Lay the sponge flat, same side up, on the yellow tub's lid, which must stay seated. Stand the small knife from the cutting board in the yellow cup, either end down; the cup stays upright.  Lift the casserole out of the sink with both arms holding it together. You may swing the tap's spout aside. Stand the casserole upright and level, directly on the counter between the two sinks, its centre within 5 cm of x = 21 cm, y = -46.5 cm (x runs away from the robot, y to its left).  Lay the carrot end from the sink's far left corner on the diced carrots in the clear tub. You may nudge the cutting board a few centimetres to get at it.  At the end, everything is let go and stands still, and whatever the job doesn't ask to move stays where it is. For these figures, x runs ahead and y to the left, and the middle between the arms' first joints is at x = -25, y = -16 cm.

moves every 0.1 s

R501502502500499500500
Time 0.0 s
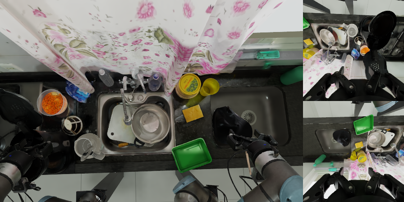C581 R585694253499587550400500499088 L396692245497586551400500493088

R504508506499496498500
R507517514497490496500
R511530523496484493500
R514544533494477491500
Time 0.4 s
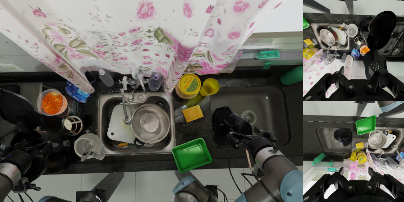C581 R587697256498587548400503492088 L396692245497586551400500493088

R515559541492470488500
R513574548491464486500
R509589553490458484500
R503602555490453483500
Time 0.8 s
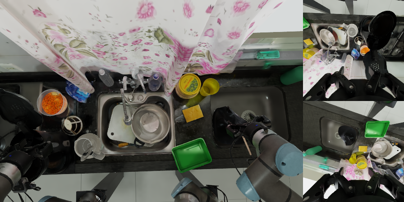C581 R591714267496591541407512465088 L396692245497586551400500493088

R496614554489448483500
R488624550489445483500
R487598536491457487500
R481603531491456487500
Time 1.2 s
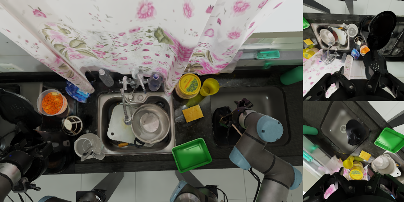C581 R589740279493595531432518429088 L396692245497586551400500493088

R474607525491454487500
R467618521490449487500
R461625514490446487500
R468598508492458490500
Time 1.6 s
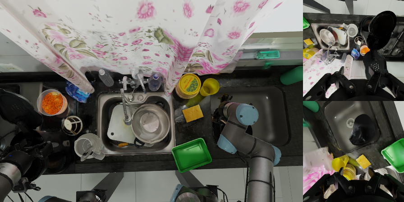C581 R582767284493598520467517407088 L396692245497586551400500493088

R466596501492458491500
R465592495492460492500
R463593490492459492500
R463590486492460492500
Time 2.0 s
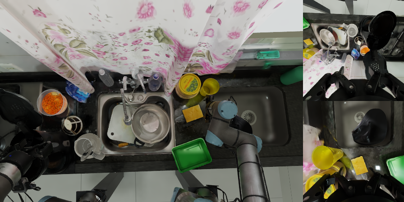C581 R575787284495599513497513401088 L396692245497586551400500493088

R467580484493464493500
R472566484494470495500
R479548487496477496500
R486531490497485498500
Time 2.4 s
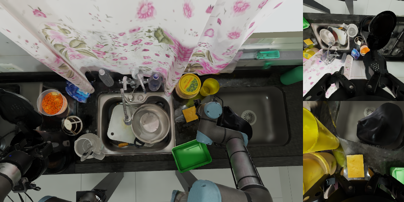C581 R567806281497600506528506404088 L396692245497586551400500493088

R492517494499491499500
R496509497499496499500
R498504498
R499502499
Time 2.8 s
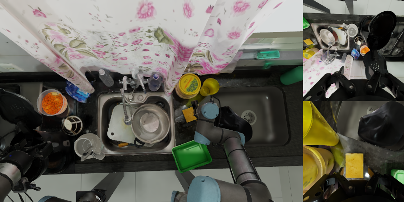C581 R566809280498600505533505406088 L396692245497586551400500493088

hold
hold
L504504505
L514514518499499500500
L531530537498498500500
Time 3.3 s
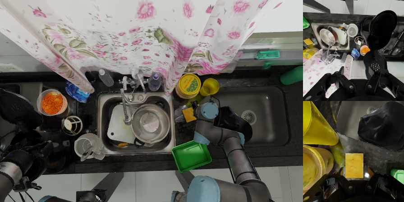C581 R566809279498600504533505406088 L397693247497586551400500493088

L554550557497496501500
L579572571497495502500
L569562559498496502500
L590578560499495502500
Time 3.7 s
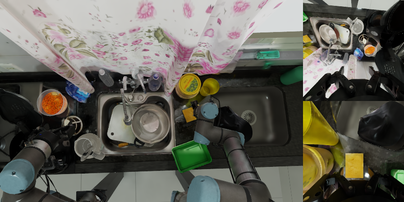C581 R566809279498600504533505406088 L412707261494587549401499489088

L609593555501495503500
L592577541501496503500
L611592534503496503500
L583569520502497502500
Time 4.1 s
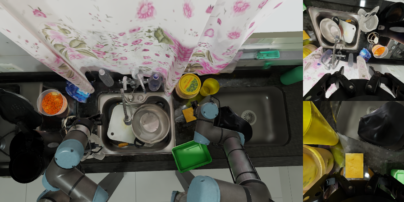C581 R566809279498600504533505406088 L435727273490587549401497486088

L601584512505497503500
L577564505504497502500
L595580496507497502500
L605591484509498502500
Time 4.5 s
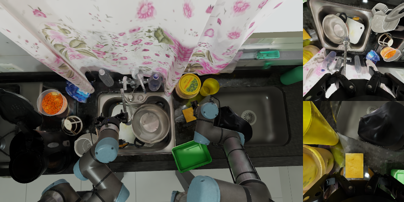C581 R566809279498600504533505406088 L456745275487584552402496483088

L586575484508499501500
L589580473510499500500
L584578465511500499500
L579575460512501498500
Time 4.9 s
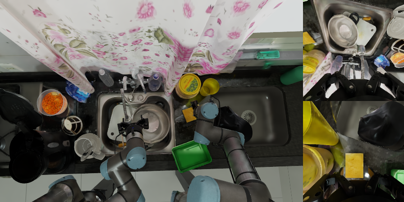C581 R566809279498600504533505406088 L479764270486580558402496482088

L569567459512501498500
L551551466509501498500
L533533476506501499500
L519519486504501499500
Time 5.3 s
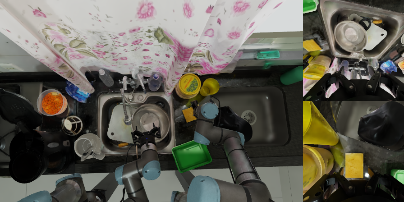C581 R566809279498600504533505406088 L492778261488575565402499482088

L509510492
L505505496
L502502498
hold
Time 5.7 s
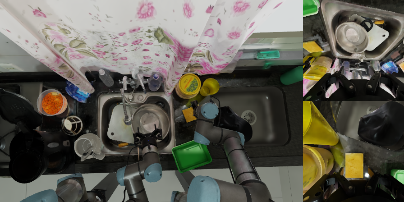C581 R566809279498600504533505406088 L494779260488574566401500483088

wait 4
R499505501502500501500 L499504504497499501500
R499510502503500501500 L498509507495498503500
R499515503505500502500 L497513511493498504500
R499519502505500502500 L496515513491497504500
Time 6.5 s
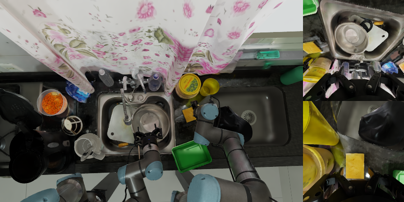C581 R566811280498600507533507406088 L494781261487576564402498482088

R499520502505499502500 L495517515490497505500
R499520502504499502500 L495517515490497505500
R499520502503500501500 L495518515490497505500
R499520501 L495518515490498505500
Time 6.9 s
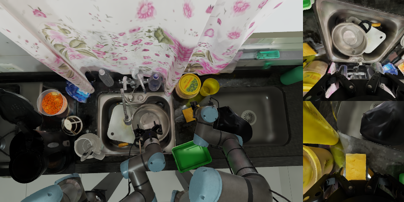C581 R566816281496599510533511406088 L493785265482580557402492480088

R499519501 L495518515490498505500
R499518502498500500500 L495517515490498505500
R499517502496500499500 L495517515490497505500
R499515502493500498500 L495517515490497505500
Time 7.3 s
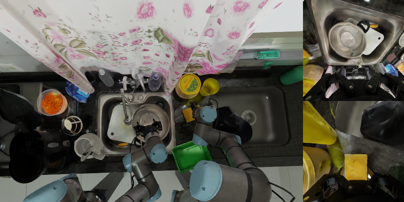C581 R566820281496599510533510406088 L491789268478584550403486479088

R499515501491500497500 L494517515490497505500
R499514499489500496500 L493517515490497504500
R499511499491500497500 L489516513491498504500
R499508499494500498500 L486514511492499504500
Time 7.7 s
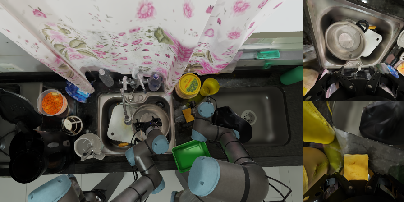C581 R566823281499600502533502406088 L490794271473587542404481478088

R499504499496500499500 L482511508494500503500
R500501500 L480508505495501502500
R500499500499500500490 L478505502497502501500
R500497500500500500490 L477503500498502501500
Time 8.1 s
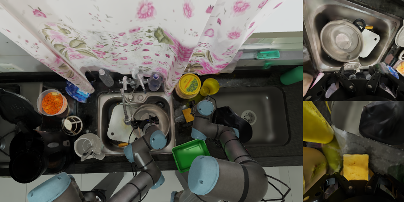C581 R566823281499600500533500406088 L485796273472588539405478480088

R499497500500500500483 L476501499499503500500
R499496501500500500483 L476499499
R499497500500500500460 L476498499500503500500
R499498500500500500460 L476498499500503500500
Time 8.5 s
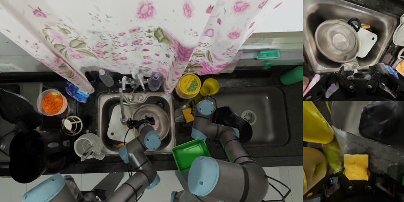C581 R566823281499600500533500406073 L480796272472588539404478482088

R499498500500499500460 L476498499500503500500
R500499501500499500460 L476498499500503500500
R500494500500499500460 L476498500500503500500
R500489500500500500460 L476498500500503499500
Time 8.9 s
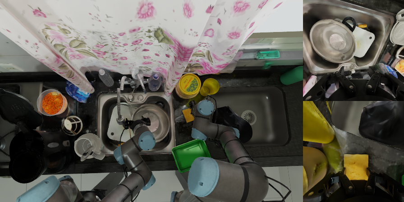C581 R565822281499600499533500406072 L474796272473588539404477485088

R500483500 L476499501500504499500
R500480499 L476499502500504499500
R500479499 L476499502500504500500
R500480499 L476499502500504500500
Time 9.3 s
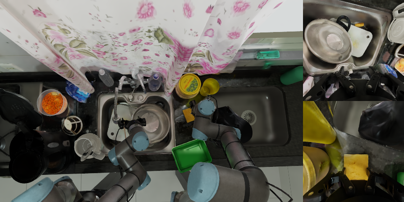C581 R565818280499600499533500406072 L469796272475588540403478487088

R499481499500502500490 L476498503500503500500
R499481499 L476498503500503500500
R499482499500503500490 L477498504500503500500
R499482500500503500490 L477499504500504500500
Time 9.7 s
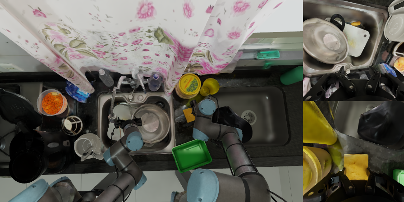C581 R565813280499600499532500405072 L463796273476588541403477491088

R499482500500504500490 L477499505500504499500
R499482500500504500490 L477499505500504499500
R499482500500504500490 L477499506500504499500
R499482500500505500490 L477498506500504500500
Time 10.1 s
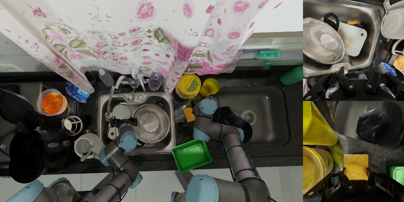C581 R565809280499600499529500404072 L458796274477588542403478494088

R499482500500505500490 L477498507500504500500
R499482500500505499490 L477498508500504500500
R499482500500506499490 L477498508500504500500
R499482500500506500490 L477499509500504500500
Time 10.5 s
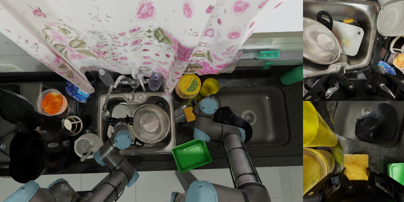C581 R565804280500600499525499403072 L452796276479588542403478497088

R498482500500506500490 L477499509501504500500
R498482500501506500490 L478499510501504499500
R498482500501506500490 L478499510500504500500
R498482500500506500490 L478500510500504500500
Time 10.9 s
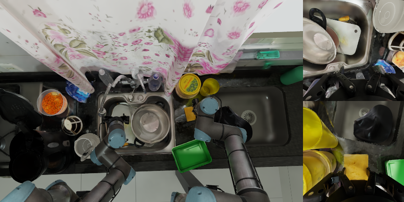C581 R564800280500600500520500402072 L447796278480588543402478501088

R498482500500507500490 L478500511500504500500
R498482500500507500490 L478500511500504500500
R498482500500507500490 L479500512500504500500
R499482500500506500490 L479500512500504500500
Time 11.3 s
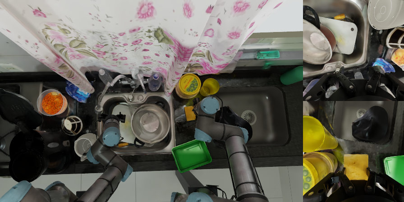C581 R564796280500600500515500401072 L442796280482588544403478504088

R499482500500506500490 L480500513500504500500
R499482500500506500490 L480500513500504500500
R498482500500506500490 L481500514500504500500
R498483500500506500490 L481500515500504500500
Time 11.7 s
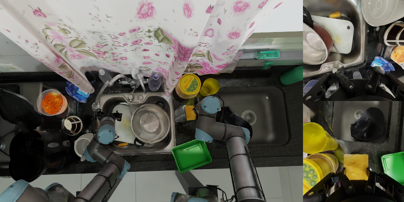C581 R563791280500600499510499400072 L437796283483588545403478507088

R498487500500505500490 L485500512
R499486501500505500490 L486499511
R499486501500505500490 L487499511500502499500
R499486501500505500490 L488499510
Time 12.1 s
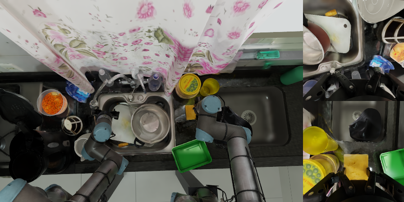C581 R563788280500600499506499400072 L434796286484588545403478509088

R499486500500505500490 L491498508500502499500
R499487500500505500490 L494497506
R499487500500505500490 L496496504
R499488500500504500490 L498495502
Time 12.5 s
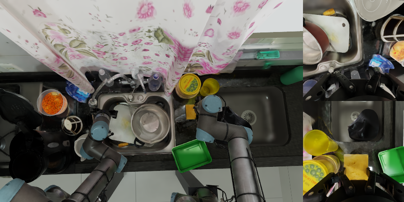C581 R563785280500600499502499400072 L432796287485588545403478511088

R498486500500505500490 L502492499
R498483500501506500490 L505488495
R498481500501507500490 L508486493
R498479500500508500490 L511484491
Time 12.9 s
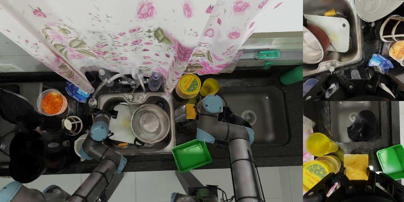C581 R562781279500600500497500400072 L433794287485588545403478511088

R498483500500506500490 L508487492
R499488501500504500490 L506491494
R499493501 L503494497
R500497501 L502497498
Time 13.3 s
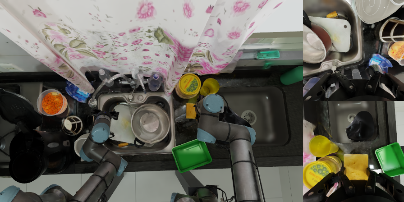C581 R562778279500600500493500400072 L434791285485588545403478511088

L501498499
hold
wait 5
R499500505500502500490 L503505501499499500500
R498500511500504500490 L507509502498497499500
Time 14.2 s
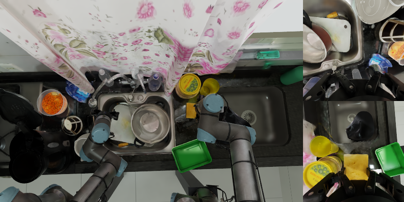C581 R562777280500600500492500400072 L435791285485588545403478511088

R497500516500505500490 L511513503497496498500
R496500519500506500490 L514517504496495497500
R496500521500506500490 L515519504495494496500
R496500522500507500490 L515520504495493496500
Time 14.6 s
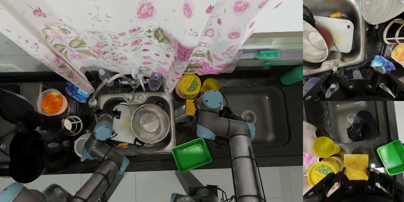C581 R561777284500600500488500401072 L438794286486590542402481507088

R496500522499507500490 L516520504495493496500
R495500522499507500490 L516520504495493496500
R495500522499507500490 L516520504495493496500
R495500522500507500490 L516520504495493496500
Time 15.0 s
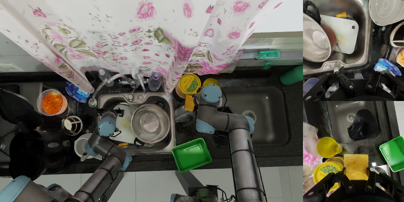C581 R560777289500600500482500402072 L441798286486591538401484503088

R496500522500507500490 L516520504495493496500
R496500522500507500490 L516520504495493496500
R496500522500507500490 L516520504495493496500
R496500523499507500490 L516520504495493496500
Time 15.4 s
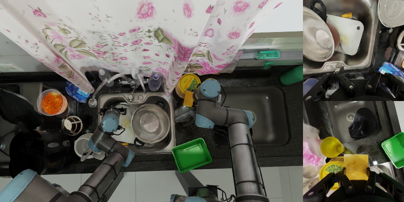C581 R559777295500600500476500403072 L445803287487594533401488497088

R495500523499507500490 L516520504496493496500
R495499523499507500490 L516520504496493496500
R495499522500507500490 L516520504496493496500
R496500522500507500490 L516520504495493496500
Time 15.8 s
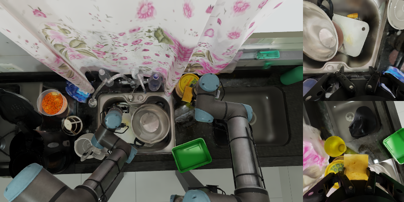C581 R558776301500600500470500405072 L449808288489595529401491492088

R496500522500507500490 L515520504495493496500
R496500522500507500490 L515520504495493496500
R495500522500506500490 L515520504495493496500
R495500522499506500490 L515520504495493496500
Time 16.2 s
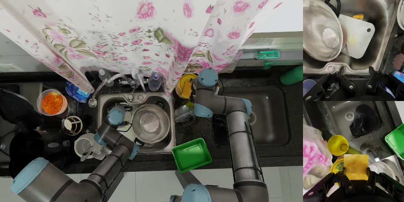C581 R557776307500600500465500406072 L452812289491596525401494486088

R495500522499507500490 L515520504495493496500
R495500522499507500490 L515520504495493496500
R496500522500507500490 L515521504495493496500
R496500522500507500490 L515521504495492496500
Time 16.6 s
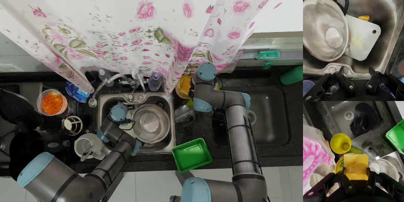C581 R556776312500600500459500409072 L456817290493598520402496481088

R496503521500506500490 L514521504495492497500
R496505520500506500490 L514521504495492497500
R497509516499505500490 L514521504496493497500
R497512513499504500490 L513521504496494497500
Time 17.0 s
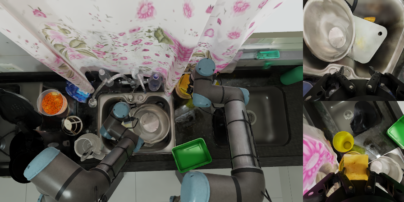C581 R556777317500600500455500411072 L460821291494598516403498475088

R498514509 L512522503497495497500
R498515505 L511523503497496498500
R499512503 L510524502498497498500
R499509501 L509524502
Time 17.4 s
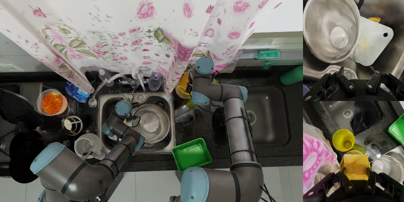C581 R555780319500600500453500412072 L462826292495599514404500471088

R500506500500500500517 L508524501
R500504500500500500517 L507524500
R500503499500500500517 L506520496
R500503499500500500517 L504515493
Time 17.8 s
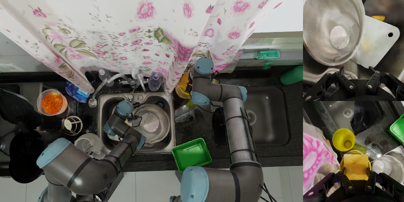C581 R555780319500600500453500412078 L464831292496599513404500471088

R500502499500500500517 L503510490
R500502499 L501507487
R500495499 L500505486
R500489499 L500503485
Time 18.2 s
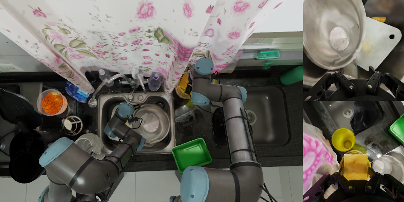C581 R555781319500600500453500412088 L464833289496599513404500471088

R500483499 L500502485
R500477499 L501500485
R500474499 L501500489
R500474498 L501500493
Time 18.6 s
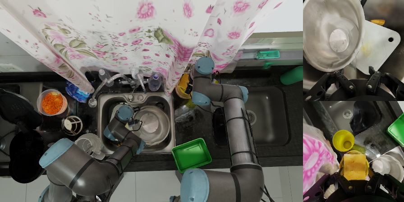C581 R555777318500600500453500412088 L464834286496599513404500470088

R501476494500500500494 L496500496498500500500
R501477490500500500494 L491499498496500500500
R502481486500500500488 L487499499493500500500
R502485483500500500488 L483499501492500500500
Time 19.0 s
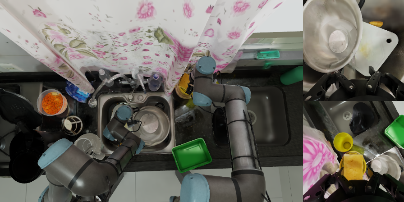C581 R555772316500600500453499412084 L463834284496599510404499471088

R503489480500500500485 L481498502492500500500
R503491479500500500488 L480498502491500501500
R503493478500500500485 L480498502491500501500
R503493478501500500488 L480498502492500501500
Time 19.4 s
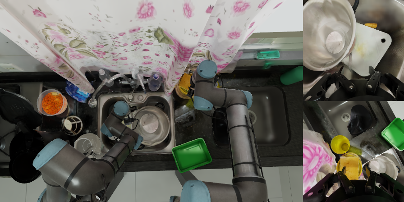C581 R555771312500600499453499412074 L459834284495600504404497471088

R503494483501500500491 L485498502493499500500
R502494484501500500488 L489499502496499500500
R502495485501500500491 L494499502
R502495486500500500494 L497499502
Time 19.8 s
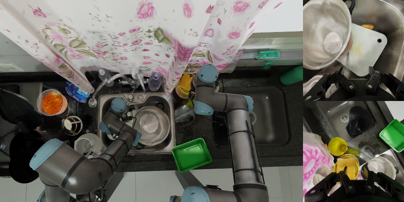C581 R556770307500600500453500412063 L455833285495600499405495471088

R502495486500500500488 L498499502
R502495487500500500490 L499499502
R502495488500500500494 L499499502
R502496489500500500494
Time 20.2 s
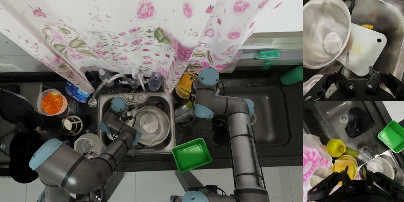C581 R556769303500600499454499411054 L455833285495600498405495470088

R502496490500500500491
R502496491501501500494
R502496492501501500494
R502496493501500500494
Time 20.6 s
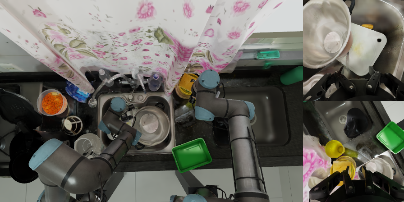C581 R556769301500600499453499412050 L455833285495600498405495470088

R502496493
R501496494
R501497495
R501497495500500500494
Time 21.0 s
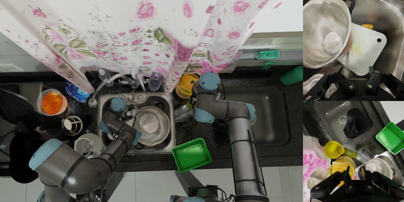C581 R557768299500600500454500411046 L455833285495600498405495470088

R501497496500500500494
R501497496500501500494
R501497496
R501497496
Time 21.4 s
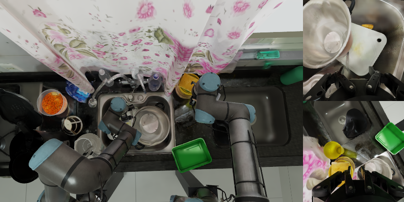C581 R557768298500600500453499412040 L455833285495600499405495470088

R501497496
R501497496
R501497496
R502497496
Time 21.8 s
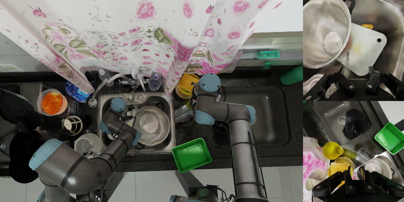C581 R557768297500600499453499412040 L455833285495600499405495470088

R502497496
R502497496
R501497497
R501497498
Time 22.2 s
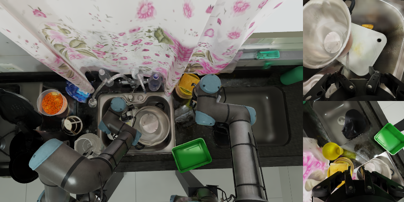C581 R557768296500600499453499412040 L455833285495600499405495470088

R501497499
R501497500
R501498500
hold
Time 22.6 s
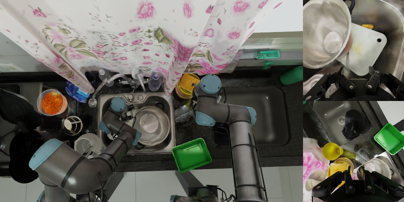C581 R557768296500600500453500412040 L455833285495600499405495470088

hold
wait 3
R498500499499501501500 L499505497497499505500
R497499497499502502500 L499509494495498511500
R495498495498503504500 L498514491493497515500
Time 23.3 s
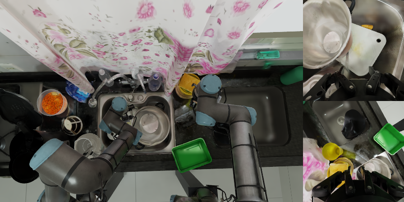C581 R557767296499600499452499412040 L455833285492600497405491470088

R495498494498505504500 L498518489491497518500
R494497494497505505500 L497520490491497517500
R494497493497506505500 L498521491492497516500
R494497493497506505500 L498522493494497513500
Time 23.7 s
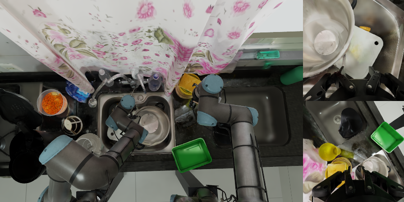C581 R556767294495600497449495414040 L454838282478597490408476468088

R494497493497506505500 L499523495495498510500
R495497493497506505500 L499523497497499507500
R495497493497505505500 L500524499498499504500
R495497493497505505500 L500524500499499503500
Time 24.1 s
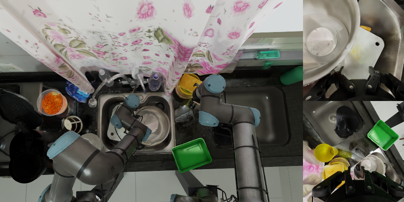C581 R554766292491599495446491417040 L454842282472595487410469468088

R494497493497505505500 L500524501
R494497493498506505500 L501524502
R494497493498506505500 L502523502
R494497493498506505500 L504521503
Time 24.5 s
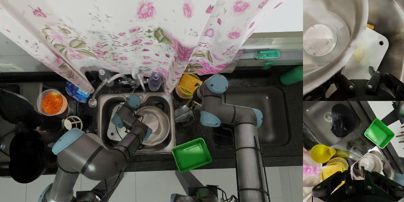C581 R553766291487599493442487419040 L454847282471595486411468467088

R494498492497506505500 L506520503
R494498492497506505500 L508518503
R494498492497506505500 L509516503
R494498492497505505500 L508515502
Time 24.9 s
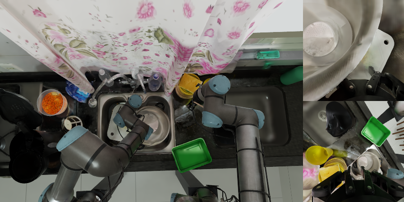C581 R552765289482598492439482423040 L456852283471595486411468467088

R494498492497505505500 L506514502
R494499492496505505500 L503513501
R494499492496506505500 L501512501
R494499492496506505500 L500509500
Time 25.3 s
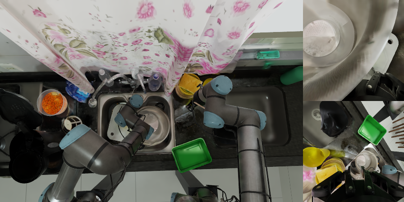C581 R550765287478597490437477426040 L457854284471595486411468467088

R494498492497506505500 L500507500
R494498492497506506500 L498504499
R494498492497506506500 L496502498500501499500
R494498492497506506500 L495501498500501499491
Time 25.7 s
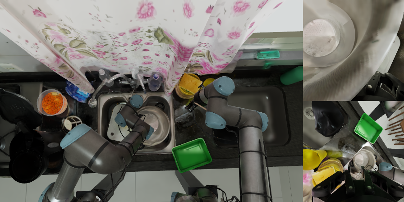C581 R549764285473595488434473430040 L457855284471595486411468467088

R494498492497505505500 L493500497501501499491
R494498492497505505500 L493498498501501499486
R494498492497505505500 L493496498501500499487
R494498492497506505500 L493495498501500500488
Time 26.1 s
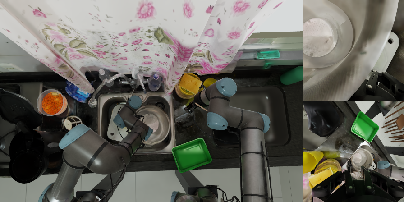C581 R548763283468594487432468434040 L455855283472595487411469468077

R494498491497506505500 L493495498501500500490
R494498491497506505500 L493495498502501500487
R494498492497506505500 L493495499502501499487
R494498492497506505500 L493496499502501499485
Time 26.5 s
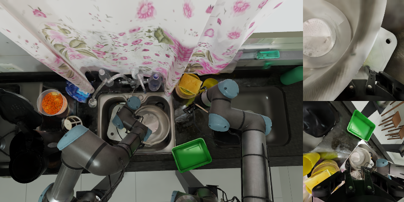C581 R546763282464592487431464437040 L454854283471595488410469468068

R494498492496506505500 L493496499501500499485
R494498492496505505500 L493497499501500499480
R494498492496505505500 L494498499501500499481
R494498492497505505500 L495499499501500499472
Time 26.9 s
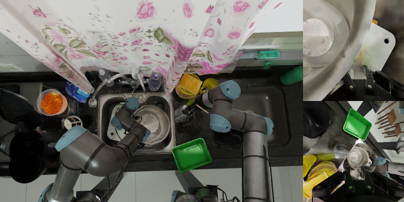C581 R545762280459590486430459442040 L453853282472595489410470468049

R494498492497506505500 L497500499502501500473
R494499492497506505500 L498501500501501500460
R494499492497506505500 L498501500501501500460
R494499492497506505500 L499501500501500500473
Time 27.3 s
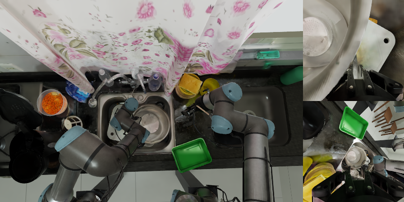C581 R543762278455588486429455446040 L452853282472596490410471468022

R494498492497506505500 L499501500500500500475
R494498492497506506500 L500501500500500500484
R494498492497505506500 L500500500500500500484
R494498492497505506500 L500500499500500500484
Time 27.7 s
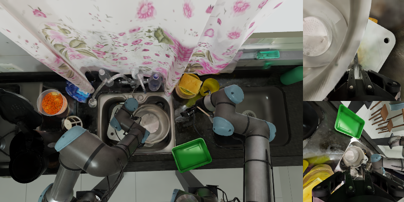C581 R542761276451586486428451450040 L452853282473596491410471468017

R494498492497505505500
R494498492497506505500 L499495499
R494498492496506505500 L498489498
R494498492496506505500 L497483498
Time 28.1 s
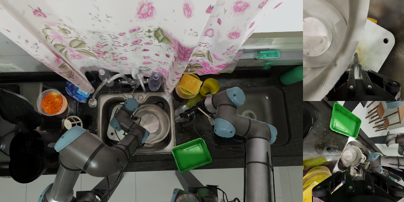C581 R541761274446583486429446455040 L452853282473596491410471468017

R494498492496506505500 L497479498
R494498492497506505500 L497477498
R494498492497506505500 L496476498
R494498492497506505500 L497475498
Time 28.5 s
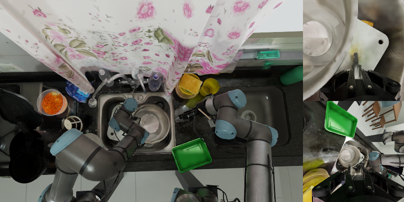C581 R540760273442581486429442460040 L451848281473596491410471468017

R494497492497506505500 L497475498
R494497492497506505500 L498475498
R494497493497506506500 L499475498
R494497493496506506500 L500475498
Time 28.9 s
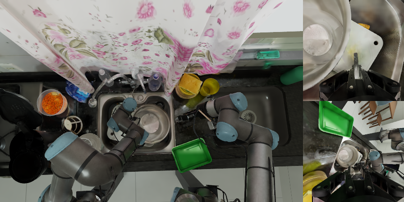C581 R538759270438577488430438465040 L451842281473596491410471468017

R494497493496506506500 L501475498
R494496493496506506500 L501475498
R494496493496506506500 L502475498
R494496493497506506500 L502475498
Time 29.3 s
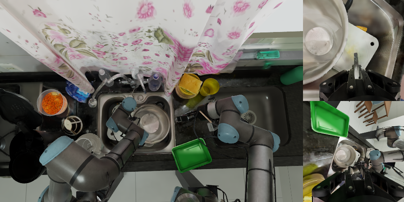C581 R537758269434574488431434470040 L451837280472596491410471468017

R494496493497506505500 L502476498
R495497494497504504500 L502481498
R494495492496507506500 L502481498
R492493490494509509500 L502480498
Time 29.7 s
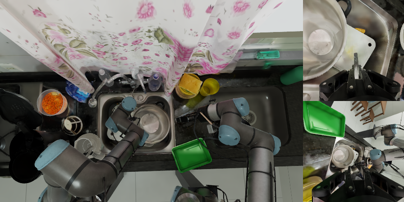C581 R535757267430571490433430476040 L451831280472596491410471468017

R490490488493512511500 L503479498
R489487487492514513500 L503477498
R488486487492515514500 L503476498
R488485487491516514500 L503475498
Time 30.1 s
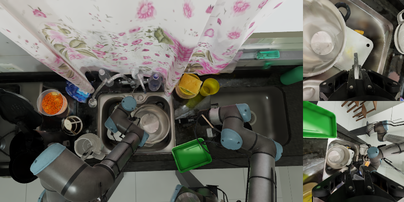C581 R533754264422563494438422487040 L451826280472596491410471468017

R488485487491516514500 L503475498
R489485487491516514500 L503475497
R492489490493512511500 L502481498
R494492493496508508500 L502487499
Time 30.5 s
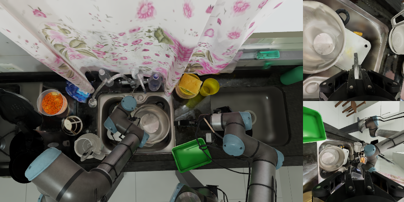C581 R530751261415553500447415500040 L452820279472596491410471468017

R497496496498505505500 L501492499
R498498498499502502500 L501496499
L501498500
hold
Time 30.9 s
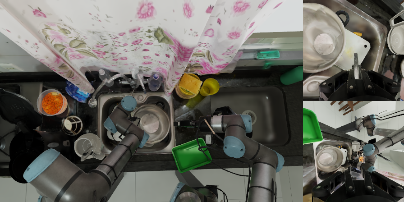C581 R530750261414551501449414503040 L452819279472596491410471468017

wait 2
L502498500500499499490
L506496500501496498490
L514492499503491495490
L523486498505486492490
L533480497507480489490
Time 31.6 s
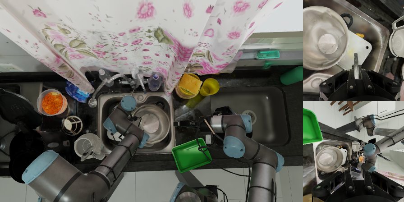C581 R530750261414551501449414503040 L454818279475596491411474464017

L541474495508475486490
L549467494508470483490
L556461492507466480490
L561454490505463477490
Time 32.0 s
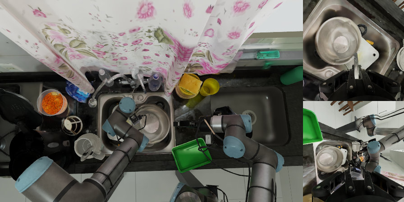C581 R530750261414551501449414503040 L466810277491599494420489440017

L564448488503461475490
L566442485501460474490
L566437482498460473490
L565434480496461473490
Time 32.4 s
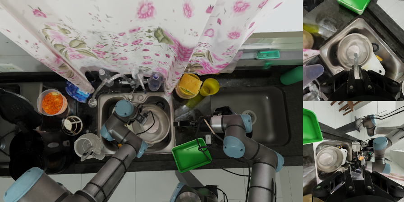C581 R530750261414551501449414503040 L482797274514599497444505418017

L562432477493463473490
L557431476491466473490
L552432475489469475490
L546435475488472477490
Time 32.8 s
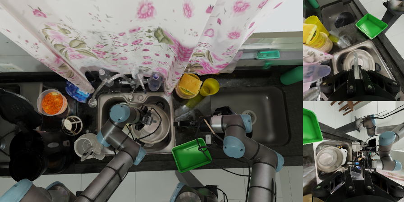C581 R530750261414551501449414503040 L495782269534594498469509405017

L539441475488476479490
L532449477489480482490
L525458481490485486490
L518469486493489490490
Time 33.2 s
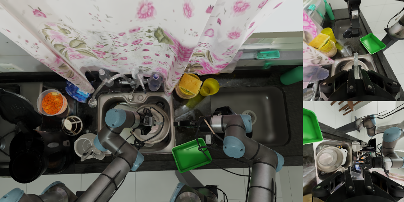C581 R530750261414551501449414503040 L505767263551586498491503400017

L511480491495494493490
L506489495497496496490
L503495497
L501498499
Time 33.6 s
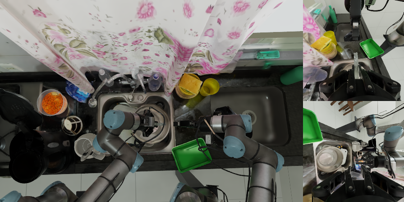C581 R530750261414551501449414503040 L507764261555583497495500400017

hold
hold
hold
R495503500
R490506500
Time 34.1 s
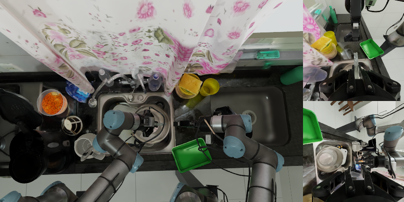C581 R530750261414551501449414503040 L507763261555583497495500400017

R486509501499500500494
R482511500499499500494
R480512500499499500491
R479513500499499501491
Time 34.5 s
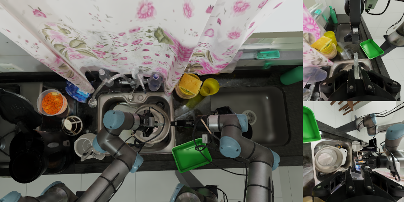C581 R526752261414551501449414503036 L507763261555583497495500400017

R479513500499499501491
R479513500499499501494
R480512499499499500493
R480512499499499500495
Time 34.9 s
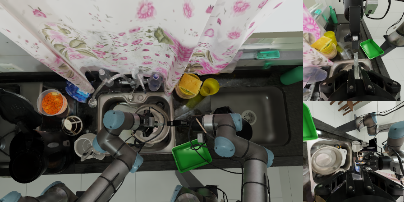C581 R521755261414551500449414503030 L507763261555583497495500400017

R482511499
R484510499
R485509499
R486509499
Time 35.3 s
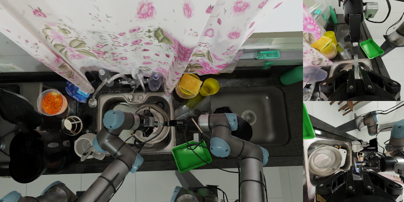C581 R517758261414551499449414503026 L507763261555583497495500400017

R489507499
R492505499
R495503499
R497502499
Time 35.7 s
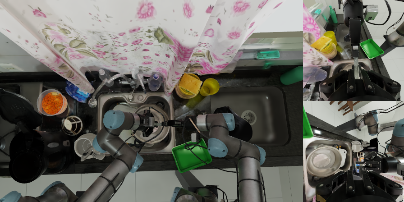C581 R515759261414551499449414503026 L507764261555583497495500400017

R499501499500499500474
R500501499500499500474
R500500499500500500474
hold
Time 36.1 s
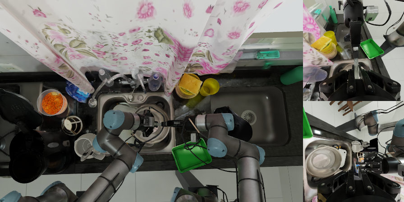C581 R515759261414551499449414503019 L507764261555583497495500400017

R501499500500500500482
hold
hold
hold
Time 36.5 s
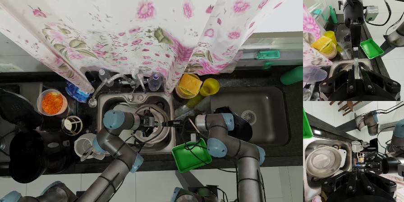C581 R515759261414551499449414503003 L507764261555583497495499400017

hold
hold
hold
hold
L500500500500500500524
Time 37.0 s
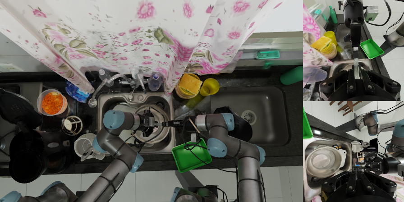C581 R515759261414551499449414503003 L507763261555583497495500400017

L500500500500500500524
L500500500500500500524
L500500500500500500524
L500500500500500500515
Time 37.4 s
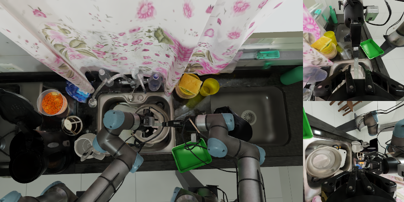C581 R515759261414551499449414503003 L507763261555583497495500400041

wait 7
R504497501 L497496500
R508493501 L494491500
R512490502 L491487500
R514487502 L489482501
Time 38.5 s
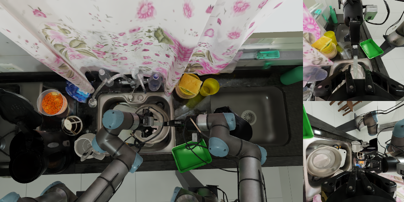C581 R516758261414551499449414503003 L506762261555583497495499400041

R516485503 L488480501
R516485503 L488480501
R513488502 L490484500
R509492501 L493489500
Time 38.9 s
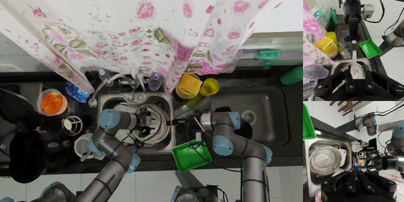C581 R520755262414551499449414503003 L503759261555583497495499400041

R505495500 L496493500
R503497500 L498495500
R501498500 L499497500
L500498500
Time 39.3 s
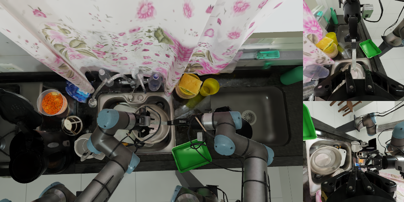C581 R521754262414551499449414503003 L502757261555583497495499400041

hold
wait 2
R504502502501498498497
R516505509506494493497
R535509521513488485497
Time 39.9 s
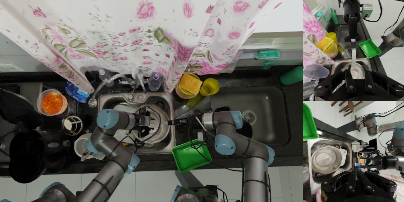C581 R522754263415553498447415500003 L502757261555583497495500400041

R559514535520482475497
R584515551526475466497
R609513566530471458497
R591509556524476465497
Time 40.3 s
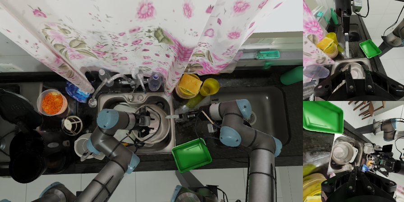C581 R540757273431573496431433474003 L502757261555583497495500400041

R605503565524475461497
R616494571523475458497
R594493557517480467497
R603485562517480464497
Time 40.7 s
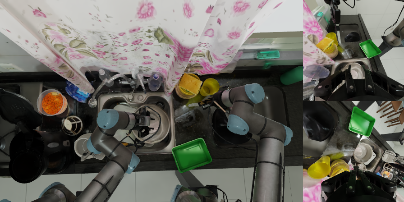C581 R564757289458591501422464449003 L502757261555583497495500400041

R602479560515482464497
R598476557513484466497
R581477547510487472497
R556483532507492480497
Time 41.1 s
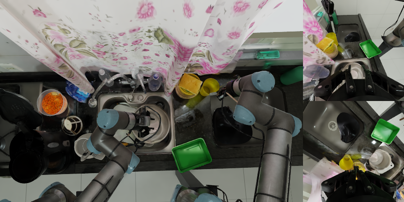C581 R587751302484598507424492436003 L502757261555583497495500400041

R534489520504495488497
R518495510502497494497
R508498505501499497497
R504500503
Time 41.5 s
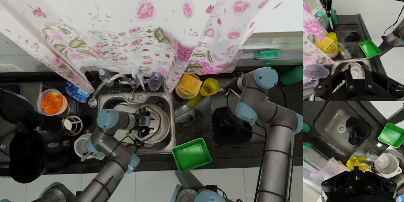C581 R593749305491599510426500433003 L502757261555583497495500400041

R502501502
hold
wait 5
R498505502 L497504502502506502500
R497509505 L494509504504512503500
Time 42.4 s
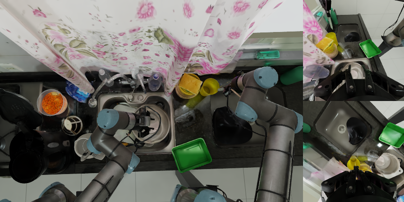C581 R594750306491599510425500433003 L502757261555584497494500400041

R496514508 L491513506506517504500
R495517510 L489516507507520504500
R495519510 L488517508507522505500
R495520510 L488518508507523505500
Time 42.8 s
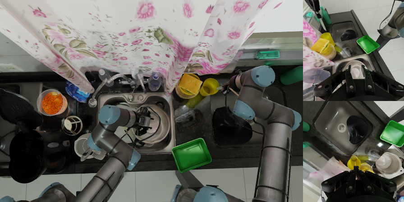C581 R593753308491599510425500433003 L500761263551586493478505402041

R495521510 L487518508507523505500
R495522509 L487519508508524505500
R496522508 L487519508508524505500
R496523507 L487519508508524505500
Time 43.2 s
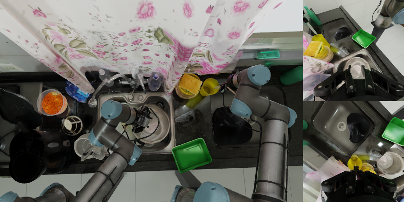C581 R592758311491599510425500433003 L497765264545588489459509409041

R496523506 L487519509508524505500
R496523505 L487519509507523505500
R497524503 L487519509507523505500
R497524502 L487519509507523505500
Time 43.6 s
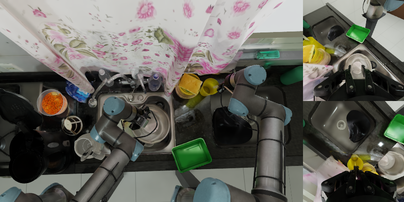C581 R591763312491599510425500433003 L494770266539591486442512420041

R497524502 L487519508507524505500
R497524502 L487519508508524505500
R497524502 L487519509508524505500
R497524501 L487519509508524505500
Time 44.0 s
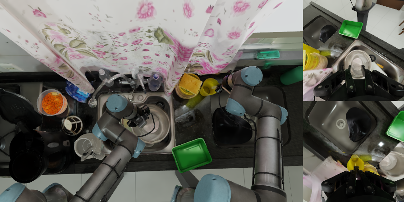C581 R591769313491599510425500433003 L491775268532593485427514434041

R497524501 L487519509508524505500
R497524501 L488519509507524505500
R497524501 L488519508507524505500
R497524501 L488519508507524505500
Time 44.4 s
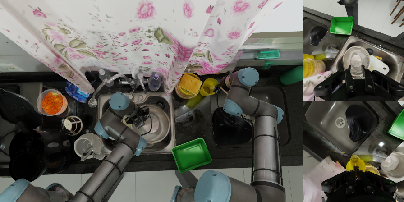C581 R590774313491599510425500433003 L488779270525596485414514450041

R497524501 L488519508508524505500
R497524501 L488519508508524505500
R497524501 L488519508508524506500
R497524501 L488519509508524506500
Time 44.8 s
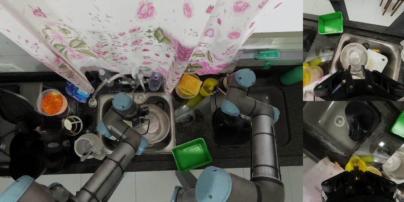C581 R590780314491599510425500433003 L485784272518597487406513469041

R497524501 L488519509508524506500
R498524501 L488519509507524505500
R498523501 L488520508507524505500
R498523501 L488520508507523505500
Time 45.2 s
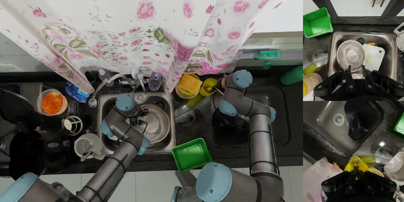C581 R589785314491599510425500433003 L482788274511599490401510489041

R497522501 L488520508507523505500
R497521501 L488520508508523505500
R497519501 L488519508508524505500
R498518501 L488519508508524505500
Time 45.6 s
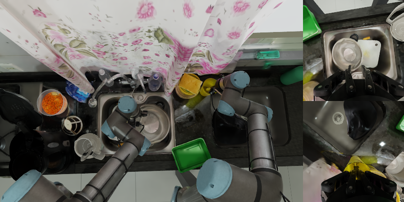C581 R589790315491599510425500433003 L479793276505600495401506509041

R498514500 L488519508508524505500
R499510500 L488519508507524505500
R499506499500500500515 L488520508507524506500
R499503499500500500515 L488520508507524506500
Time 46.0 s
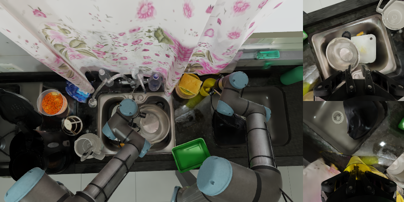C581 R589793315491599510425500433003 L476797278500600500404500529041

R499502499499499500515 L489520508507523505500
R499501499499499500515 L489520508507523505500
R499501499499499500511 L491520508507521505500
L493521507506519504500
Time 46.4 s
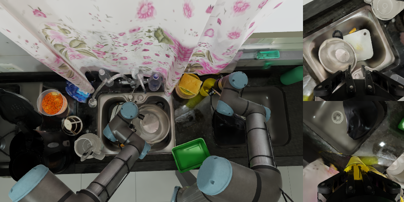C581 R588793315491599509426500433018 L474802280497600506412494546041

R500494500 L495522506506517504500
R501488499 L497523506505515503500
R502483499 L499523505504513503500
R502478499 L500523504503511502500
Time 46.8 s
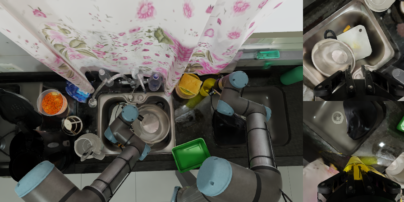C581 R588791314491599509426499433018 L473807281495599511419490557041

R503476499 L502523503503509502500
R503475499 L503523502502507502500
R504474498 L505523502502505501500
R504474498 L506523501501504501500
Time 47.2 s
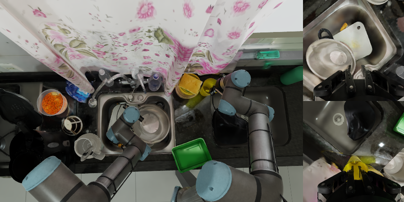C581 R588786314491599509426499432018 L474813282494599513422487562041

R504474496 L507523501
R504475495 L507523501
R504477491 L506517501
R504479488 L505511501
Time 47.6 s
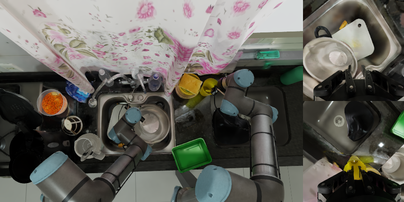C581 R589780313491599509426499432018 L475818282494599514424487563041

R504482485501501500506 L503506501
R504486481501501500506 L502503501
R504490479501501500509
R503493478501501500509
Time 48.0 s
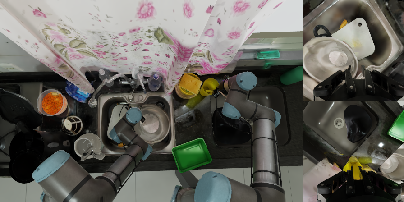C581 R590777309491599509426500433023 L476819282494599514424487563041

R503495482500501500507
R503496483500500500506
R503497484500500500505
R503498485
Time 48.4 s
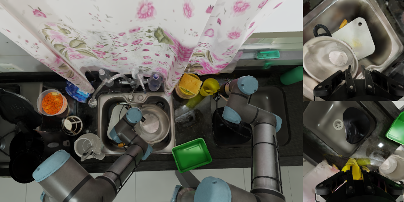C581 R590776305491599509426500433027 L476819282494599514424487563041

R502498485500500500506
R502498486500501500505
R502498486
R502498488
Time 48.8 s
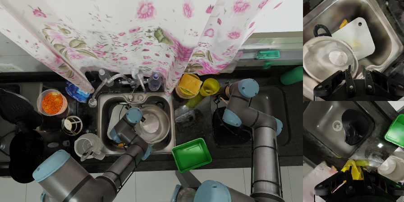C581 R590776301491599509426499433033 L476819282494599514424487563041

R502498489501500500505
R503498490
R502498490
R502498491
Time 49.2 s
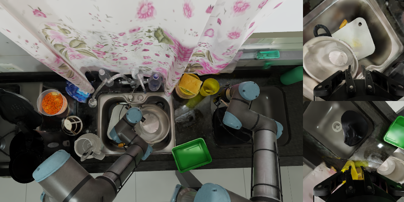C581 R591776299491599509426500433036 L476819282494599514424487563041

R502498492
R502498493
R502498494
R502499495
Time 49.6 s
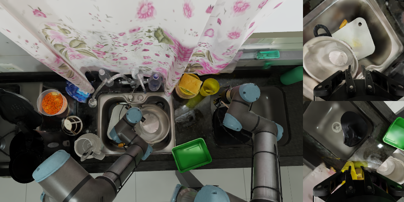C581 R591775297491599509426500432037 L476819282494599514424487563041

R501499495
R501499495
R501499495
R501498495
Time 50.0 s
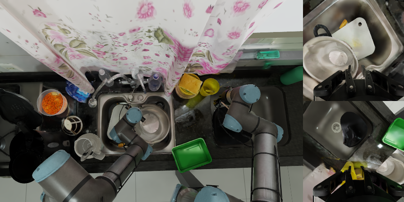C581 R591775296491599509426500432037 L476819282494599514424487563041

R501498496
R501498496
R501499496
R502499495
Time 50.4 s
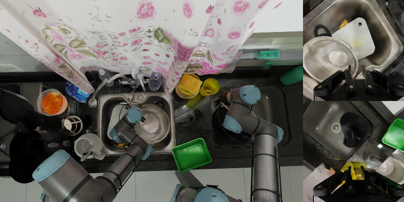C581 R591775295491599509426500432037 L476819282494599514424487563041

R502499495
R502499495
R501499497
R501499498
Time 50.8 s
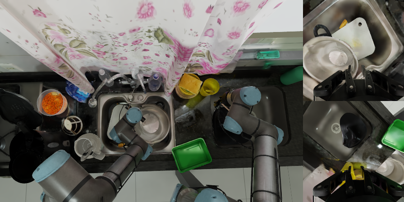C581 R591775294491599509426500432037 L476819282494599514424487563041

hold
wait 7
R495504499500498500500
R483514498499492501500
R464529494499483501500
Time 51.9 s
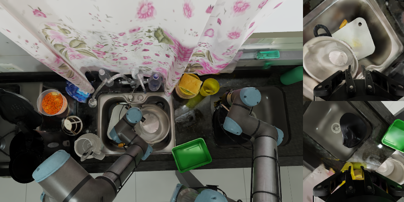C581 R591776294491599510427500431037 L476819282494599514424487563041

R440548489499472502500
R418565480499461503500
R398578468499451504500
R416564471499459504500
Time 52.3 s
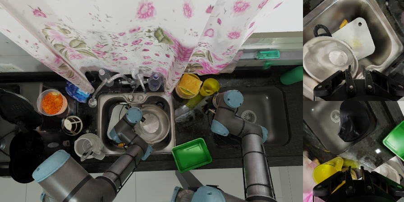C581 R573789290487599506450498414037 L476819282494599514424487563041

R407569459499454505500
R401572446500450506500
R421558454500459505500
R414562440500454506500
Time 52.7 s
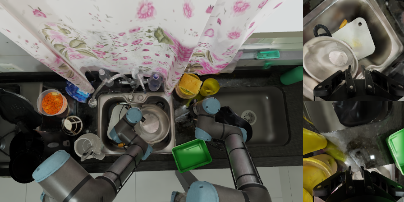C581 R552805279481598499485497401037 L476819282494599514424487563041

R412562428500451506500
R430549440500460505500
R429549430501457506500
R433546425501458506500
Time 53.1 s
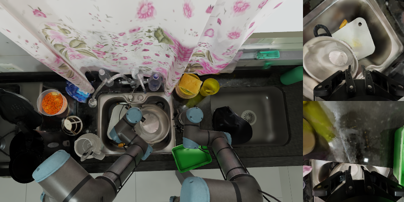C581 R533818264478597492521497402037 L476819282494599514424487563041

R437543421501458507500
R445538425500462506500
R459528440500470505500
R474519459500480504500
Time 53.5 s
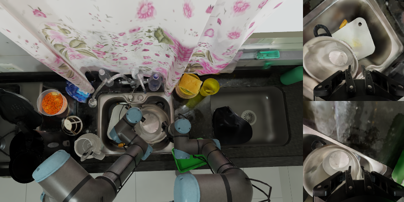C581 R520827247477596486551500414037 L476819282494599514424487563041

R485511475500488502500
R492506486500493501500
R496503493500497501500
R498502496
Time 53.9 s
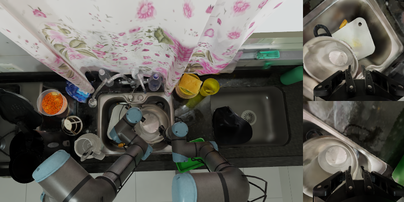C581 R517829243477596484557500418037 L476819282494599514424487563041

R498501498
hold
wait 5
R499505500 L499505501
R498510499 L499511501
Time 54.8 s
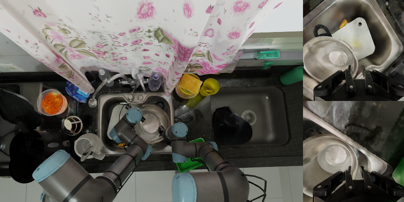C581 R517830242476596484557501418037 L476820282494599514424487563041

R497515498 L498516502
R496518498500500499500 L498519503
R495520497 L498521503
R495521497 L498522504
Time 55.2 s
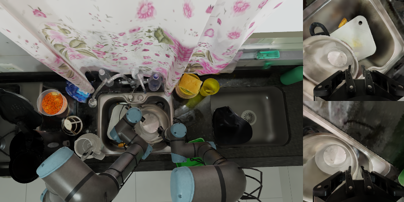C581 R516834241476596484557500418037 L475824283494599514424487563041

R495521497 L499522504
R495520497 L499522504
R495519498 L499521504
R495519498 L499520504
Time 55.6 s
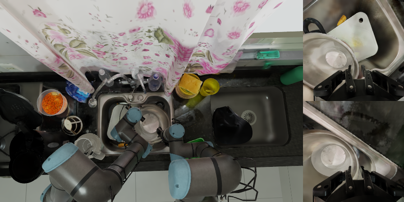C581 R515838241477596484557500418037 L475829283494599514424487563041

R495518498 L499519503
R496518498 L499519503
R497513499 L499514502
R498509499 L500510502
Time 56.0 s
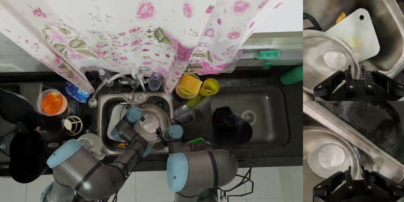C581 R514842240477596484557500418037 L475833284494599514424487563041

R499505500500500500463 L500505501500500499460
R499502500500500500463 L500503501500500499460
R499501501500500500463 L500501501500500499460
hold
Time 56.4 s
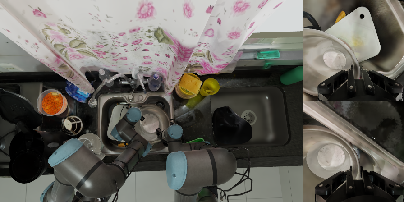C581 R513843240477596484557500418028 L475834284495599514424487563023

R500500501500500500471 L500500500500500500476
R501500500499500500474 L499500501500500500479
R501500499499500500474 L500500500500500500479
R501500499500500500474 L500500500500500500479
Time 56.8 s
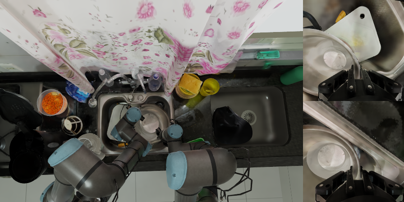C581 R513843240477596484557500418027 L475834284495599514424487563021

hold
hold
hold
hold
R501494500500500498490 L499496500500500499490
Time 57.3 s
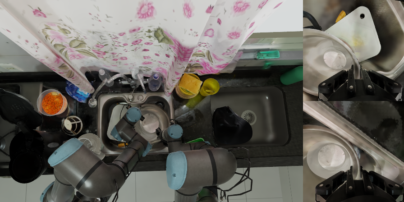C581 R513843240477596484557500418027 L475834284495599514424487563021

R501489500500500497490 L499492500500500498490
R501483500500500495490 L498488500501500496490
R500480501501500495490 L498484501501500495490
R500478501501500494490 L498482501502500494490
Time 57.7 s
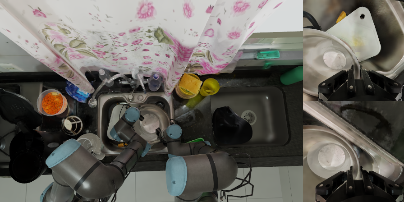C581 R513840240480597484557498418027 L474833284498599514423489563022

R500477501501500494490 L498481501502500494490
R500476501501500494490 L499480501502500494490
R501476501501500494490 L499480501502500494490
R501476501501500494490 L500479502502500494490
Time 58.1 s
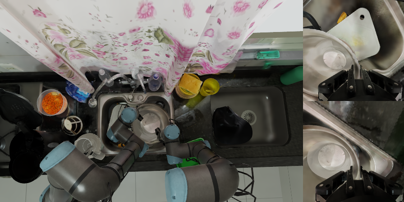C581 R513835240484597484557497418027 L474829284502599515423492563022

R501476500501500494490 L500479502502501494490
R501476500501501494490 L501479502501501494490
R501476500501501494490 L502479502501501495490
R502476499501501494490 L503479502501501495490
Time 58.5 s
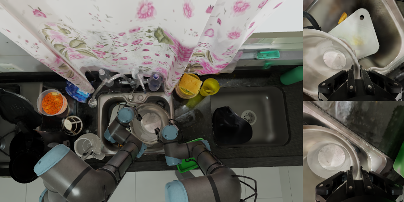C581 R513830240488598485557495418027 L474825284507599515423495564022

R502476499501502495490 L504479502501502495490
R502476499501502495490 L504479502501502495490
R502476499501502495490 L505479503501502495490
R502476499501502495490 L505479503501502495490
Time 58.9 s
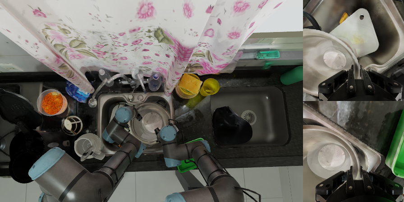C581 R514824240492599486555493417027 L475820284511598516424498565022

R502476499501502495490 L505479503502502495490
R502476499501502495490 L505479502502502495490
R502476498501502495490 L505479502502502496490
R502476499501502495490 L505478503502502496490
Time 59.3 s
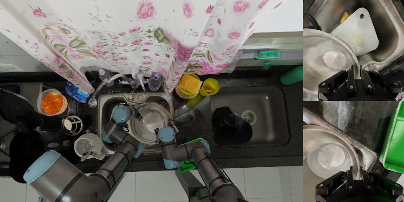C581 R515818239496599487553491416027 L476816285515597517425500566022

R502476499501502496490 L505478503501502496490
R502476499501502496490 L505478503501502495490
R502476499501503496490 L505478502501502495490
R502476499501503495490 L506478503501503495490
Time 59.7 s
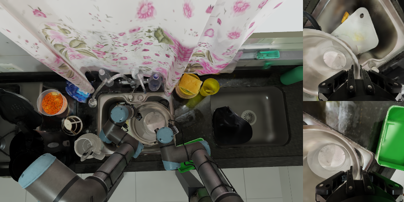C581 R515812239499599488551490415027 L478811285519597517426503567022

R502476499501503495490 L506478503501503495490
R503477498501503495490 L507478503501503496490
R503477499501502496490 L507478503501503496490
R503477499501502496490 L507478503501502497490
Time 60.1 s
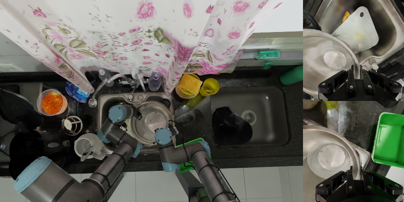C581 R515807238502599489549489414027 L479807285522596516428505569022

R503477499500502497490 L507478503501502497490
R503476499500503497490 L508477503501503497490
R504476499500503497490 L509476504501503497490
R504476499500503498490 L510475504501503498490
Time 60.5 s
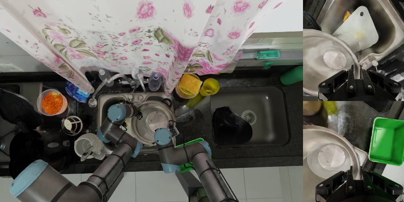C581 R516802238504599488547488413027 L481802286525596516430506571022

R504477499501503498490 L510475504501503498490
R504477499501503499490 L510476504501503499490
R505478498500504499490 L511476504501503499490
R505478498500504499490 L512476504501504499490
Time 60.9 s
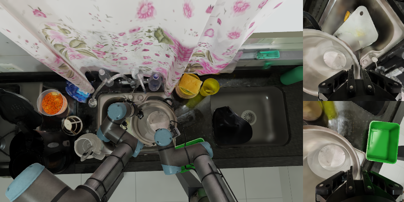C581 R517797238505599489545488411026 L483797286526595516431507572022

R505478499500504500490 L512476504501504499490
R504482499500503500490 L510480504501503499490
R503486499 L508484503
R502491500 L505488503
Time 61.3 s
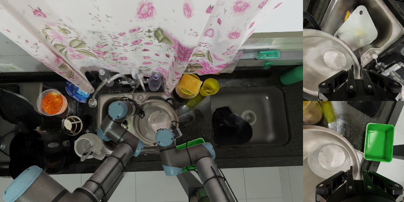C581 R518792237505599489542488410026 L485793287527595515433507574022

R501495500 L503492502
R501497500 L502494502
R500498500 L502495502
L502495502
L502496502
L501496502
L501496502
L501496501
L501496501
L501496501
L501496501
L501496501
L501496501
R505500500 L506498501
R509500500500501500490 L511500501500501500490
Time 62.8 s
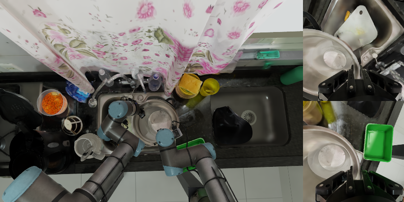C581 R518792237505599489542488410026 L486792287527595515434507574022

R514500500 L517500502
R517500500500502500490 L521500502500502500490
R519500500500503500490 L523500503500503500490
R519500500501503499490 L524499503
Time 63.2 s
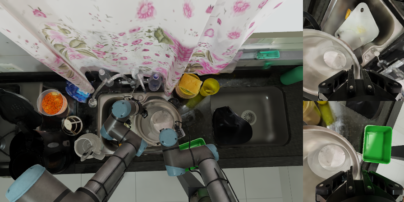C581 R521792237504599489541488410026 L489792287527595515434507575022

R519499500501503499490 L524499503501503500490
R520499500501503499490 L524499503
R520499500 L525499503501503499490
R520499500501503500490 L525499503
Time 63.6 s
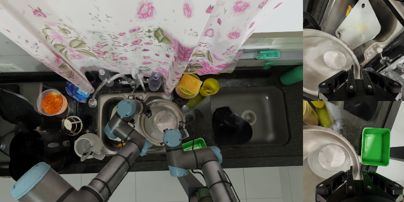C581 R526792237505599489539488409026 L495792288528595514436507577022

R520499500 L525499503
R520500500 L524499503500503500490
R520500500500502500490 L524499503
R519500500500503499490 L524499503500503500490
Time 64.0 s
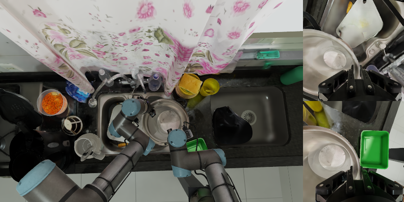C581 R531792237504599490537489408026 L500792289528595514438507578022

R520500500 L525499503
R520499500 L525499503501503500490
R520499500500503499490 L525498503
R520499500 L525498503
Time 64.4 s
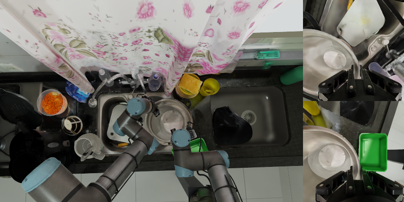C581 R536792237504599489535489407026 L507792289529595513440507579022

R520499501 L524498503501502500490
R521500501500502500490 L524499503
R521500501 L524499503500502499490
R521500501501502500490 L525499503500502499490
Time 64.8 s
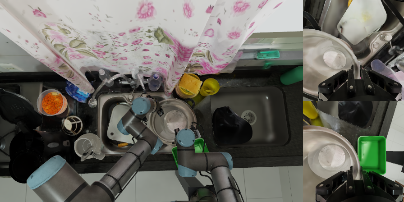C581 R540792238504599489533488406026 L512792290529595513441507580022

R520499501 L525499503
R520499501501502500490 L525499503500502500490
R520499501 L524498503
R520499501500502500490 L524498503501502500490
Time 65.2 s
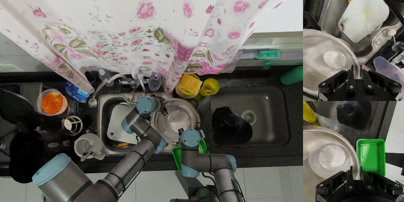C581 R545792238504599490532489406026 L518792291529595513442507581022

R521499501 L524498503
R521499501500502499490 L524499503
R521500501 L524499503501502500490
R521500501 L524499503
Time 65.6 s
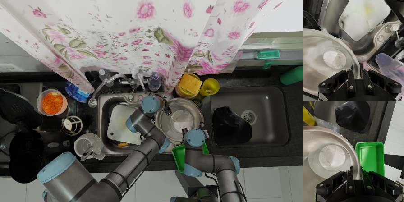C581 R550792238504599490531489405026 L523792291530595513443507582022

R521500502500502499490 L524499503
R521499502 L524499503
R521499502 L524499503500502500490
R521499502 L524499503
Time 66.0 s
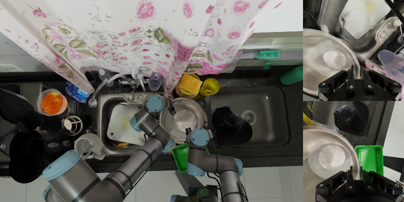C581 R555792239504599490530489405026 L529792292530595513444506583022

R521499502 L524499503
R522499502500501500490 L523499503
R522499502 L523499503
R521499502 L523499503
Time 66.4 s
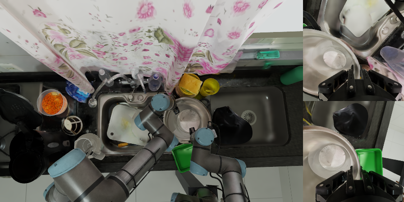C581 R560792239504599489529489405026 L534792293530595512445507583022

R521499502500502500490 L523499503500501500490
R521499503 L524499504
R521500503 L524500504
R522501503 L524500504500501500490
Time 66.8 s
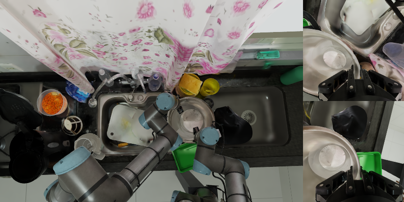C581 R564792240504599489528489405026 L540792294530595512446507584022

R521504502 L522503503
R520507502 L521506503
R517510502 L517508502
R514511501 L514510502
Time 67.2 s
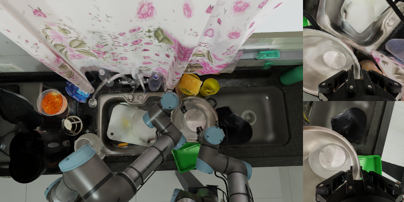C581 R569793240503599490528489404026 L544794294530595511446507584022

R510511501 L510510501
R506510500 L507509501
R504507500 L505506501
R502505500 L503504500
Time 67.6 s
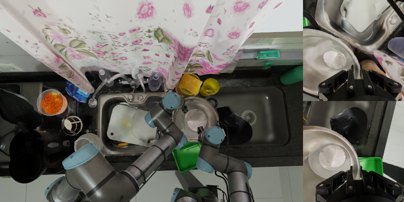C581 R571796240503599490527489404026 L546796295530595512446507584022

R502503500500501500515 L502502500501501500519
R501502499500501500515 L501502500500501500519
R501501499500501500515 L501501499500501500519
R500500499500500500515 L500501499500500500519
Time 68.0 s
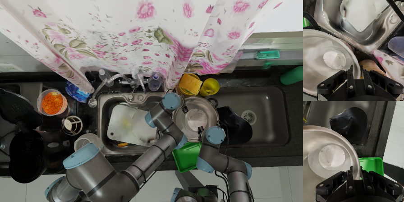C581 R571796240504599490527489404033 L546796295530595512447506584034

R500500500500500500514 L501500499500500500512
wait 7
R500494501 L498495500
R500489501 L496489499
R499483501 L494484499
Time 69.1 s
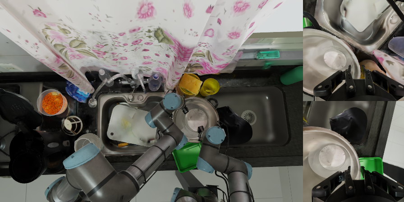C581 R571795240503599490527489404041 L546796294530595512446506584041

R499480502 L493479498
R499478502 L492477498
R499478502 L492477498
R499477502 L491477498
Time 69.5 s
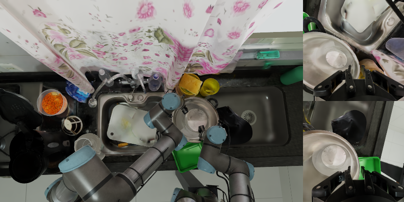C581 R571790241503599490527489404041 L545791294530595512447506584041

R498477502 L490478497
R497477502 L488479495
R497477502 L486481494
R496477502 L484482492
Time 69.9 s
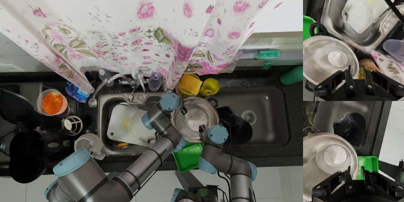C581 R570785242503599490527489404041 L543787292530595512447506584041

R496477502 L483483492
R495477502 L483484491
R495477502 L483484491
R495477502 L483485491
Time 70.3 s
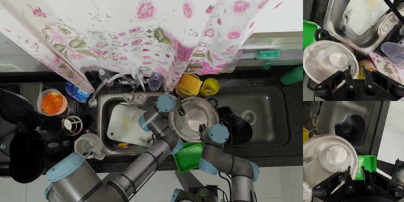C581 R569779242503599490527489404041 L539783290530595512447506584041

R495478502 L483485491
R496483501 L486488493
R497489501 L490491495
R498493500 L494494498
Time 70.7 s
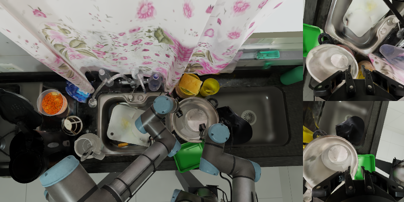C581 R568775243503599490527489404041 L536780288530595512447506584041

R499497500 L496496499
L497498500
L498498500
hold
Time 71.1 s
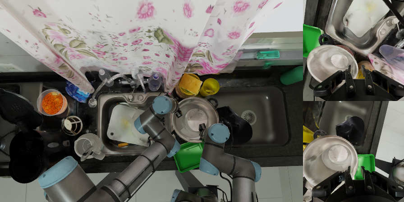C581 R568774243503599490527489404041 L535780288530595512447506584041

hold
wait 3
L489502497499501500500
L460506488498503502500
L421512474495505504500
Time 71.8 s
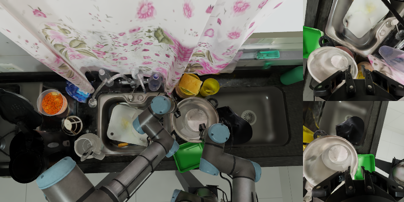C581 R568774243503599490527489404041 L531780287529595511447507585041

L384518456493508505500
L400515461494507504500
L388518448492508504500
L392518444492507503500
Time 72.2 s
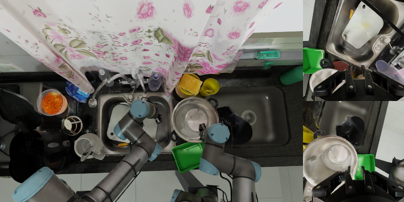C581 R568774243503599490527489404041 L506784277526596504452510587041

L406517447493506502500
L431513460495504502500
L457508474497503501500
L478504486
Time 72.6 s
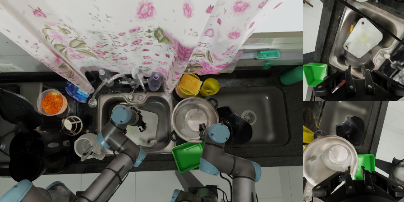C581 R568774243504599490527489404041 L488787267525597498455513589041

L490502493
L495501497
L498501498
hold
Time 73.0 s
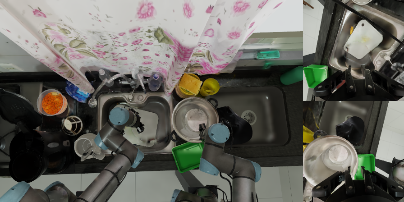C581 R568774243504599490527489404041 L486787266525597497456513589041

hold
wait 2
L498500501
L489503501498502500500
L475506500497504499500
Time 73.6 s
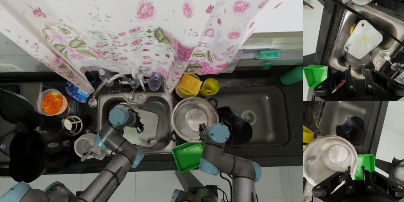C581 R568774243503599490527489404041 L485787266525597497457514589041

L458511499495507497500
L442515497493509496500
L429518493492511493500
L420519489491512491500
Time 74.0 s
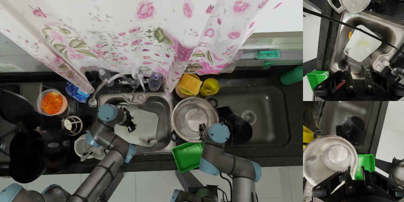C581 R568774243503599490527489404041 L473790265528596491463519591041

L416518485491512488500
L415516481492512486500
L417514478494511484500
L423511476496510482500
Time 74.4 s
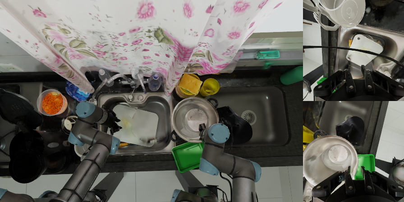C581 R568774243503599490527489404041 L452794261536591482475528593041

L431509476497508482500
L441507477499507483500
L452505480500505485500
L465504485500503489500
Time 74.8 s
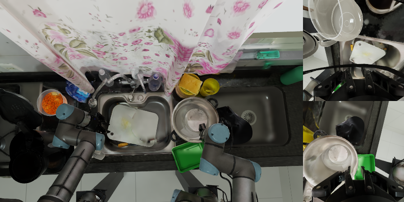C581 R568774243503599490527489404041 L438795256548585478486532594041

L478503490500502493500
L487502493500501496500
L493502496
L497501497
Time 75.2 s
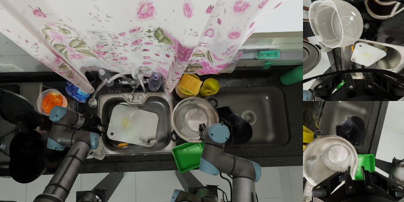C581 R568774243503599490527489404041 L434796255551583478488532594041

L498501498
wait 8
L501500501
L501501501499499501500
L500502501498497502500
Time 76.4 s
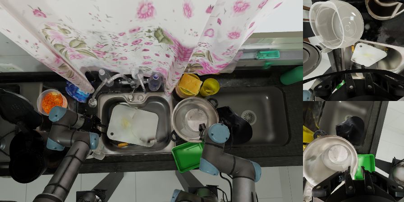C581 R568774243503599490527489404041 L433796254552583477488533594041

L500504502497495503500
L500505503496493504500
L500507504495491506500
L500509504494489507500
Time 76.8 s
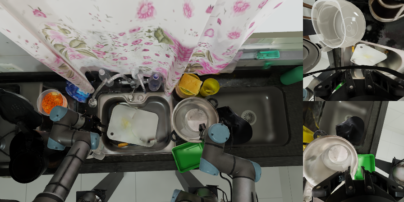C581 R568774243503599490527489404041 L433797254550583477483535592041

L500511504492487509500
L500512505491485510500
L499514506491483511500
L499515506490481512500
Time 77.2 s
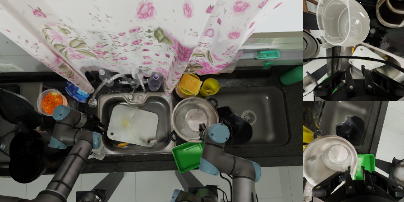C581 R568774243503599490527489404041 L433800255546586477468540586041

L499516507490479513500
L499517507489477514500
L499518508489475515500
L499519509489473516500
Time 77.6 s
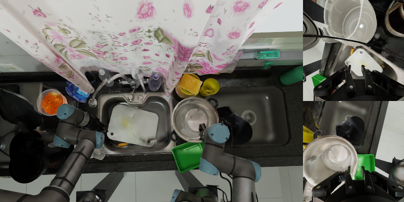C581 R568774243503599490527489404041 L432804257540589477448543574041

L499520509489472516500
L499521510490470517500
L499521510490469517500
L498521511491467518500
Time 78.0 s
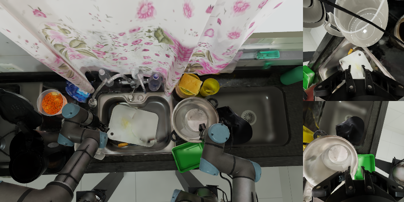C581 R568774243503599490527489404041 L432809258534591477429541557041

L498521511491466518500
L498522512492465518500
L499522512493464518500
L499522513494463518500
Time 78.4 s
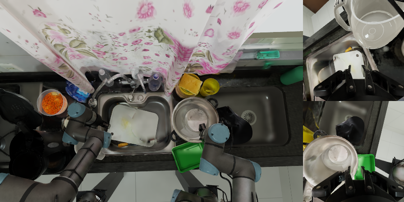C581 R568774243503599490527489404041 L431815261525595479409530528041

L499521513495463518500
L499521513496462518500
L499520514497462518500
L500520514498461517500
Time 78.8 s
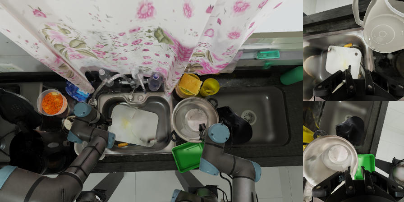C581 R568774243503599490527489404041 L431820264517597482401516496041

L500519514499461517500
L500519514500461516500
L500518514501461516500
L500517514502462515500
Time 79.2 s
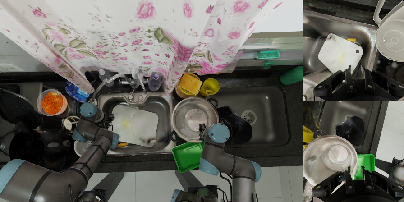C581 R568774243503599490527489404041 L431825267508599485407503464041

L500516514503463514500
L501516514504463513500
L501515514504464512500
L501514513505465511500
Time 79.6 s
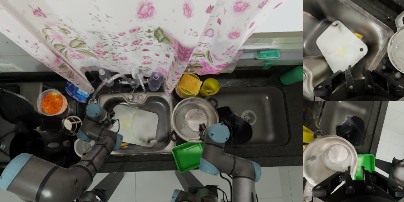C581 R568774243503599490527489404041 L431828270501599489422494437041

L501513513506466511500
L501512512506468510500
L502511512506470509500
L502510512506471508500
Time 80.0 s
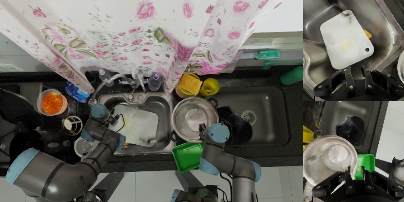C581 R568774243503599490527489404041 L431832273495600493443491418041

L502510511507473507500
L502509510507475507500
L502508509506477506500
L501507508506479505500
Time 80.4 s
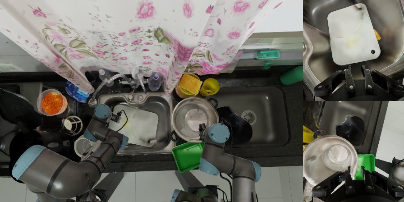C581 R568774243503599490527489404041 L431834275490599497462493408041

L501506508505482504500
L501505507505484503500
L501504506504487503500
L502503505504490502500
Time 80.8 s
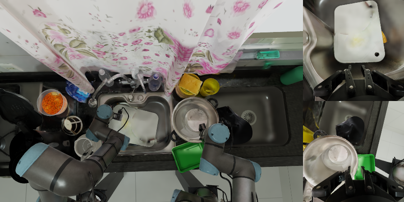C581 R568774243503599490527489404041 L431835276487599499476496403041

L502502504503493502500
L501501503502496501500
hold
hold
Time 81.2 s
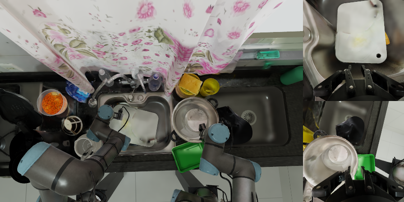C581 R568774243503599490527489404041 L431836277486599500480497402041

hold
hold
L499505501
L496510501
L494514502
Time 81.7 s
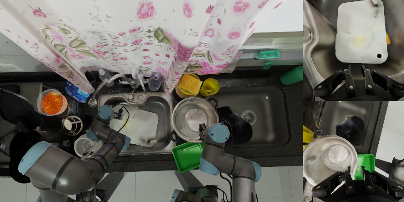C581 R568774243503599490527489404040 L431837277486599500480498402041

L491518502
L490519503
L489520503
L489521503
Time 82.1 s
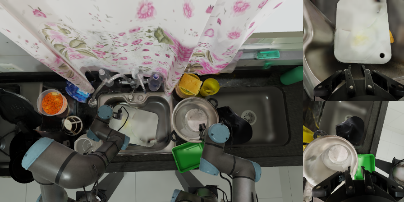C581 R568774243503599490527489404040 L430840278486599500480498402041

L489521503
L490521503
L490522503500499500500
L492522502
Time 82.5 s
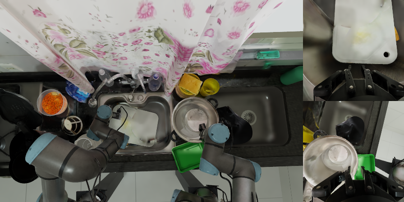C581 R568774243503599490527489404040 L427846279486599500480498402041

L494522501
L500519500
L505516499
L510512498
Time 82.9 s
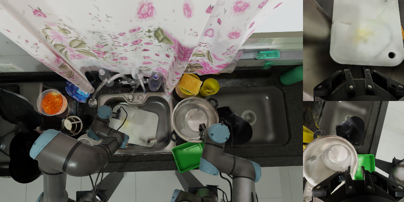C581 R568774243503599490527489404040 L427851279486599500481498402041

L515508497500499500500
L517505496
L519504496
L519503495500498500500
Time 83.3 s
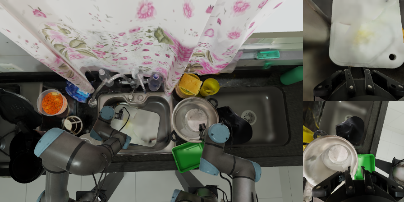C581 R568774243503599490527489404040 L430852278486599500482498402041

L520502495
L520502495
L520502495
L513501501500504499500
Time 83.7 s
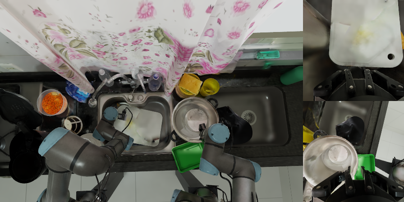C581 R568774243503599490527489404040 L435853277486599500483498401041

L506500507500510499500
L499499513501515499500
L495498518501519498500
L492498520502521498500
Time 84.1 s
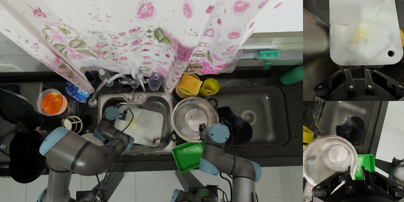C581 R568774243503599490527489404040 L436853280487599502473499404041

L491498521502522498500
L493499522502524498500
L495499522502525498500
L498500522503526498500
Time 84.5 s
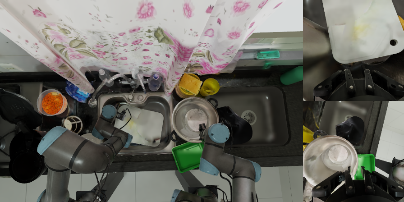C581 R568774243503599490527489404040 L434852285489599507455501411041

L500501522503528498500
L502502522503528498500
L503502522503528498500
L502502517502522498500
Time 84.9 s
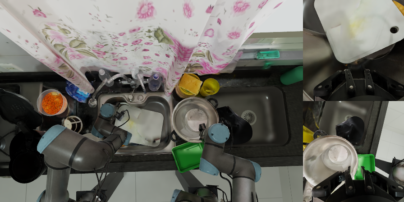C581 R568774243503599490527489404040 L435853290493599511436504424041

L503502516502521498500
L503502515502520498500
L503502514502519498500
L503504513501518498500
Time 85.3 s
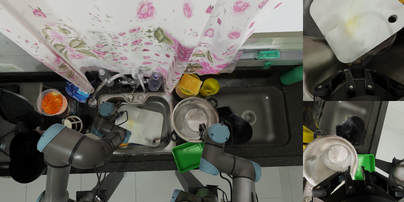C581 R568774243503599490527489404040 L436853294497599514424506436041

L503505512501517499500
L503506510501516499500
L502506509501514499500
L502506507501512499500
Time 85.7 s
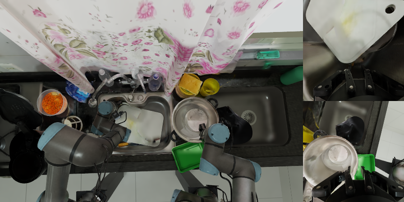C581 R568774243503599490527489404040 L437855296499599515416508446041

L502506506501510499500
L502506505501508499500
L502506504501507499500
L502506503501506499500
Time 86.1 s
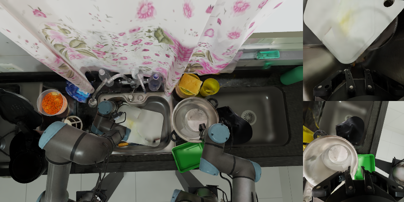C581 R568774243503599490527489404040 L437856298501599516412509453041

L501505503500506499500
L501505502500505499500
L501504502500505500500
L501504502500504500500
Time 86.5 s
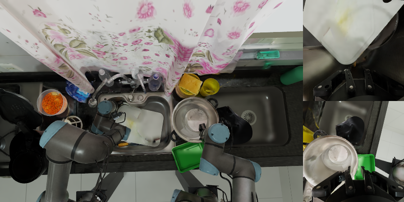C581 R568774243503599490527489404040 L438857298503599516410509457041

L501504502500504500500
L501504502500504500500
L501504502500504499500
L500504501501504499500
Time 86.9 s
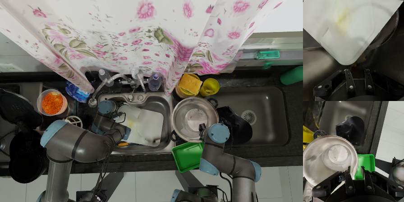C581 R568774243503599490527489404040 L438858299503599516409509460041

L500503501501504499500
L500503501501503500500
L500503501500503500500
L500504501500503500500
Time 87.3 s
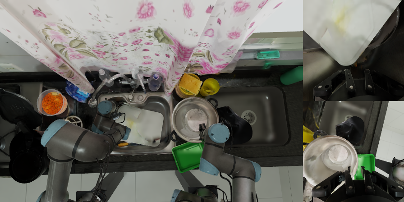C581 R568774243503599490527489404040 L438859299504599517408510462041

L501503502500503500500
L500503501
hold
hold
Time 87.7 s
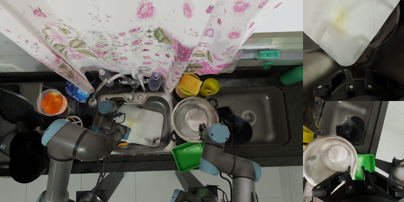C581 R568774243503599490527489404040 L439860299504599517407510464041

hold
hold
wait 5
L501505502
L501511503499501500500
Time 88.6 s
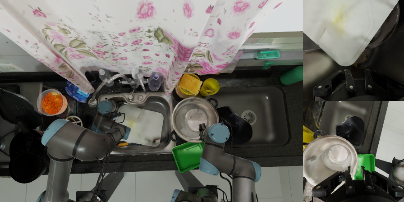C581 R568774243503599490527489404040 L438860299504599517407510465041

L502516504
L502519505498502500500
L502520504
L502519503
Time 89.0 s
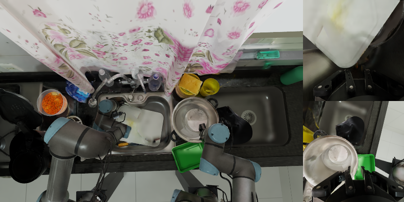C581 R568774243503599490527489404040 L439864301505599515407510466041

L501518502
L501518502
L501516501
L501515501
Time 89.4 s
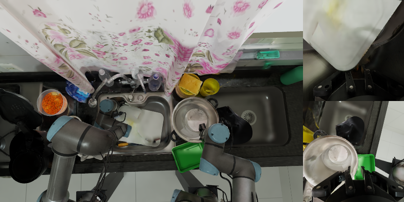C581 R568774243503599490527489404040 L439868301505599515406510466041

L501513501
L502512501
L502511500
L502510500
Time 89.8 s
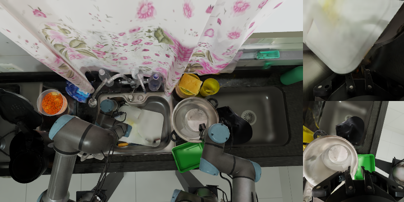C581 R568774243503599490527489404040 L439871301505599515406510466041

L502508500
L502505500
L502503500500500500460
L501502500500500500460
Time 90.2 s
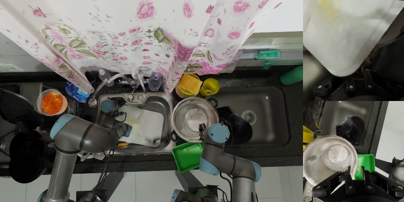C581 R568774243503599490527489404040 L439873301505599515406510466040

L501501500500500500460
hold
L501500500500500500476
L501500500500500500477
L501500500500500500477
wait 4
L499494500
L499489500
L498483499
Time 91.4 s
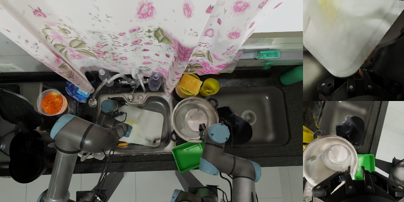C581 R568774243503599490527489404040 L440872301505599514406509466024

L498478500
L498476499
L498476499
L498476499
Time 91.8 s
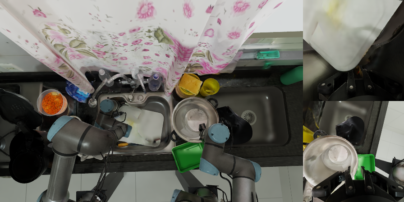C581 R568774243503599490527489404040 L440867301505599514406509466024

L498476498
L498475498
L498475497
L498475497
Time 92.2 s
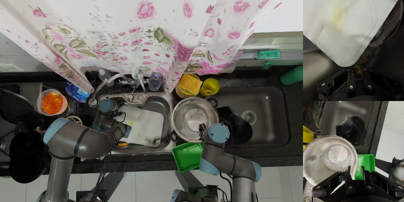C581 R568774243503599490527489404040 L439863300505599514406509466024

L499475497
L499476496500499501490
L499476496
L500476494500497501490
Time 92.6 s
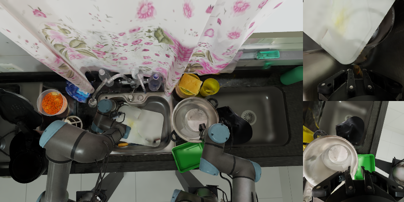C581 R568774243503599490527489404040 L439857299504599514407509465024

L500476493500496502490
L501477492500494502490
L501477491501493503490
L502478490501492503490
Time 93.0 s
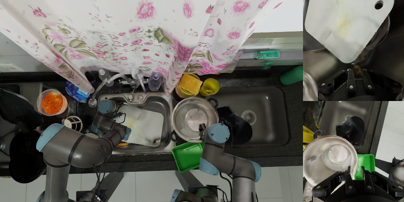C581 R568774243503599490527489404040 L439852297502599515408507461024

L502478489501491503490
L502478489501491503490
L502479489501490503490
L502479488501490504490
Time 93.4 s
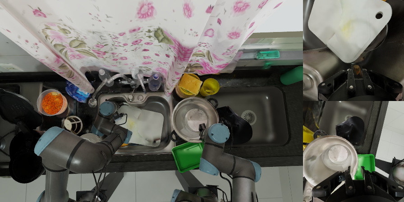C581 R568774243503599490527489404040 L440847295498599515411505455024

L502479488500490504490
L502479488500490504490
L502479488500490504490
L501484491501492503490
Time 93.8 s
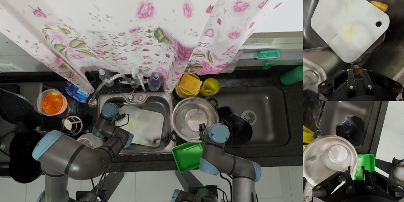C581 R568774243503599490527489404040 L440842292493599515415502447024

L501488494501495502490
L500492497501497501490
L500495498
L500497499
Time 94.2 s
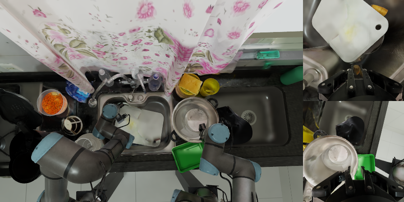C581 R568774243503599490527489404040 L440840290492598515417502444024

L500498500
hold
hold
hold
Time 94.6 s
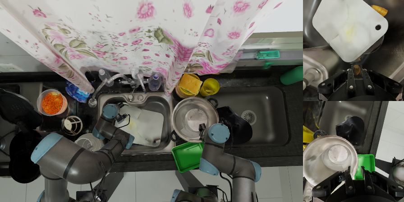C581 R568774243503599490527489404040 L440840290492598515417502444024

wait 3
L498495499500499501490
L492480495500496503490
L482459490502491506490
L470435481504486510490
L458414472506481513490
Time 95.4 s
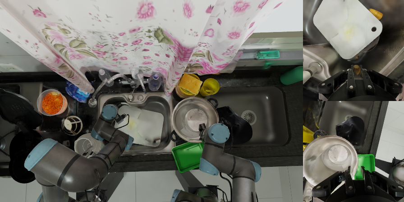C581 R568774243503599490527489404040 L437831288486598516421499439024

L446399461508478516490
L436392452511476517490
L448416460509481514490
L444418456510481514490
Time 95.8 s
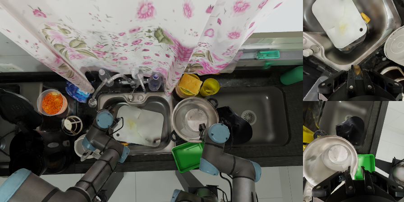C581 R568774243503599490527489404040 L424807279471594519433494426024

L443424454511482514490
L441427452512483513490
L445436455512485512490
L456452464510488509490
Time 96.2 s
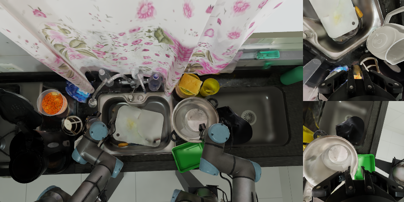C581 R568774243503599490527489404040 L410790268458588522445495416024

L470469475507492506490
L482482485504496504490
L491491492502498502490
L496496496
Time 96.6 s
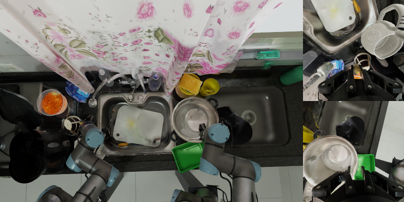C581 R568774243503599490527489404040 L405784264453585524450497414024

L498499498
hold
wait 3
L494499509501498501490
L474496531503494503490
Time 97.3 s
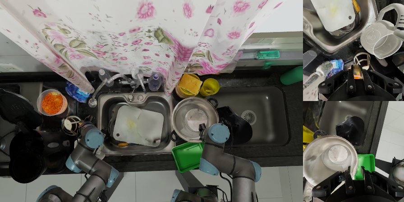C581 R568774243503599490527489404040 L404784264452585524450497413023

L442495560505488505490
L404496583507483508490
L414497572506485507490
L389502573506483509490
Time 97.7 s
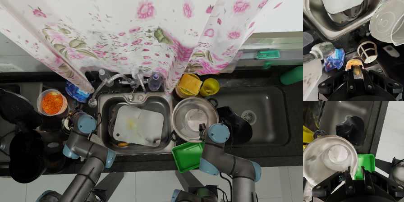C581 R568774243503599490527489404040 L387783280446581523460499408023

L381506563505482510490
L403506547504486508490
L415507535503488507490
L444505521502492504490
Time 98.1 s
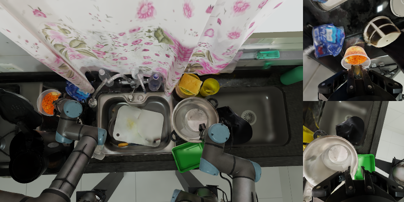C581 R568774243503599490527489404040 L364784292438576518472500404023

L465504512501495503490
L481502506
L490501503
L495501502
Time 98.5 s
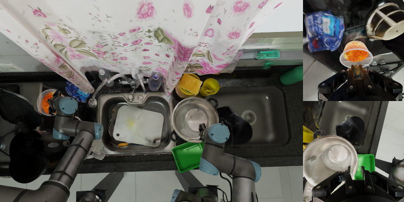C581 R568774243503599490527489404040 L358784294436575517475500403023

L497501501
L498501501
hold
hold
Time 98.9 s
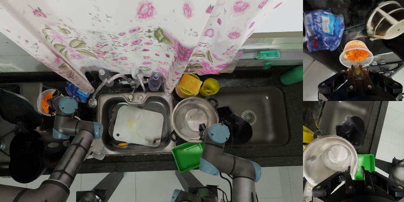C581 R568774243503599490527489404040 L357784294436575517475500403023

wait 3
L499505500
L497509500500501499490
L494514500
L492518500
L491520500499501499490
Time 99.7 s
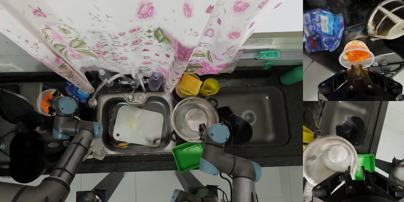C581 R568774243503599490527489404040 L356787295436575517474500403023

L491521501
L491520501
L491520501
L492519501500501499490
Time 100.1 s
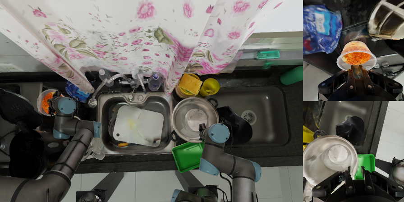C581 R568774243503599490527489404040 L353792295437575517474500403023

L492518502
L492518502
L491518502
L491518501
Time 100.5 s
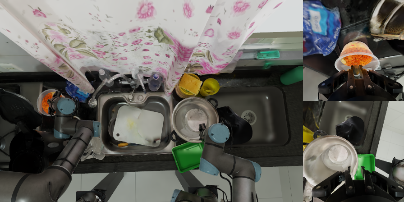C581 R568774243503599490527489404040 L352796296437576518473500404023

L491518502
L492517502
L492517502
L494513502500500500515
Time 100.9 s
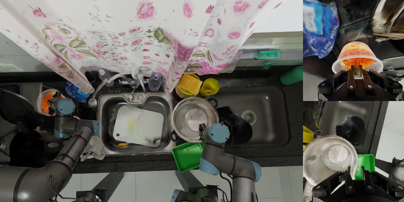C581 R568774243503599490527489404040 L350800296437576518473500404023

L496509501500500500515
L497505501500500500515
L499503500500500500515
L499502500500500500510
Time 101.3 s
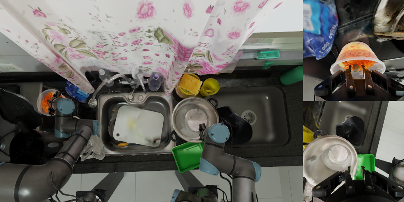C581 R568774243503599490527489404040 L349802296437576518473500404039

hold
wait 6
L503494499
L505489499
L508485498
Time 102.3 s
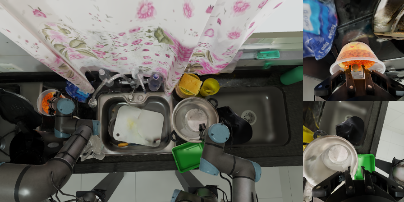C581 R568774243503599490527489404040 L349802296437576517473500404039

L510481498
L511479497
L511478497
L511478497
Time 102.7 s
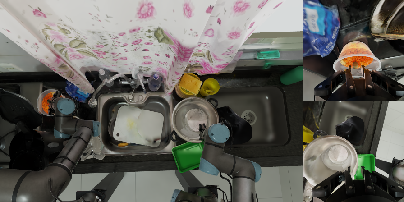C581 R568774243503599490527489404040 L351798296437576517473500404039

L511478497
L511478497
L511478497
L511478497
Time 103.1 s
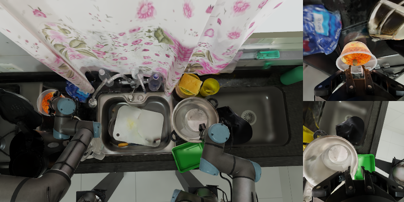C581 R568774243503599490527489404040 L354792295437576517473500404039

L511478497
L511478497
L511478497
L511478497
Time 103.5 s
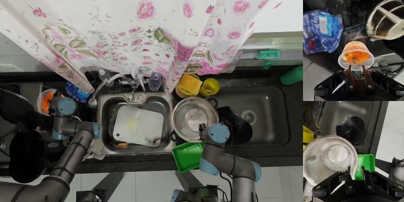C581 R568774243503599490527489404040 L356787294437576517473500404039

L511477497
L511478497
L511478497
L508483498
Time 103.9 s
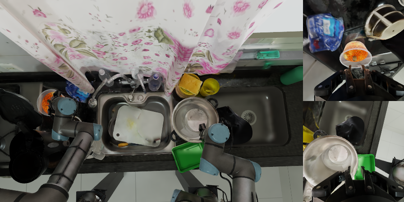C581 R568774243503599490527489404040 L358783293437576517473500404039

L506487499
L504492500
L502495500
L502496501
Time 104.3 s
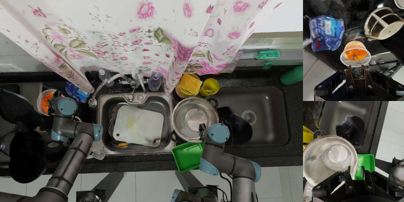C581 R568774243503599490527489404040 L359781293437576517473500404039

L501497501
L501498501
hold
hold
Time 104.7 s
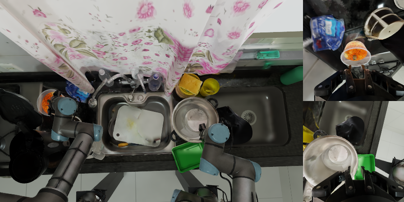C581 R568774243503599490527489404040 L360780293437576518473500404039

hold
hold
hold
hold
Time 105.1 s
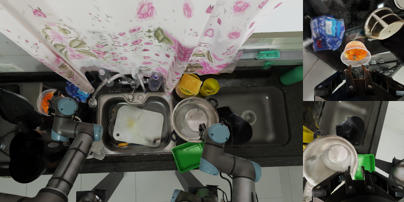C581 R568774243503599490527489404040 L360780293437576518473500404039

hold
hold
hold
hold
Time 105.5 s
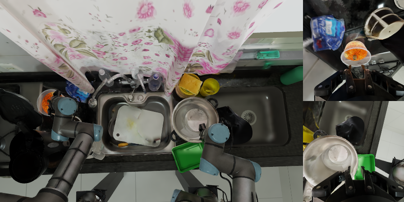C581 R568774243503599490527489404040 L360780293437576518473500404039

hold
hold
hold
hold
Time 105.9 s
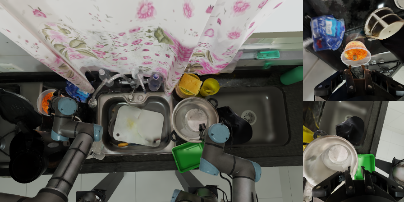C581 R568774243503599490527489404040 L360780293437576518473500404039

done
